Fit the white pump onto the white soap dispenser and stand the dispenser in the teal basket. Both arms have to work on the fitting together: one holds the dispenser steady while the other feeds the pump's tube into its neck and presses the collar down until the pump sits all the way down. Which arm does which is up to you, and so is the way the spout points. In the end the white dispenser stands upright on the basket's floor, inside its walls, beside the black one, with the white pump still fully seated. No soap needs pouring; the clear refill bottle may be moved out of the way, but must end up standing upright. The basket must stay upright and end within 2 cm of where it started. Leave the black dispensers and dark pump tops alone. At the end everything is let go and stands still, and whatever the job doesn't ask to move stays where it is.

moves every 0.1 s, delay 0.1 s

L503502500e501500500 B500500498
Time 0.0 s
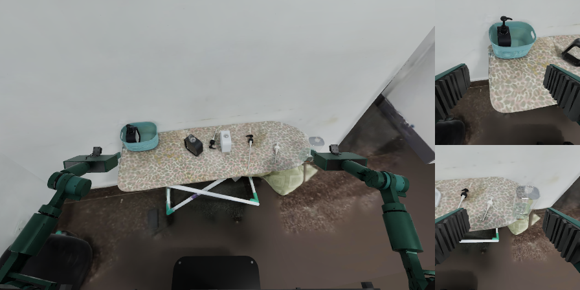C554 R612687380499566576600500501080e615639252 L380689376500568574600499502080e380639251 E500554

L512507500499500500500e504500502
R500501499 L526515498498501500500e508501503
L539520497497502500500e512501504
L550524495497503500500e516501505
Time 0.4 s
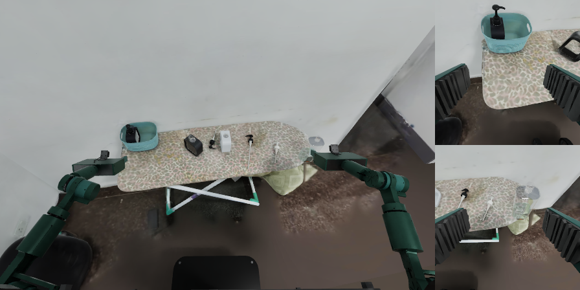C554 R612687380499566576600500501080e615639252 L393698374501571570600498500080e384639251 E500554

L559525493498504501500e519500505
L567525490498505501500e521500506
L574523487499507501500e523499506
L578520484501508501500e524498506
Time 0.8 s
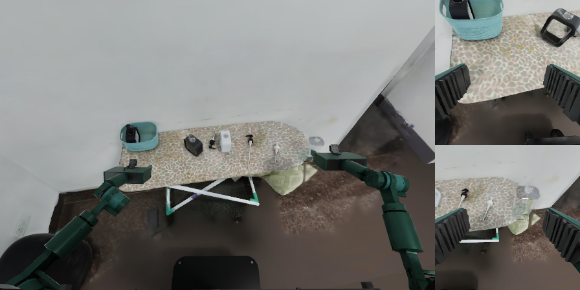C554 R612687380499566576600500501080e615639252 L419709369506573568600498494080e391639253 E500554

L580516483502509501500e525497506
L579512480502511501500e525497506
L576509477503511501500e524496505
L571506477504511500500e523496505
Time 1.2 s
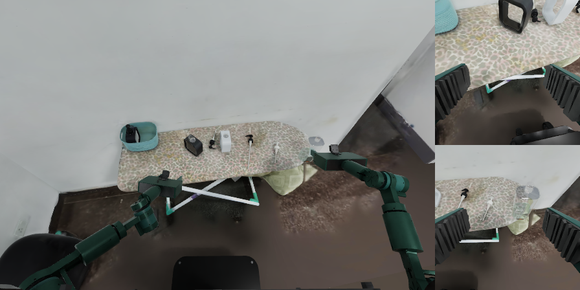C554 R612687380499566576600500501080e615639252 L453716360515572568598498480080e402638255 E500554

L563504477504511500500e520496504
L554501479503510500500e518496503
L543500483503509500500e515496503
L532499487503506500500e511497502
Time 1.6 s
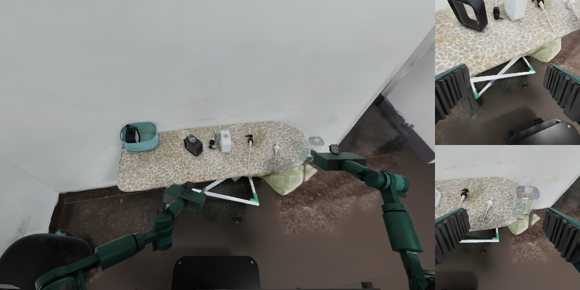C554 R612687380499566576600500501080e615639252 L477718350526568568594499466080e409636256 E500554

L517498494502504500500e506498501
L505497500e501500501
L500498502
L499499503
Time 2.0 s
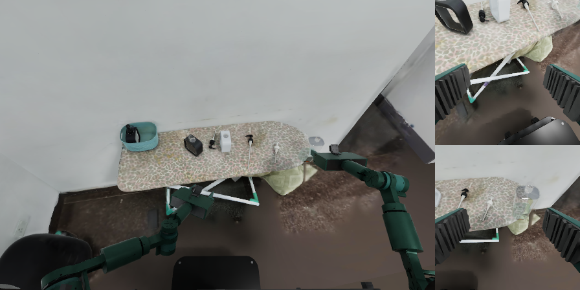C554 R612687380499566576600500501080e615639252 L482717348529567568592499462080e412635257 E500554

L499498502
L499498502
L499499502
L500499502
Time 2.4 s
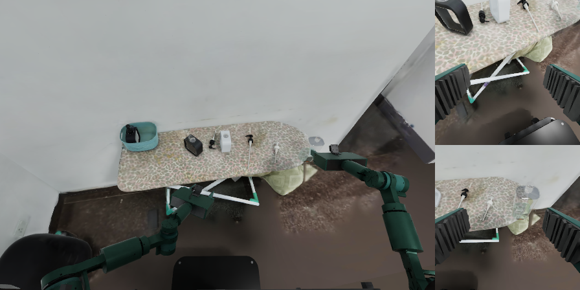C554 R612687380499566576600500501080e615639253 L482717348529567568593499462080e411635257 E500554

hold
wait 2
R499505500499501501500e498500502
R499517500495503503500e495500509
R497531499490506506500e490500518
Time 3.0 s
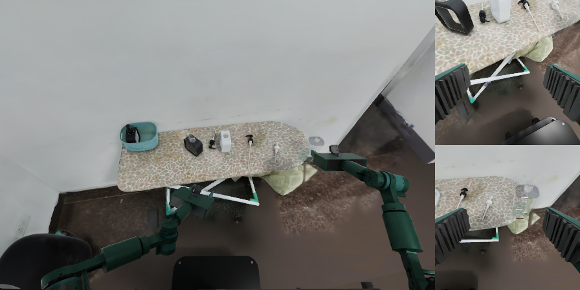C554 R612690380500568573600501499080e613639255 L482717348529567568593499462080e411635257 E500554

R492543497485509509500e485499526
R485551493481511511500e482498533
R476554488478513512500e479495537
R466551483476513512500e476492541
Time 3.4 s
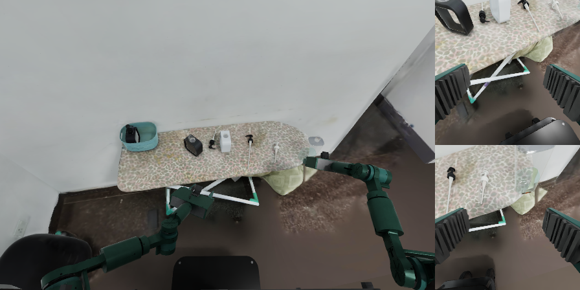C554 R606712376499586552597514479080e606638268 L482717348529567568593499462080e411635257 E500554

R457546477475512512500e474489543
R449537472474511511500e474485543
R446526466473510509500e475482542
R446514464474508507500e476480539
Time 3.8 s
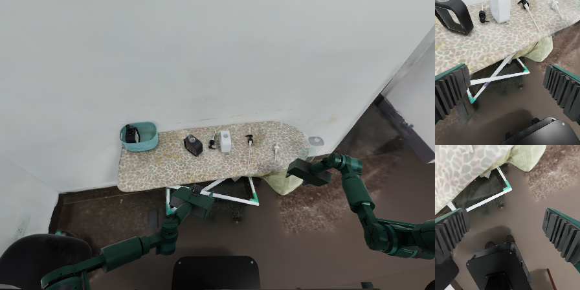C554 R583730360489599510588515454080e595631287 L482717348529567568593499462080e411635257 E500554

R450504464476506504500e479479535
R457496467479504502500e481480530
R465491472483502501500e484482523
R475491479488502501500e489487516
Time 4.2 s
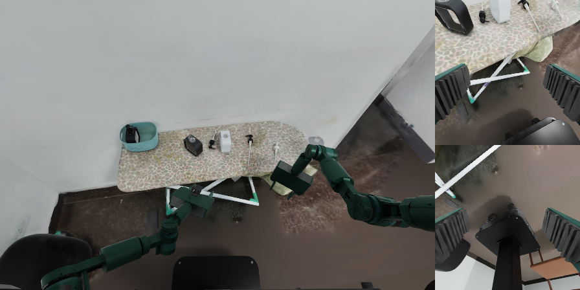C554 R566729346485597481584502446080e588624298 L482717348529567568593499462080e411635257 E500554

R486494488494501500500e494493508
R495498496e497497503
hold
hold
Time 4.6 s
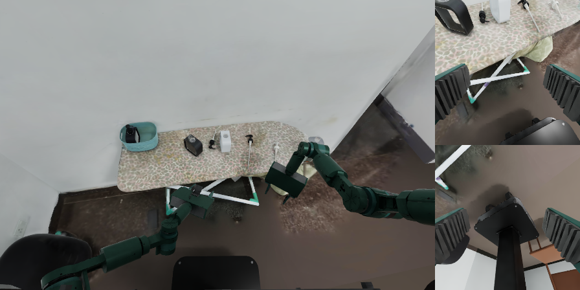C554 R564728344486596478584500446080e586622300 L482717348529567568593499462080e412635257 E500554

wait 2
B504496502
B507493504
B510489506
B512487507
B513486508
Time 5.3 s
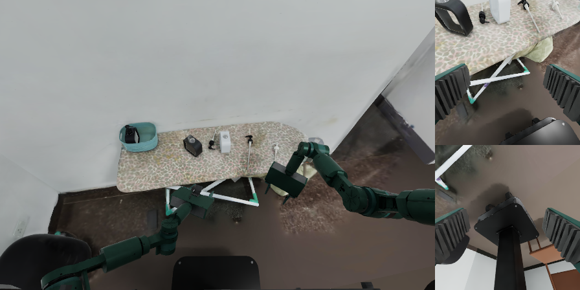C554 R566728341486596478584500446080e588622297 L484717346529567568593499462080e414635254 E500554

B513486508
B513486508
B513486508
B513486508
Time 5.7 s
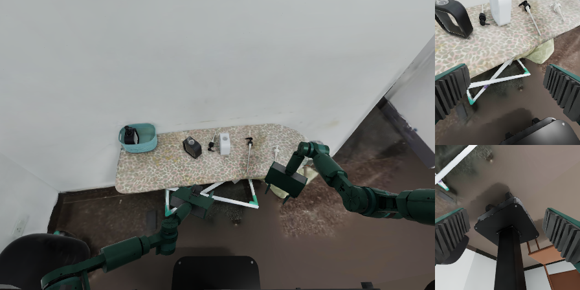C554 R566731342486596478584500445080e588625298 L484720347529567568592499462080e413638256 E500554

B514486508
B514486508
B514486508
B513486508
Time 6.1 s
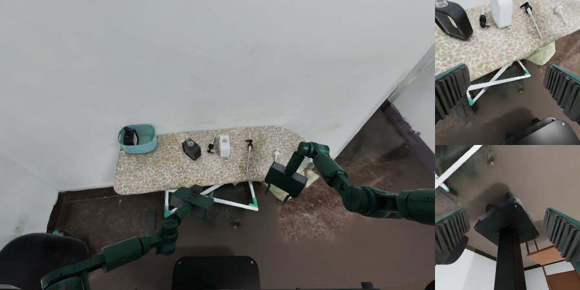C554 R573731341486596478584500446080e595625298 L491720345528567569593499463080e421639253 E500554

B513486508
B513486508
B513486508
B513485508
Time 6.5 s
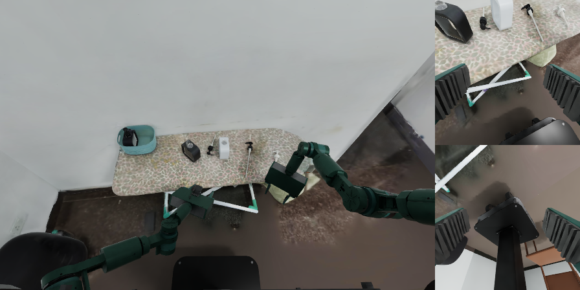C553 R568726345485596478583500445080e589620302 L486715351529567568592499461080e415634260 E500554

B513485508
B513485508
B513486508
B513486508
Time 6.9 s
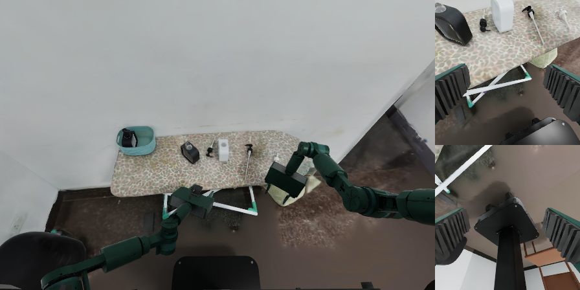C554 R571727342486596478584500446080e593621298 L489716346529567568593499462080e419634254 E500554

B513486508
B513486508
B513486508
B513486508
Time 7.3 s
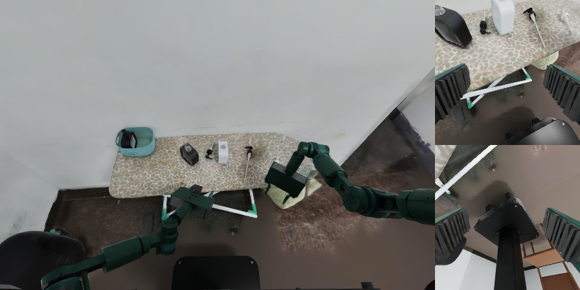C554 R571731342486596478584500446080e592625298 L489720346528567568593499462080e418638254 E500554

B513486508
B513486508
B514486508
B514486508
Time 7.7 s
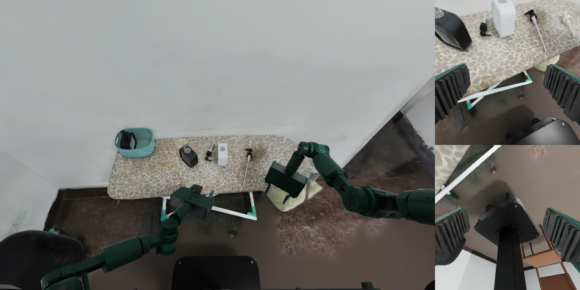C553 R571731346486596478585500448080e593625302 L489720348527567569593499464080e420638255 E500554

B514486508
B513486508
B513486508
B513486508
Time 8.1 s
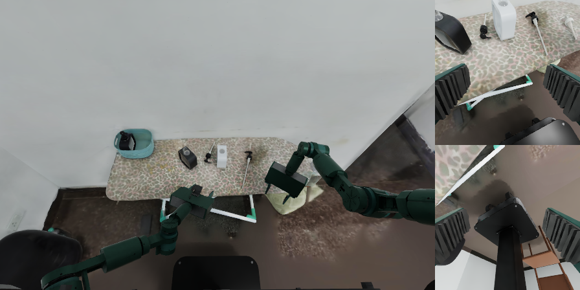C554 R564728343486596478584500446080e586622300 L482717347528567568593499463080e412635255 E500554

B513486508
B513486508
B513485508
B513485508
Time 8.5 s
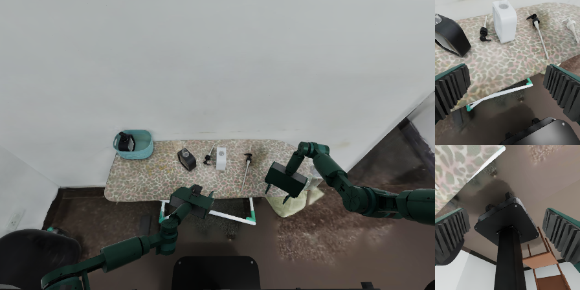C554 R569729338485596478583500445080e590623294 L487718343529567568592499461080e416636253 E500554

B513485508
B513486508
B513486508
B513486508
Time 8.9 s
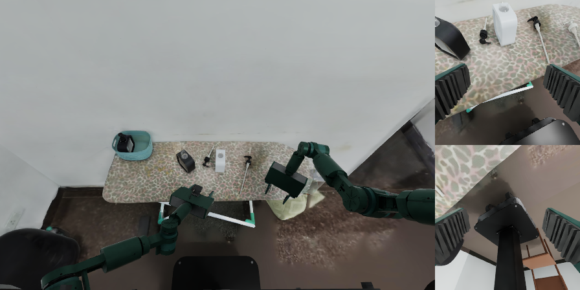C554 R573734344486596478584500445080e595628300 L491723349529567568592499462080e420641258 E500554

B513486508
B513486508
B513486508
B513486508
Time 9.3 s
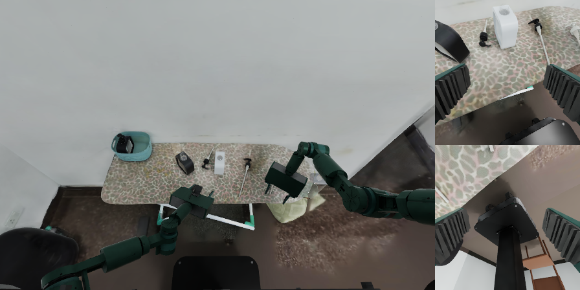C554 R566730345486596478584500446080e588624301 L484719348528567569593499463080e414637256 E500554

B513486508
B513486508
B513486508
B513486508
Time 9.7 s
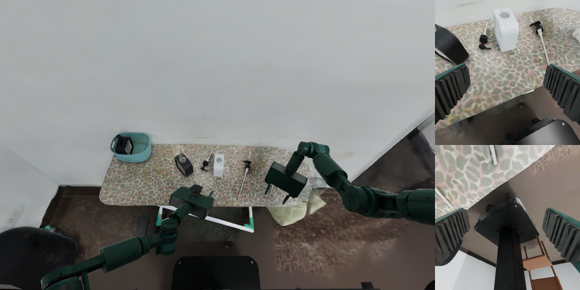C554 R569728342486596478584500446080e591622298 L487717346529567568593499462080e417635254 E500554

B513486508
B513486508
B513485508
B513485508
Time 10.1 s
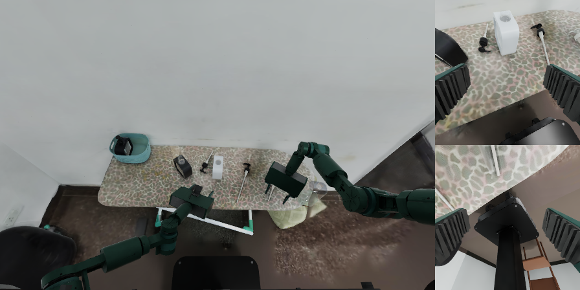C554 R571730342486596478584500446080e593624299 L489719346528567569593499463080e419637254 E500554

B513485508
B513486508
B513486508
B513486508
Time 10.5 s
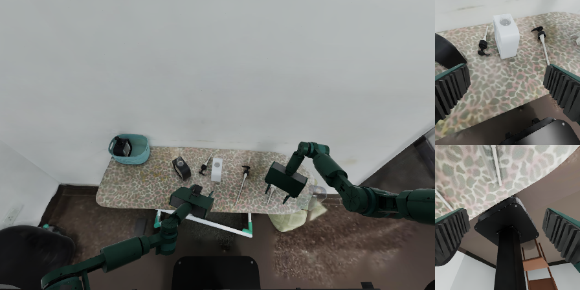C554 R568729342486596478584500446080e589623298 L486718346529567568593499462080e415636255 E500554

B513486508
B513486509
B513486508
B513486508
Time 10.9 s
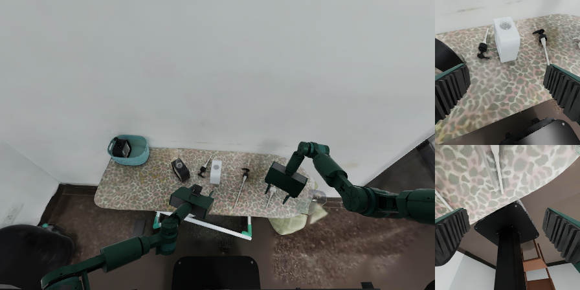C554 R569728339486596478585500447080e592622296 L487717342528567569593499463080e418635250 E500554

B513486508
B513486508
B513485508
B513485508
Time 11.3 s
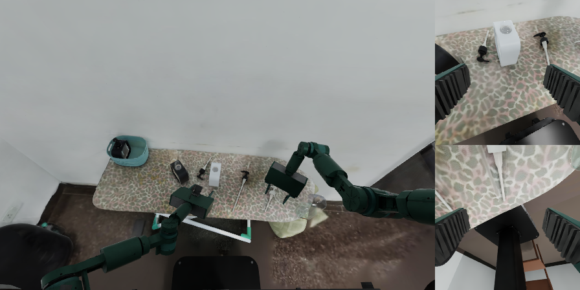C554 R571732344486596478584500445080e593626300 L489721349529567568592499462080e418639257 E500554

B513485508
B513486508
B513486508
B513486508
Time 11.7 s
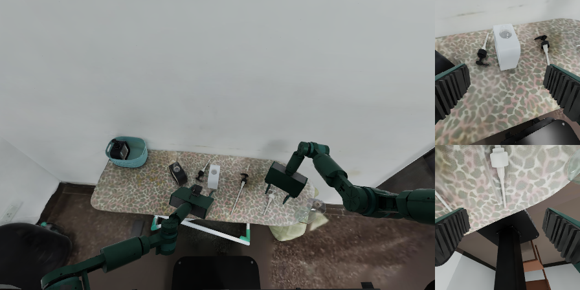C554 R567729342486596478584500445080e589623298 L486718347529567568592499461080e414636256 E500554

B513486508
B513486508
B513486508
B513486508
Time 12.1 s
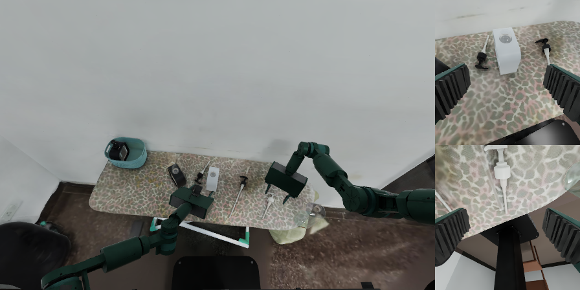C554 R570729344486596478584500446080e592623301 L488719348528567569593499463080e419637256 E500554

B513486508
B513485508
B513485508
B513485508
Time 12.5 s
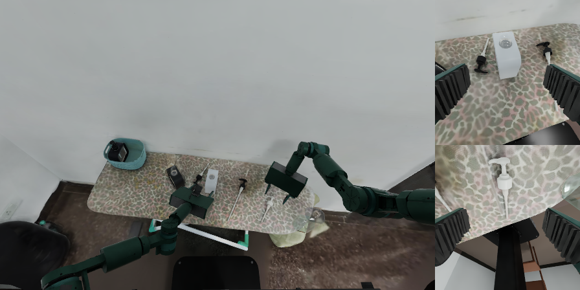C554 R567730344486596478584500446080e589624300 L485719347528567569593499463080e415637255 E500554

B513486509
B513486508
B513486508
B513486508
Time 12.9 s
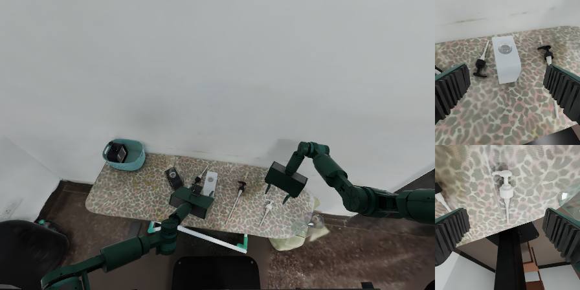C554 R568730343486596478584500446080e589624299 L486719347529567568593499462080e415637255 E500554

B513486508
B513486508
B513486508
B509489506
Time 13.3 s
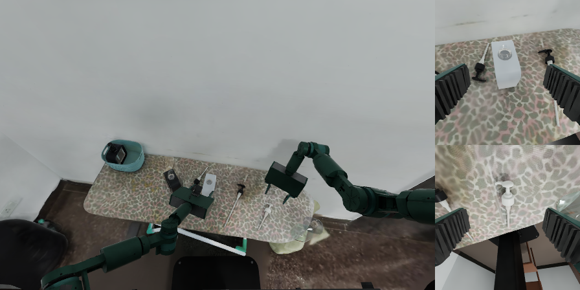C555 R567730342486596478584500445080e588624298 L485719347529567568592499462080e413637255 E500554

B506493504
B503496502
hold
hold
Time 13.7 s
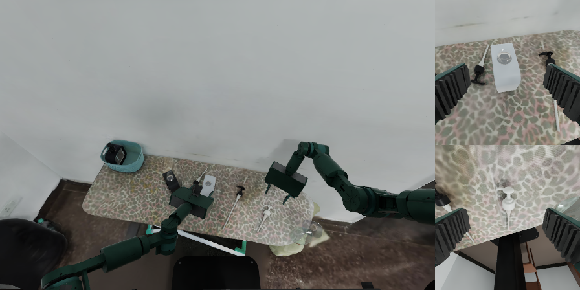C554 R567730340486596478584500446080e589624297 L486719344528567568593499463080e416637253 E500554

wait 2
R499504499499500500495 L500504501
R499509498499500500495 L501507503
R499511498500500500483 L502508504
R500512499501499500484 L502510504
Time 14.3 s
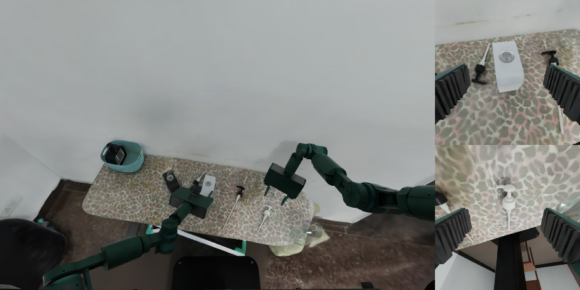C554 R566733339486596477584500446068e590621301 L485722345528567569593499463080e417637255 E500554

R500513498500499500492 L502510505
R499513497 L502509505
R499509499 L502507504
R499512499500500501487 L502509504e500506510
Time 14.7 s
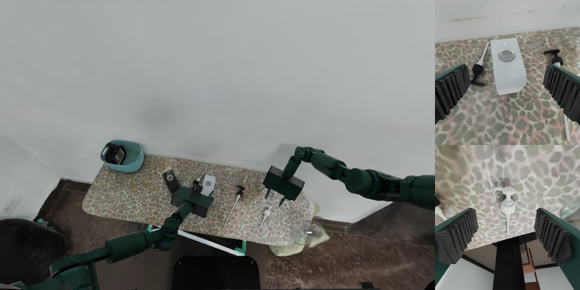C554 R565742339486596477584500446061e589622306 L484730347528567569593499463080e417640260 E500554

R498513499500500501487 L502510505e499509510
R499515498500500500494e498518494 L502512505
R499514497e498519492 L501511506
R498513498 L502511505
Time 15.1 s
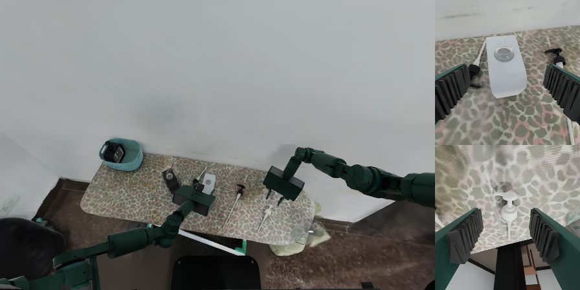C554 R563736346485596478584501446050e588614314 L483723356528567569593500463080e416633269 E500554

R498512497 L502510504
R499511498 L503509504
R500507498 L501505502
R499506500e500503501 L501504502e500502506
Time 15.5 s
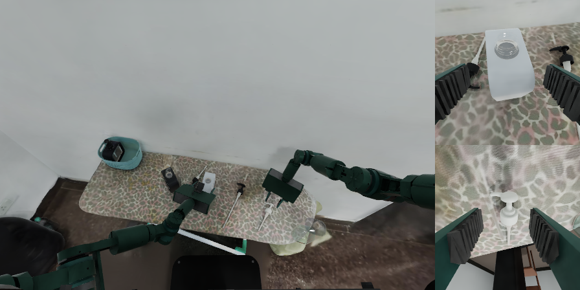C553 R569737338485596476584500445050e594615309 L492722354529567568592499462080e424632269 E500554

R499508500e499509500 L501506503e498508505
R499509498 L501507503
R499507498 L502504503
R499507499 L501505503
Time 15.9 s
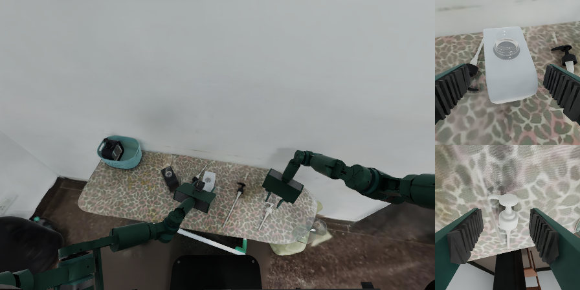C553 R569737340485596478584500445050e594614309 L492723356528567568593499462080e424631270 E500554

R499506499 L501503502
R499506499 L501505501
R499505499 L501504502
R499505499 L501503502
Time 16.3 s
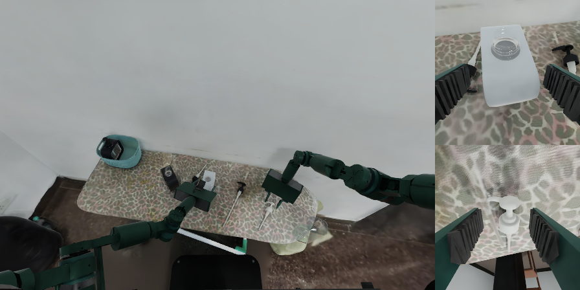C555 R567743333485596477584500446050e592620303 L490728349527567569593499463080e423637262 E500554

R500504499 L501502502
R500504499 L501503501
R499504499 L500504501e499502506
R500502500 Le498501506
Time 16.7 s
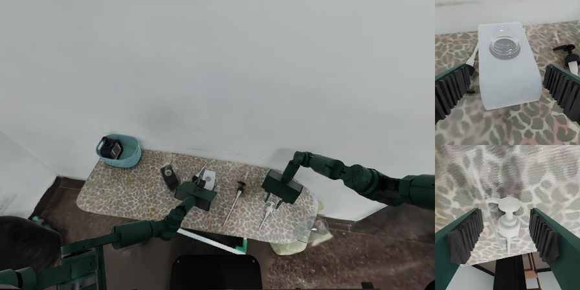C554 R567738334485596478583500445050e591615305 L492723353529567568592499461080e423631268 E500554

R500503500 L501501501
R499504499 L500503502
R499505499 L500504501
R499504499 L500503502
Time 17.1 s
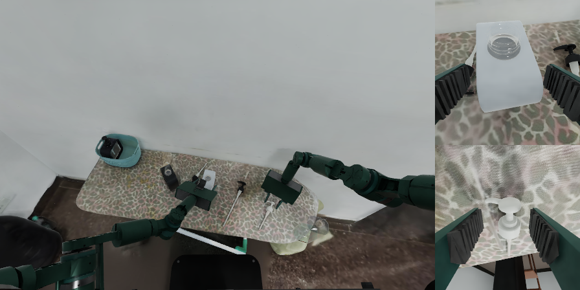C554 R567739334485596478583501445049e591615305 L491723354528567568592500462080e423630269 E500554

R500504499 L501503502
R500504500 L501503501
R499503500
hold
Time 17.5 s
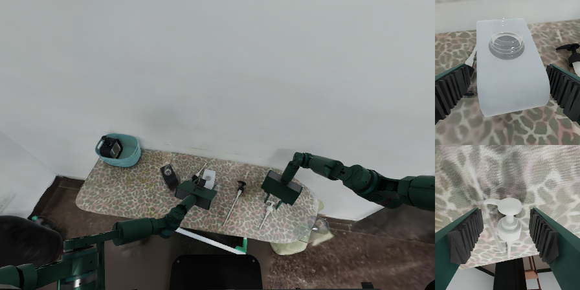C554 R567739334485596478584500445049e591615304 L492722354530567568592499461080e423630270 E500554

Le500500503
Le501498504
hold
hold
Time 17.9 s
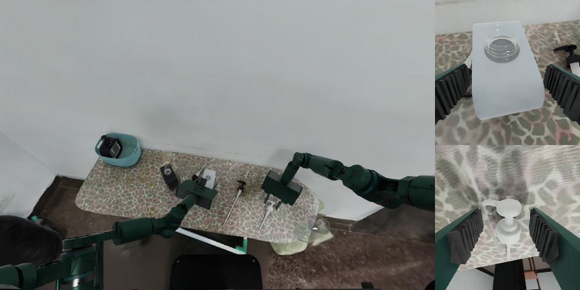C554 R566740336485596477584500446049e590616307 L491723356529567569593499462080e423631271 E500554

hold
hold
R500501498500499500490 L500501500499500500487
R500502497500499500490 L500501498499499500487
R499502497500500500495 L500502498500499500494
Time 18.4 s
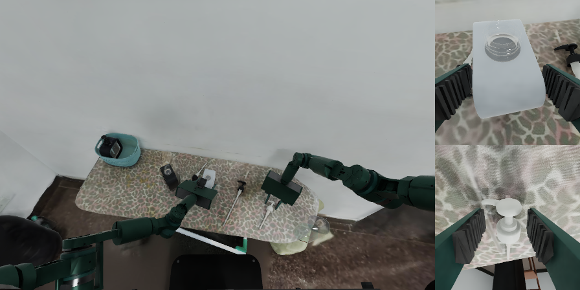C554 R565740336485596477584500446041e590616307 L490723356528567568593499463069e423631271 E500554

R499502497 L500502497
R499502497 L501501498
R500501499500500500460 L500502499500500500472
R500500500501500500460 L500501499500501500472
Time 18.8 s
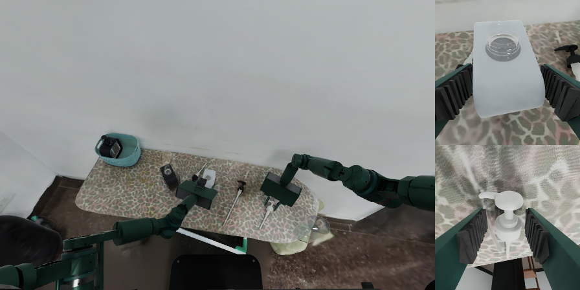C554 R564741334485596476585500447031e590616307 L490723356528567569593499463059e423631271 E500554

R500501501501500500469 L500500499500501500481
R501500503501501500470e496505494 L500500500500500500487
R500500501500501500470e493508490 L500501500500500501487
R501501498500499500470e493503497 L501500500500500500487
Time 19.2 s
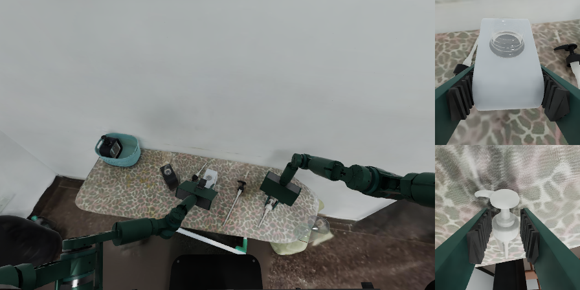C554 R564740334485596477585501447030e591615308 L490723355528567569593500462053e423631270 E500554

R503501499e494500501
R502500501e493501500
Re493502499
Re493501499
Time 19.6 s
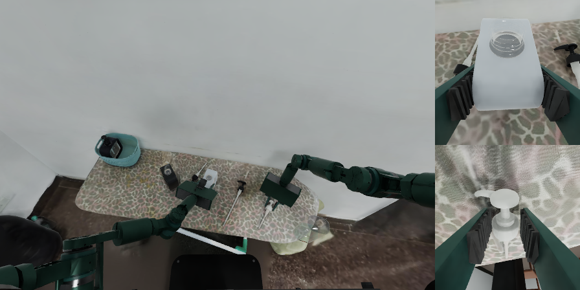C554 R564741334485596477585501447030e591616307 L490723355528567569593500463053e422631270 E500554

L501496498
L501492496500501500490
L501494492499505500490
L502497489499508500490
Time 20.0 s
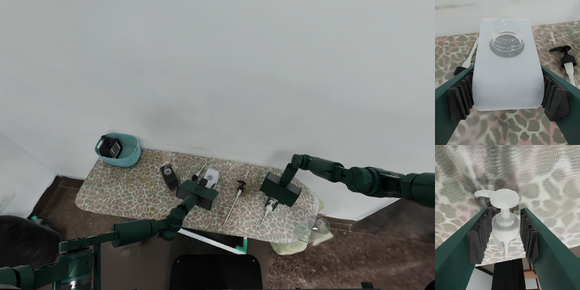C554 R564741334485596477585501447030e592616307 L492720353532567567590500457053e418633269 E500554

L503498488500508500490
L504500487500508500490
L504501487500509500490
L503501489500508500490e484502505
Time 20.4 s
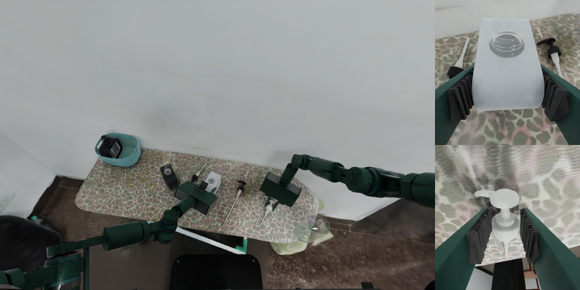C554 R564741334485596477585501447030e592616307 L494719347540567562584499446053e411635268 E500554

L502501490500507500490e486501506
L501501494500505500490
L501501495500504500490
L503501493500505500490
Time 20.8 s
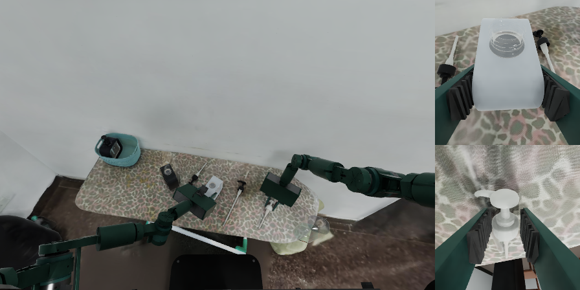C554 R564741334485596477585501447030e592616307 L494720344545567559580499440053e407635269 E500554

L503501493500505500490
L502501494500505500490
L502501494500504500490
L501501495500504500490
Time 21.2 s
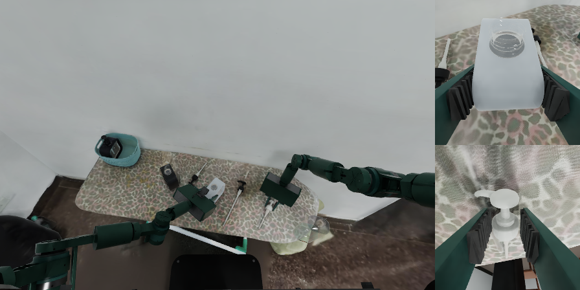C554 R564741334485596477585501447030e592616307 L495720342549567556576499435053e405635270 E500554

L501501495500504500490
L501501497
L501502499
L501503498500501500490
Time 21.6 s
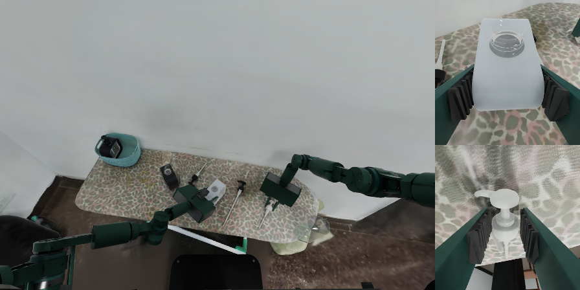C554 R564741334485596477585501447030e592616307 L496720341551567554573500432053e403635270 E500554

L501503497
L501503498
L501503498500501500490
L501503498
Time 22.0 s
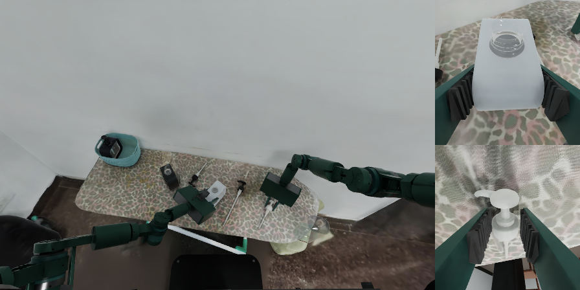C554 R564741334485596477585501447030e592616307 L496721340551567553572500431053e404636269 E500554

L501503498500501500490
L501503498
L500503499
L500503499
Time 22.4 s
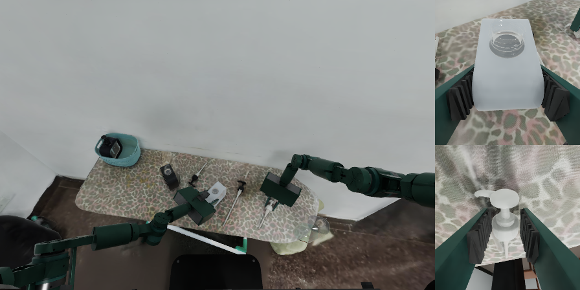C554 R564741334485596477585501447030e592616307 L496722339552567553572500430053e405636269 E500554

L500503499
L501503500
L500502500
Le498499504
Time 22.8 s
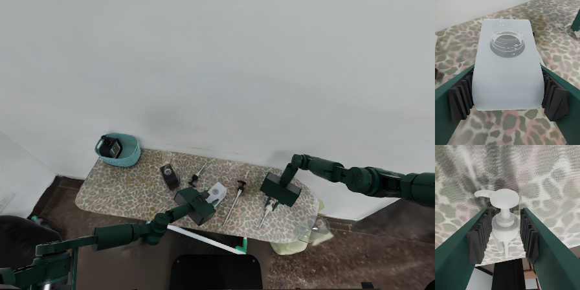C554 R564741334485596477585501447030e592616307 L497723339552567553572500430053e405635269 E500554

hold
hold
hold
hold
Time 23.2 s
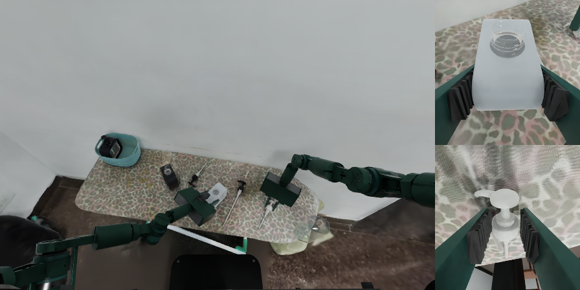C554 R564741334485596477585501447030e592616307 L497723339552567553572499430053e405635269 E500554

hold
R497498503500499501490e498501499
R489491510502495503490e495501498
R477481518503490506490e490500498
R466471524505485509490e486499497
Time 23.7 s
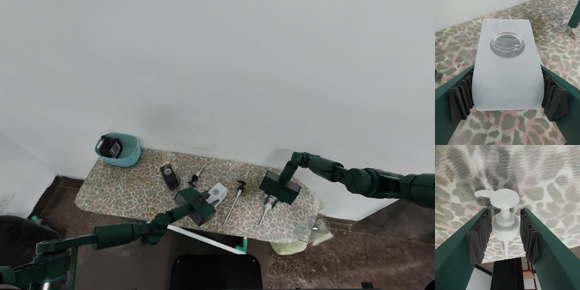C554 R560737338482596478589505454030e590616306 L497723339552567553572499430053e405635270 E500554

R460462528507482512490e484500495
R455452530508479514490e481498495
R452443528510476514490e478496496
R452436524511475515490e478498493
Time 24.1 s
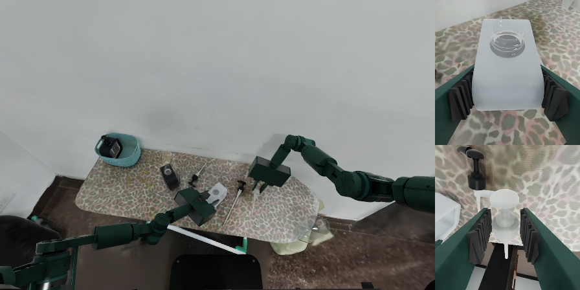C554 R539713351468593482595531492030e581615303 L497723339552567553572499430053e405635270 E500554

R454433519512475516490e478497493
R458432513513476515490e478497492
R465435507513477514490e480497491
R471442501512479512490e483497493
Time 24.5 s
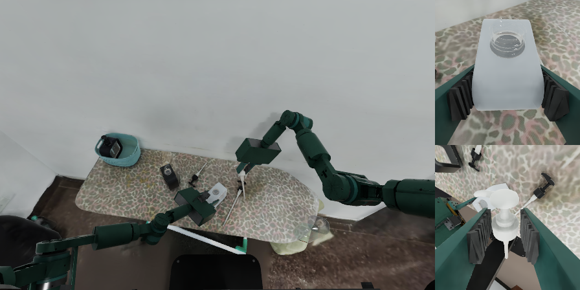C554 R523687356456588485583547529030e573614301 L497723339552567553572499430053e405635270 E500554

R477450499511483510490e486498494
R485463498508488507490e490498495
R492479498505493504490e494499497
R497493499502497502490e497500499
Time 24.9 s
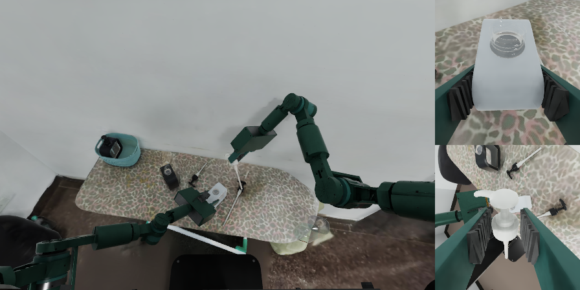C554 R516670356449585487570550550030e569613299 L497723339552567553572499430053e405635270 E500554

hold
hold
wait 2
R498502501501500501490e500502499
R494506502505498503490e502506494
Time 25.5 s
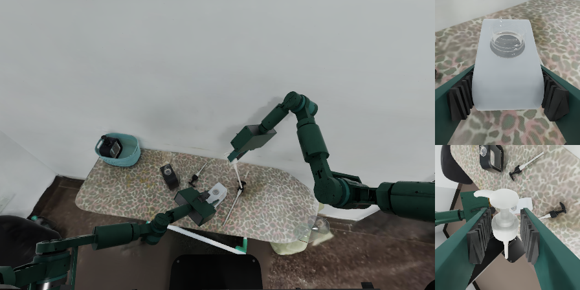C554 R516670356448584487569551551030e569614297 L497723339552567553572499430053e405635270 E500554

R490511503510495505490e505513488
R485516502513494508490e508518483
R481517502517493510490e509521477
R478516501520493511490e511524472
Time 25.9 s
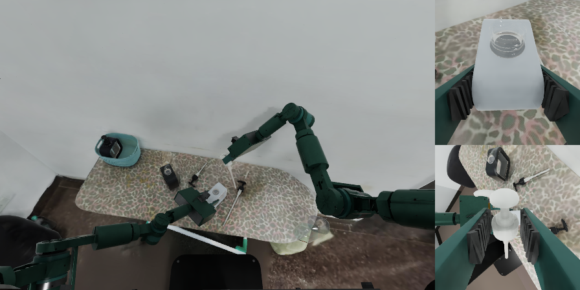C554 R509675357439579498558546567030e571620290 L497723339552567553572499430053e405635270 E500554

R477514498521494512490e514525467
R478512493522495513490e515525462
R480508491523496512490e516524459
R484503487522498511490e517521457
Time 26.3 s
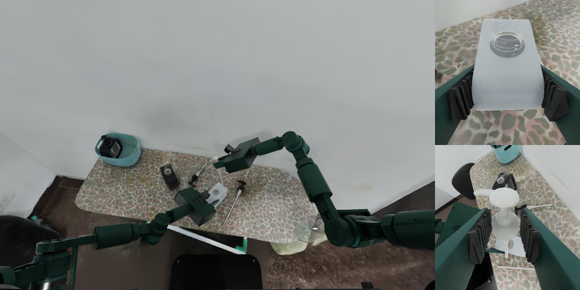C554 R498679355423561520543526587030e578631273 L497723339552567553572499430053e405635270 E500554

R489500486521501510490e517518456
R494499484518503509490e517515457
R499498483515505507490e516511459
R503498485513506506490e515508462
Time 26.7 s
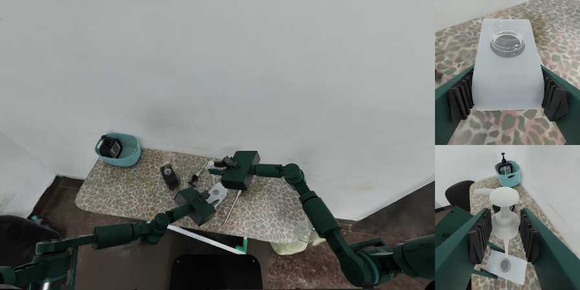C554 R496678350418545536544509589030e584636258 L497723339552567553572499430053e405635270 E500554

R507501485510506504490e513506467
R508502487506506502490e511504472
R507502490504505501490e508502480
R504502494503503501490e504501488
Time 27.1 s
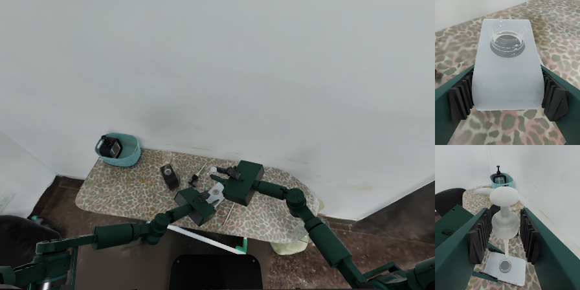C554 R499678345420536548551500586030e589639247 L497723339552567553572499430053e405635270 E500554

R502502498e501501496
hold
hold
hold
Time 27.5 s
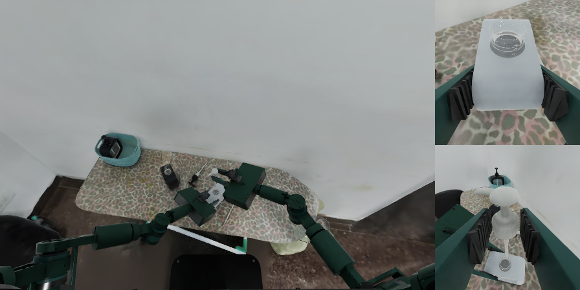C554 R499678344420535549552499585030e590639244 L497723339552567553572499430053e405635270 E500554

hold
R500506499499500499490
R499512498
R499512498498500499490
R500513499e508502507
R500514500e510502508
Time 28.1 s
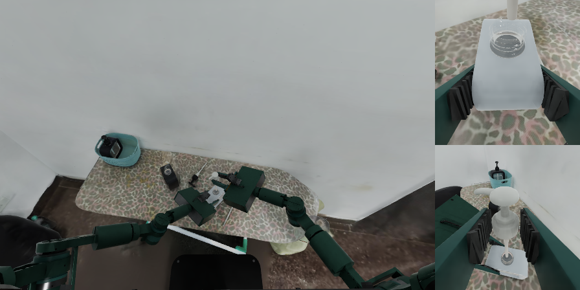C554 R499683343421537548552501585030e590639245 L497723339552567553572499430053e405635270 E500554

R500513500
R500513500
R500514499
R500514500
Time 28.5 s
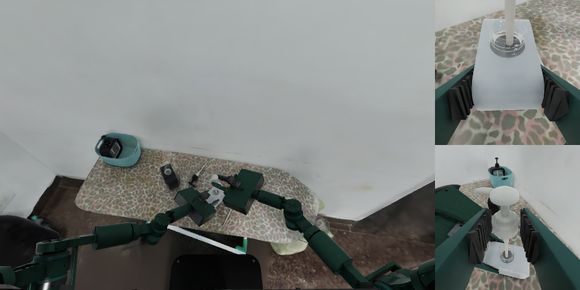C554 R500690342421538548552500586030e591639247 L497723339552567553572499430053e405635270 E500554

R500510500
R500510500e503501506
R500512500e502501508
R499511501
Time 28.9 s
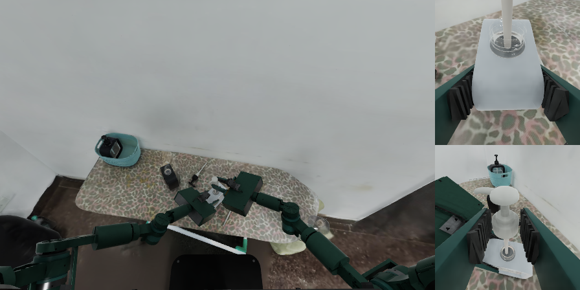C554 R500695342421538548552500585030e590639249 L497723339552567553572499430053e405635270 E500554

R500510501
R500509500
R500508500
R499507500
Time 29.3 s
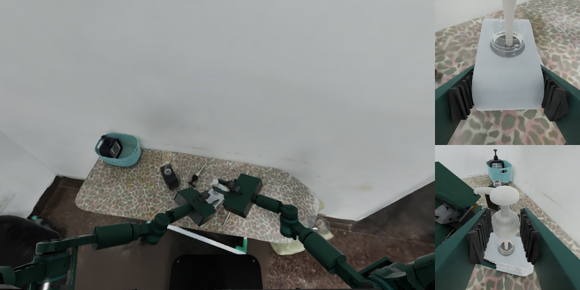C554 R500699343421538548552500585030e589638251 L497723339552567553572499430053e405635270 E500554

R499507500
R500506500e503501506
R500505500e504501506
R500505501
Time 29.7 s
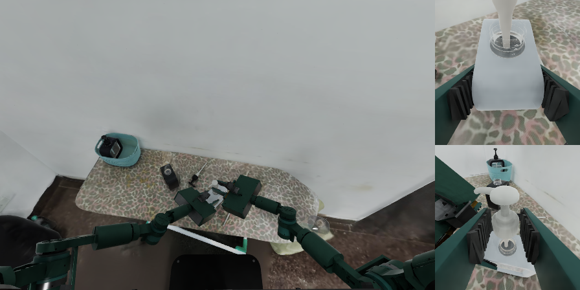C554 R499702342421538548552500585030e588638252 L497723339552567553572499430053e405635270 E500554

R500503501
R500503500
R500504500
R500504500
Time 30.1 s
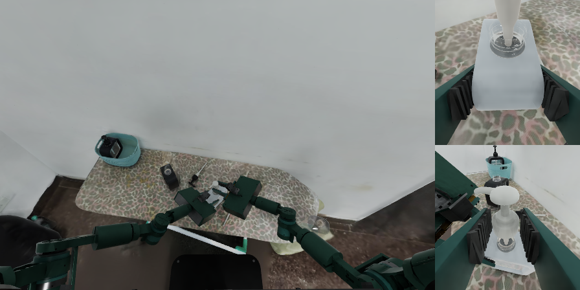C554 R500703343421538548552500585030e588638253 L497723339552567553572499430053e405635270 E500554

R500503500
R500503500
R500504501e503501505
R499504500e504501506
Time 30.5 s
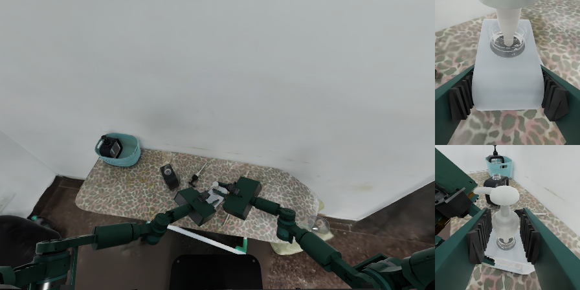C554 R499704343421538549553500585030e587638254 L497723339552567553572499430053e405635270 E500554

R500504500
R500504500
R500504500
R500503501
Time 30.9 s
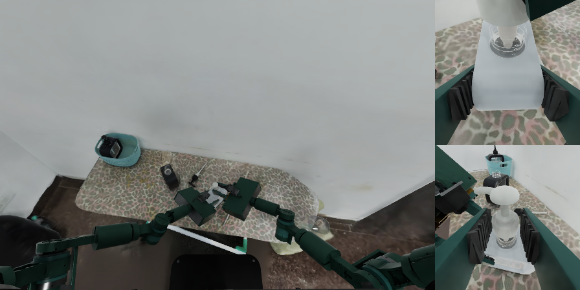C554 R500706342421538548552500585030e588638255 L497723339552567553572499430053e405635270 E500554

hold
hold
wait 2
R500503499
R500504499
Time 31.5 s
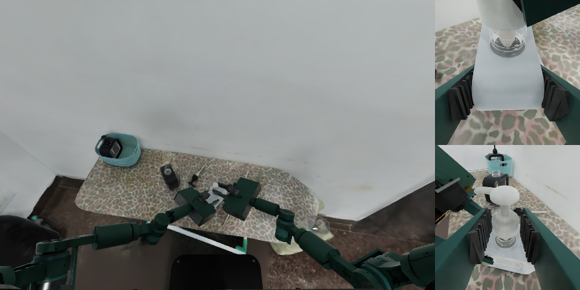C554 R500707342421538548552500585030e587638256 L497723339552567553572499430053e405635270 E500554

R500504499
R500505500
R499505500
R500504500
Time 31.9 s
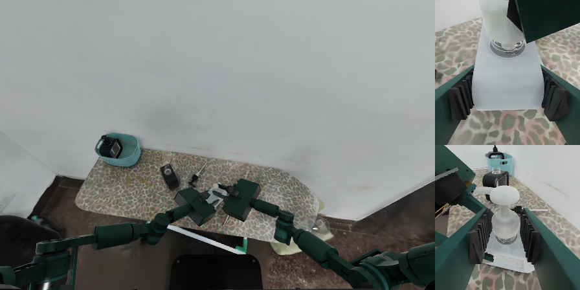C554 R500709342421538548552500585030e586637257 L497723339552567553572499430053e405635270 E500554

R500503500
R500504500
R500504500e503500506
R500504501e504500506
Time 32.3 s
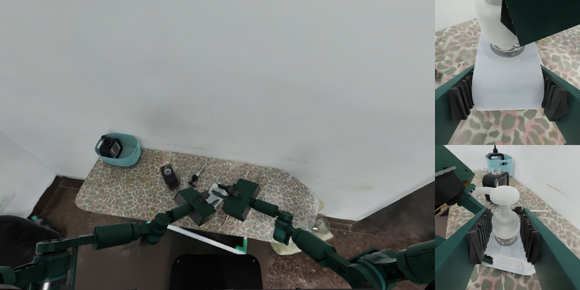C554 R499709343421537549553500585030e585637258 L497723339552567553572499431053e405635270 E500554

R501505501
R500505500
R500504500
R501504500
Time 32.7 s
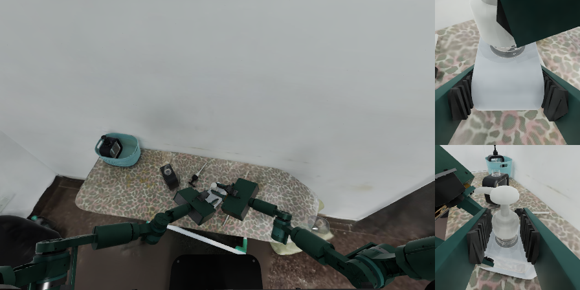C554 R498709344420536549552501585030e584636260 L496723340552567553573498432052e405635270 E500554

R501506499
R501505500
R502505500
R502507499
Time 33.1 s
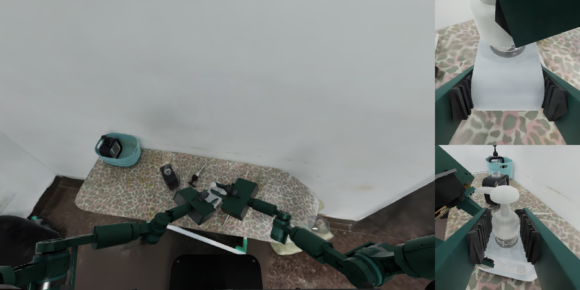C554 R498709344420535549552501585030e584636261 L496723340552567554573498432051e405635270 E500554

R502506499
R502506499
R502505499
R502505499
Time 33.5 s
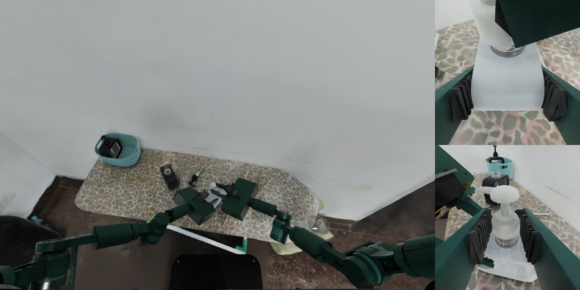C554 R498709344420535549552501585030e583636261 L496723340551567554573498432051e405635270 E500554

R502505500
R502505499
R502505499
R502505500 L501501499
R502505499 L501501499
R503505499 L502501499
R503505499 L502501499
R502505499 L502501498 B500499505
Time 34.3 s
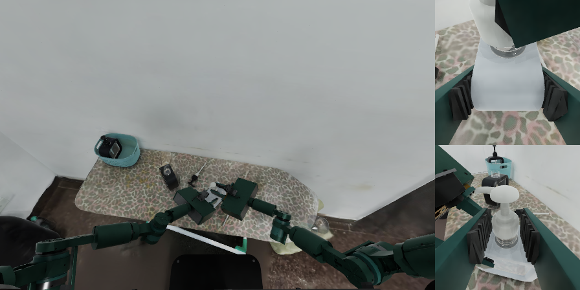C554 R498709344420535549552501585030e583636261 L496723340551567554573499432051e405635270 E500554

R502505499 L502501498 B500499505
R502505499 B500499506
R503500499500500499490 L502501499 B500499506
R504496499501500501490 L502501499 B500499507
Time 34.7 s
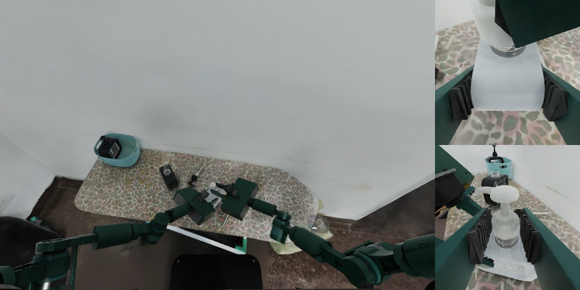C554 R498709344420535549552500585030e584636261 L496723340551567554572500431051e405635270 E500554

R504494498 L502500499 B500499507
R502491499501500502490 B500499507
R502496499
hold
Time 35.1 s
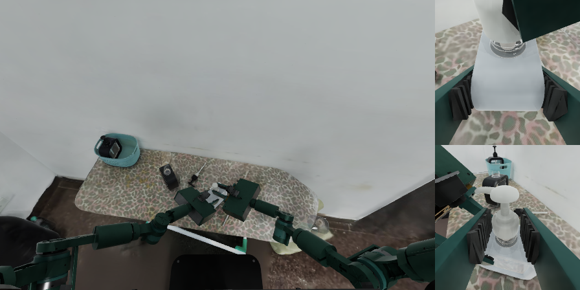C554 R499708343420534549552501585030e586637259 L497723339552567553572500430051e405635270 E500554

hold
hold
hold
R501500500
R502500500
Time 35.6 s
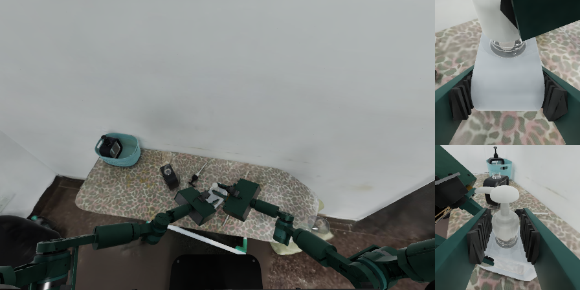C554 R500708343420534549552500585030e586637259 L497723339552567553572500430051e405635270 E500554

R502502499
R501503499
R501503500
R501503500
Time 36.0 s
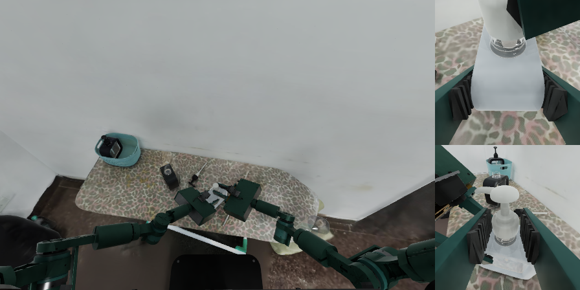C554 R501709342419534549552500585030e586637259 L497723339552567553571500430051e405635270 E500554

R500503500
R500503501
R501502501
hold
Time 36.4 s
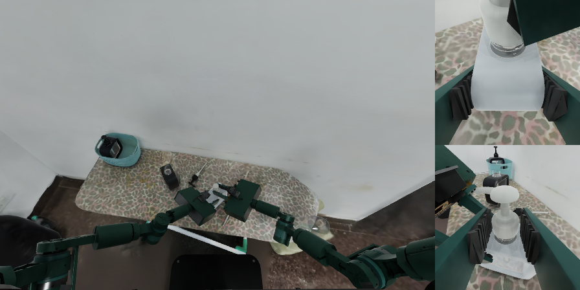C554 R500709343419534549552500586030e585637260 L497723339552567553571500430051e405635270 E500554

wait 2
R500502500
R500503500
R500504500
R500504500
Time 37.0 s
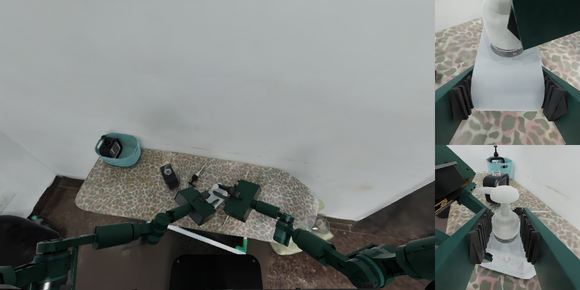C554 R500710342419534549552500586030e585636261 L497723339552567553571500430051e405635270 E500554

R500503500
R501503500
R501504501
R500503501
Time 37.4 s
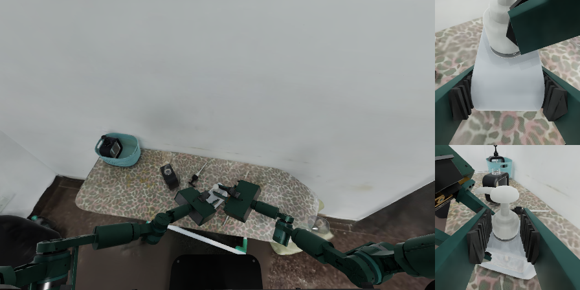C554 R500712343419533549552500586030e584636262 L497723339552567553572499430051e405635270 E500554

R500502501
R501504500
R501503500
R500502500
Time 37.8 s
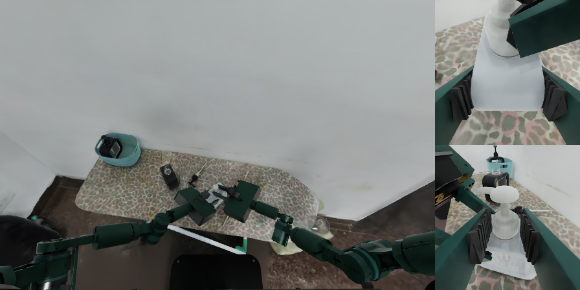C554 R500712343419533549552501585030e583635264 L497723339552567553572500430051e405635270 E500554

R500502500
R501502500
R501502500
R501502500
R501502500
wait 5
R500502500
R500503500
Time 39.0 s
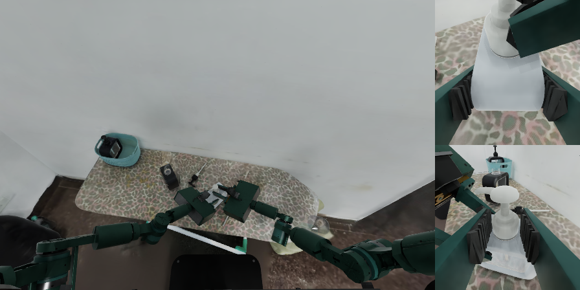C554 R500712343419532549552501585030e582635264 L497723339552567553572500430051e405635270 E500554

R500503500
R501503500
R501503500
R501503500
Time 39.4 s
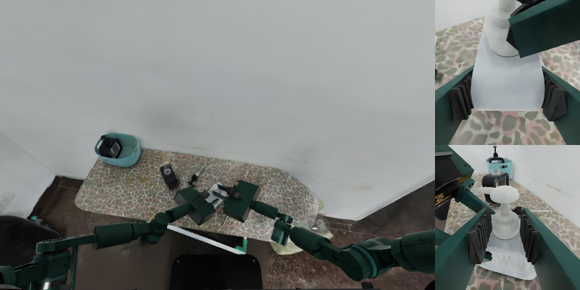C554 R500712343419532549552501585030e582635265 L497723339552567553572499431051e405635270 E500554

R501502500
R501503500
R501502500
hold
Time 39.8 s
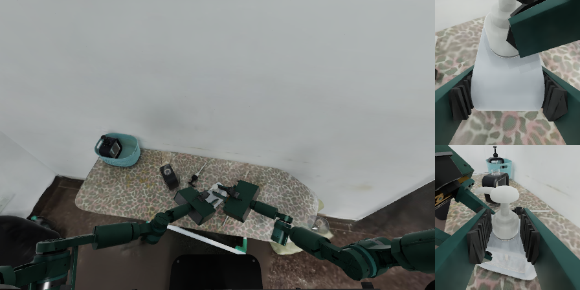C554 R500712343419532549552501585030e582635265 L496723340552567553572499431051e405635270 E500554

R500502500
R500502500
R500502500
R501502500
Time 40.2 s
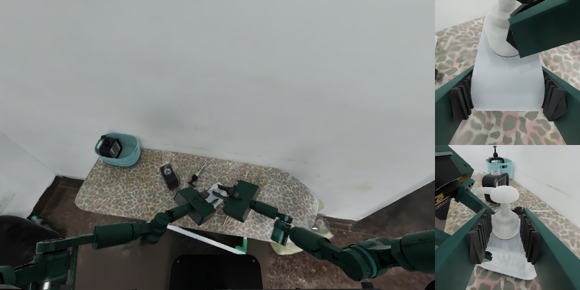C554 R500712343419532549552501585030e582635265 L496723340552567553572499431051e405635270 E500554

R501502500
R500502500
R500502500
R501502500500500499514
hold
R500501500500500499509
R500500499
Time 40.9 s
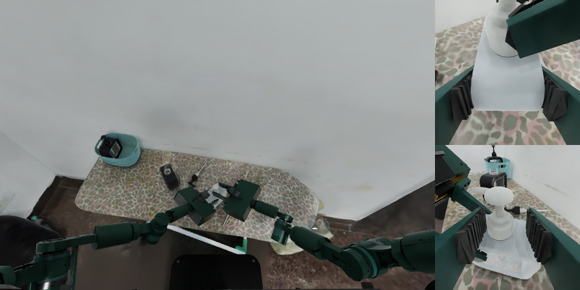C554 R500712344420533550553500585042e583635264 L497723339552567553571501430051e405635270 E500554

R500500498
R500498499
R500495500
R500492500
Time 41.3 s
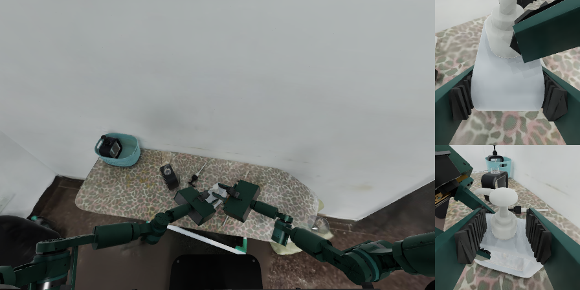C554 R500711343420534549552501585042e583636262 L496723339552567553572500430051e405635270 E500554

R500496499
hold
hold
hold
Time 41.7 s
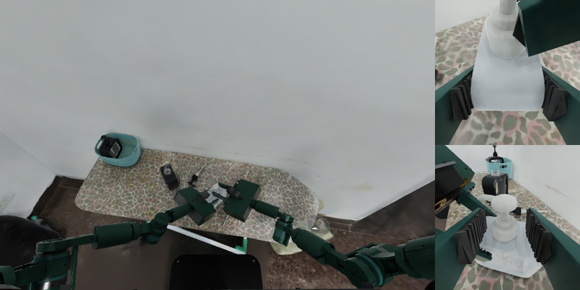C554 R500710343420534549552500585042e585637260 L496723339552567553572500430051e405635270 E500554

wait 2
R503498498
R507497496
R508497495
R507498495
R507498495
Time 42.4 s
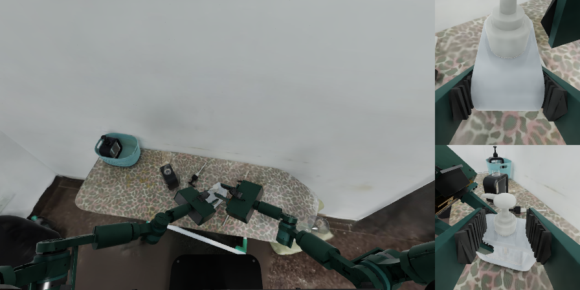C554 R504709341420534549552501585042e589638256 L497723339552567553572500430051e405635270 E500554

R507498496
R505499497
R506497496
R509494494
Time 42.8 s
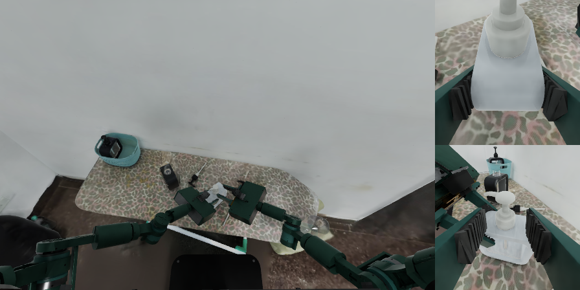C554 R506707339420534549552501585042e593639252 L497723339552567553572500430051e405635270 E500554

R510494493
R510495493
R507496496
R503499498
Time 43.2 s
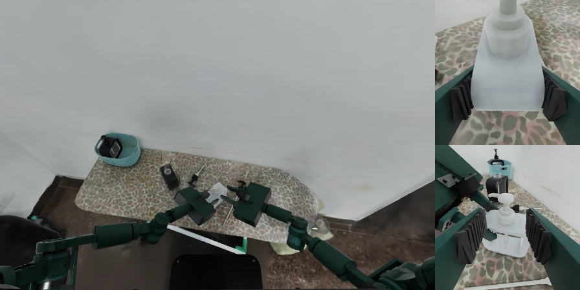C554 R510705337420534549552501585042e597640249 L497723339552567553572500430051e405635270 E500554

R500500500
hold
hold
L499499500e498501500
L498494501500499499490e494502498
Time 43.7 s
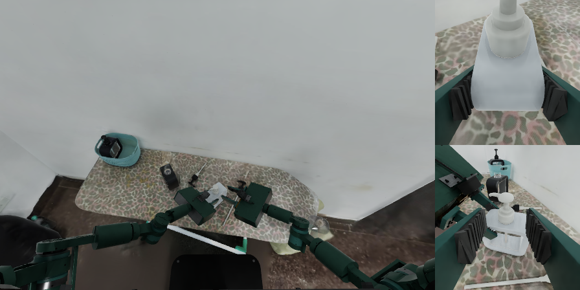C554 R510705337420534549552501585042e598640248 L497723339552567553572499431051e404636269 E500554

L495488503501498498490e490503494
L490482505502496498490e486504491
L485478507502494499490e482505490
L480475508501493499490e480504488
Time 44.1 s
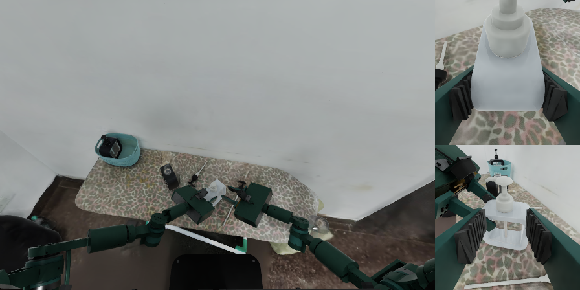C554 R510705337420534549552501585042e598640248 L494715341551564557576498435051e399637266 E500554

L473473509500493499490e477504486
L468472509500494500490e475504484
L463472507499494501490e475503484
L461471506499495502490e475502483
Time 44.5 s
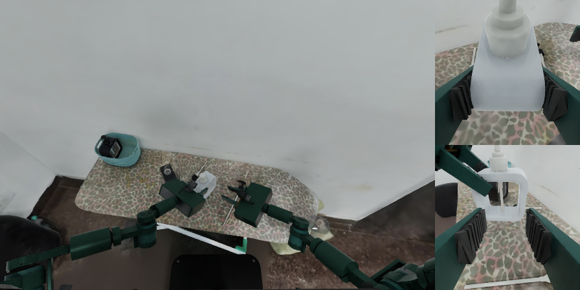C554 R510705337420534549552501585042e598640248 L481702344546564562582497442051e389638260 E500554

L463471503499497502490e477501484
L464474501e478500485
L468476499499500502490e480499487
L474481497e485499489
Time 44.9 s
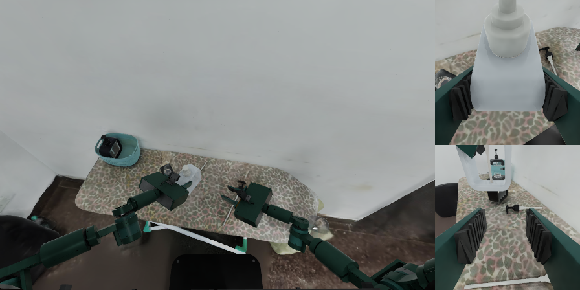C554 R510705337420534549552501585042e598640248 L466690345542566562583499445051e380638254 E500554

L481486497499501501490e489499492
L489492498e493499496
L496497500e498500499
hold
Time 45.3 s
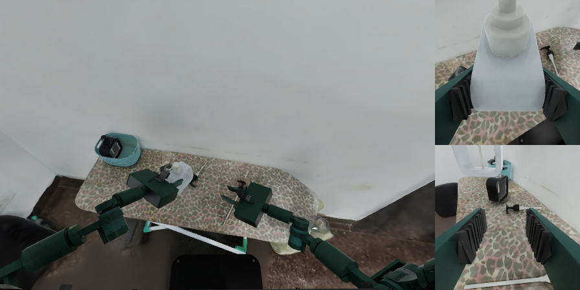C554 R510705337420534549552501585042e598640248 L460686344542567561583498444051e376638251 E500554

hold
hold
hold
L496500504501500501490e500500501
L487499516502498502490e501501503
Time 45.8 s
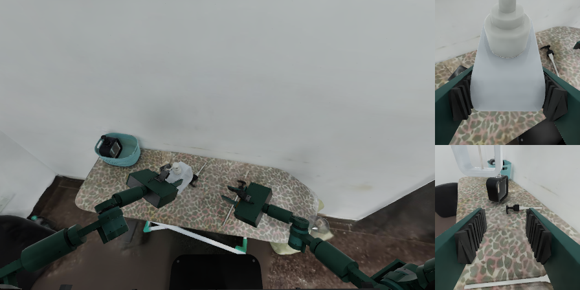C554 R510705337420534549552501585042e598640248 L459686345541567561583499444051e376638252 E500554

L475497532503496503490e504501507
L462495545503494504490e505501511
L451492553503492505490e506501514
L443492556503491505490e507501516
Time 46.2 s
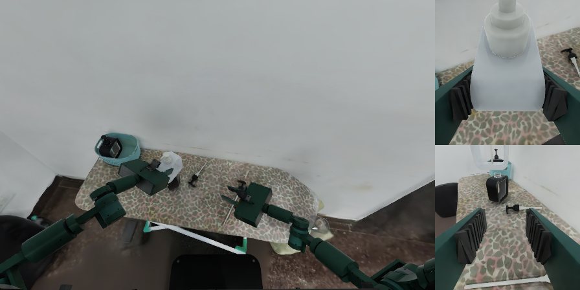C554 R510705337420534549552501585042e598640248 L440685365530567568588508453051e378638256 E500554

L435492556502490503490e508500517
L433493551501490502490e509500518
L431495546500489501490e510500519
L433497539499490500490e510499519
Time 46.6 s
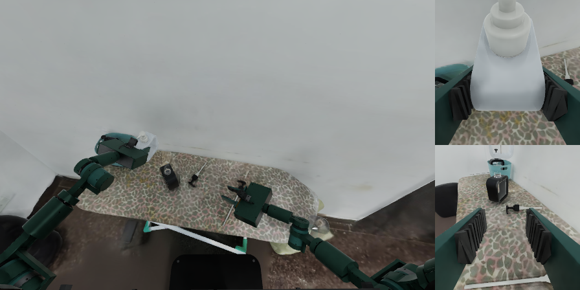C554 R510705337420534549552501585042e598640248 L414682384518567572593512465051e381638262 E500554

L439500531499491498490e511499518
L447504523499492496490e511499517
L456506517499493495490e510498516
L465507512499494494490e510498515
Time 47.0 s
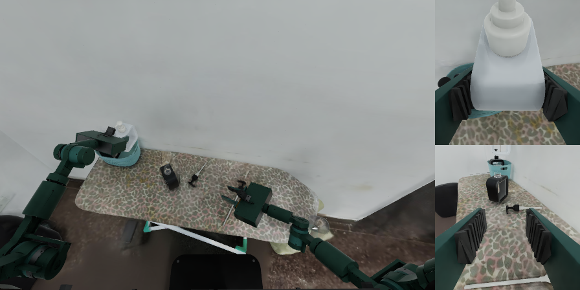C554 R510705337420534549552501585042e598640248 L388684394513568572597506477051e386637270 E500554

L475508508499496494490e509498513
L483507506499497495490e508498511
L489505504499498496490e506498508
L495503503e503499504
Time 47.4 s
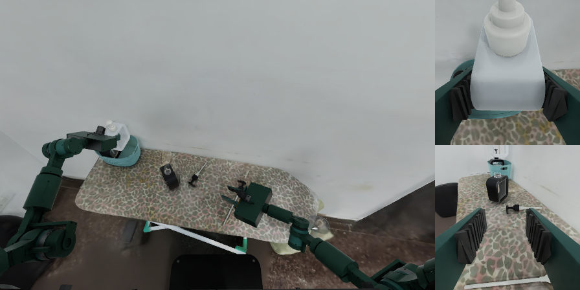C554 R510705337420534549552501585042e598640248 L382687397515568572598500480051e389636274 E500554

L499501501e501500501
hold
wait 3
L499506501
L498513501
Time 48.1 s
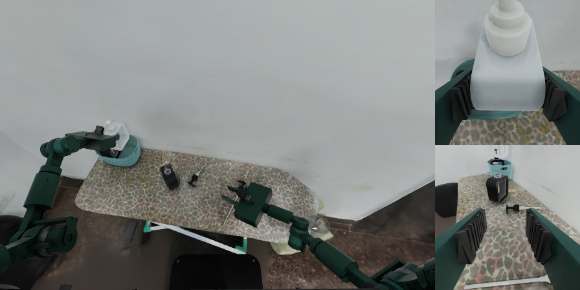C554 R510705337420534549552501585042e598640248 L382688397515568572598499480051e389636275 E500554

L497514501
L498510502
L499510501
L499512501
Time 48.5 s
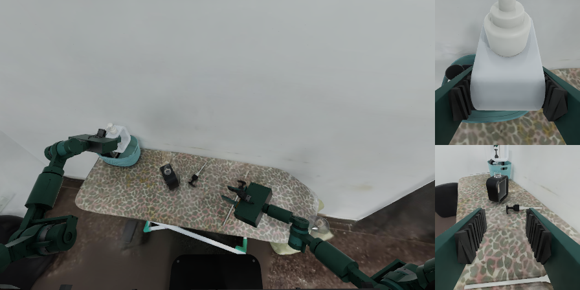C554 R510705337420534549552501585042e598640248 L381694397515568572598499480051e388636276 E500554

L499513501
L500514500
L500514500
L500514501
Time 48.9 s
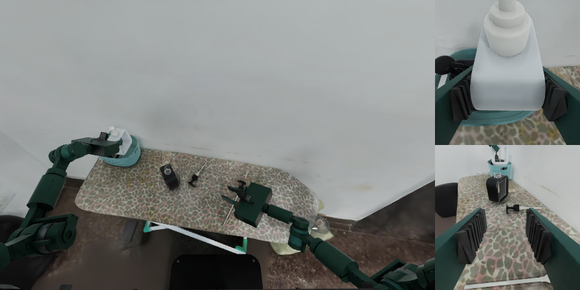C554 R510705337420534549552501585042e598640248 L381699397515568572598499480051e388635276 E500554

L499514501
L499509500
L500509500
L500512501
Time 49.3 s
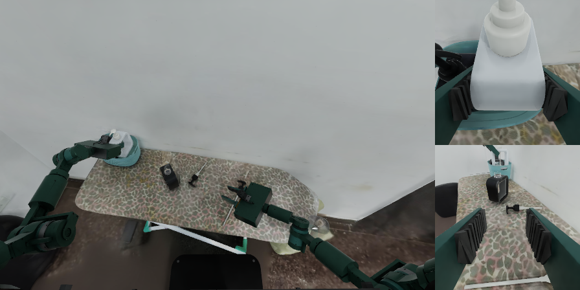C554 R510705337420534549552501585042e598640248 L381704397515568572598499480051e388635277 E500554

L500513500
L500511500
L500510500
L500510500
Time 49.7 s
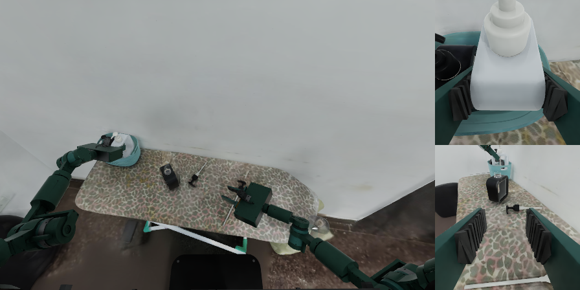C554 R510705337420534549552501585042e598640248 L381710397515568572598499480051e387634279 E500554

L500509500
L500508500
L499507501
L500506501
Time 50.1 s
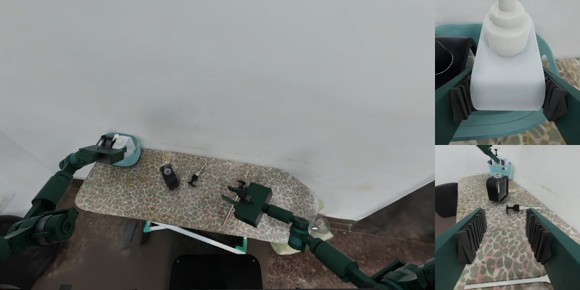C554 R510705337420534549552501585042e598640248 L381713397515568572598499480051e387634280 E500554

L499504501
L500504500
L500505500
L500505500
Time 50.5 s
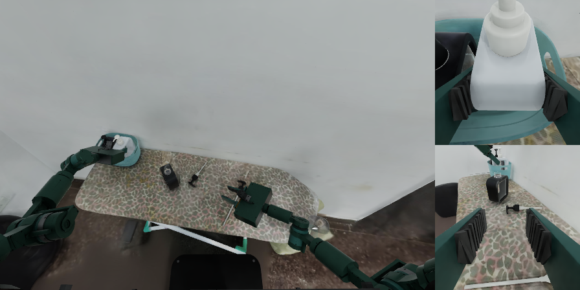C554 R510705337420534549552501585042e598640248 L381714397515568572598499480051e386633281 E500554

L500504501
L500503501
L499503500
L500503500
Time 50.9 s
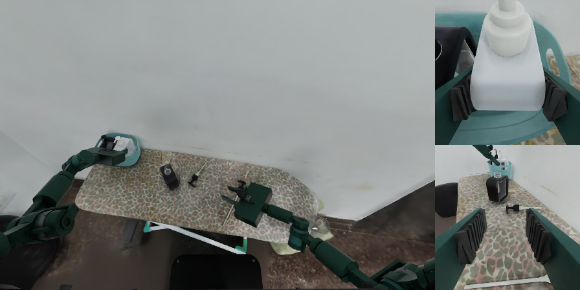C554 R510705337420534549552501585042e598640248 L381716397515568572598499480051e386633282 E500554

L500504500
L500504501
L499503501
L500503500
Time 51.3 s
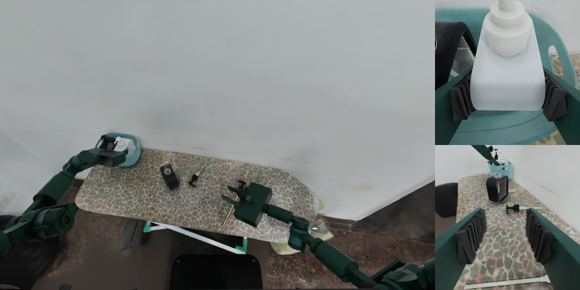C554 R510705337420534549552501585042e598640248 L381718397515568572598499480051e386632283 E500554

L500504500
L500504501
hold
hold
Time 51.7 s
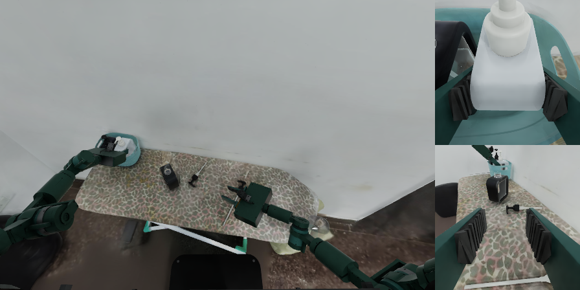C554 R510705337420534549552501585042e598640248 L381718398515567573598500480051e385632284 E500554

hold
hold
L500500500500500500514
L500500500500500500513
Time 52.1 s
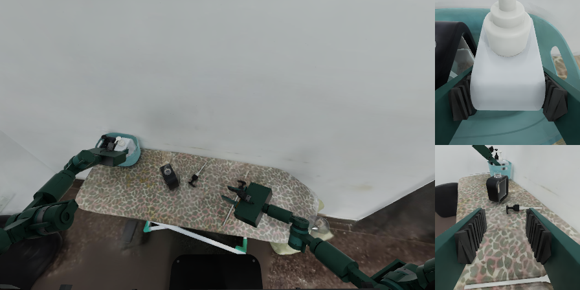C554 R510705337420534549552501585042e598640248 L381718398515567573598499480060e385632284 E500554

L500501500500500500507
hold
hold
hold
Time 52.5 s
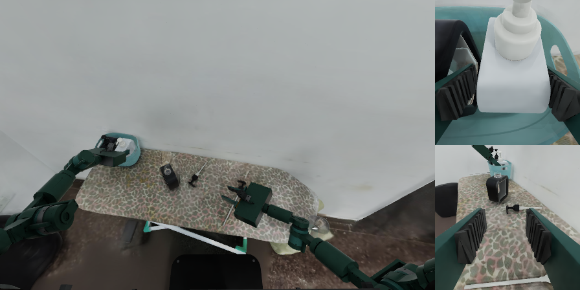C554 R510705337420534549552501585042e598640248 L381718398515567572598499480064e385632284 E500554

L499496496
L499491492
L498494495
L500496493
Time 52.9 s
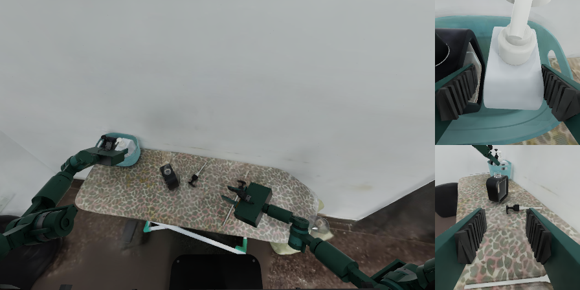C554 R510705337420534549552501585042e598640248 L380715397515567573598499481064e386634280 E500554

L498491492
L498490492
L498491491
L499491491
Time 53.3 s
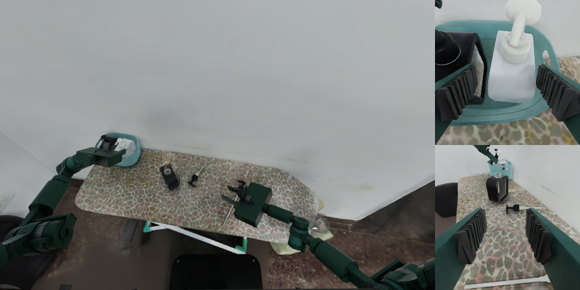C554 R510705337420534549552501585042e598640248 L379710393515567573598499481064e386636274 E500554

L499492491
L499492491
L498491491
L498491491
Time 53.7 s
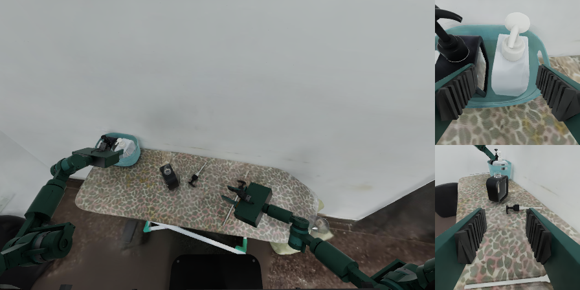C554 R510705337420534549552501585042e598640248 L379706390515567573598499481064e387638269 E500554

L498490491
L498490491
L499492491
L499492491
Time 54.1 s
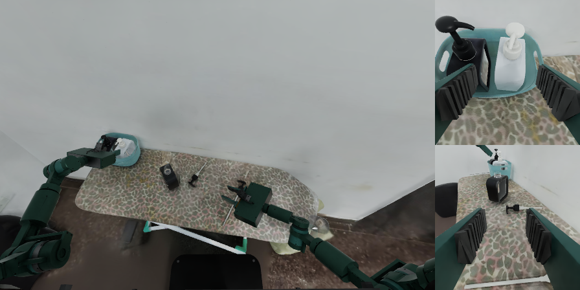C554 R510705337420534549552501585042e598640248 L378701386515567573598499481064e387639265 E500554

L498491491
L499495495
hold
hold
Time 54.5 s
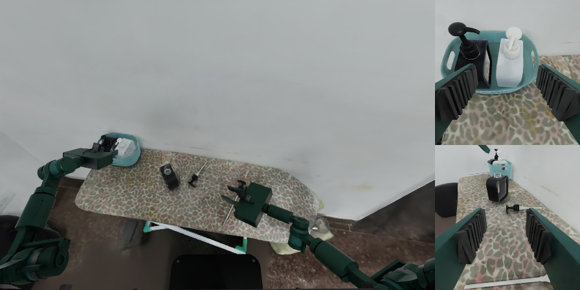C554 R510705337420534549552501585042e598640248 L378699384515567573598499481064e387639262 E500554

hold
hold
hold
hold
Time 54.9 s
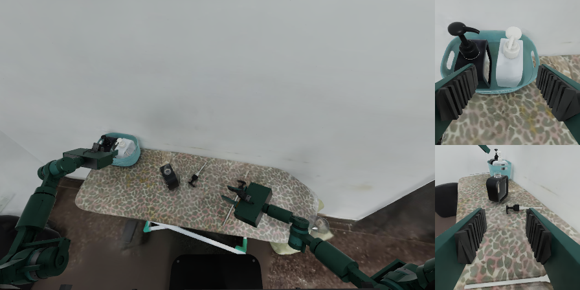C554 R510705337420534549552501585042e598640248 L378699384515567573598499481064e387639262 E500554

hold
hold
hold
hold
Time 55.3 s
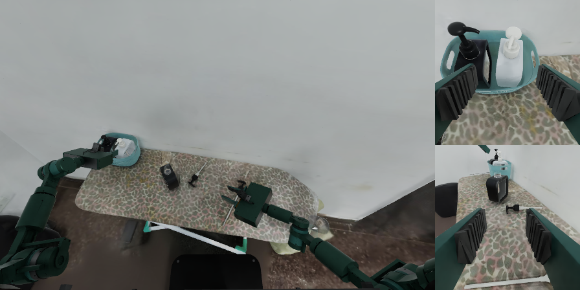C554 R510705337420534549552501585042e598640248 L378699384515567573598499481064e387639262 E500554

hold
hold
hold
hold
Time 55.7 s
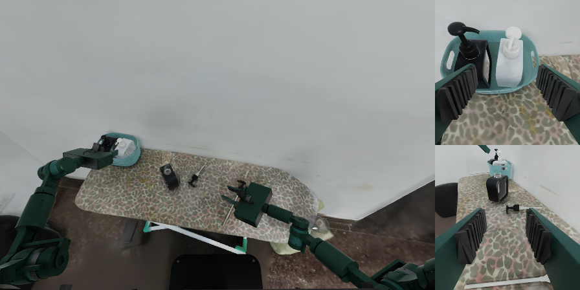C554 R510705337420534549552501585042e598640248 L378699384515567573598499481064e387639262 E500554

done
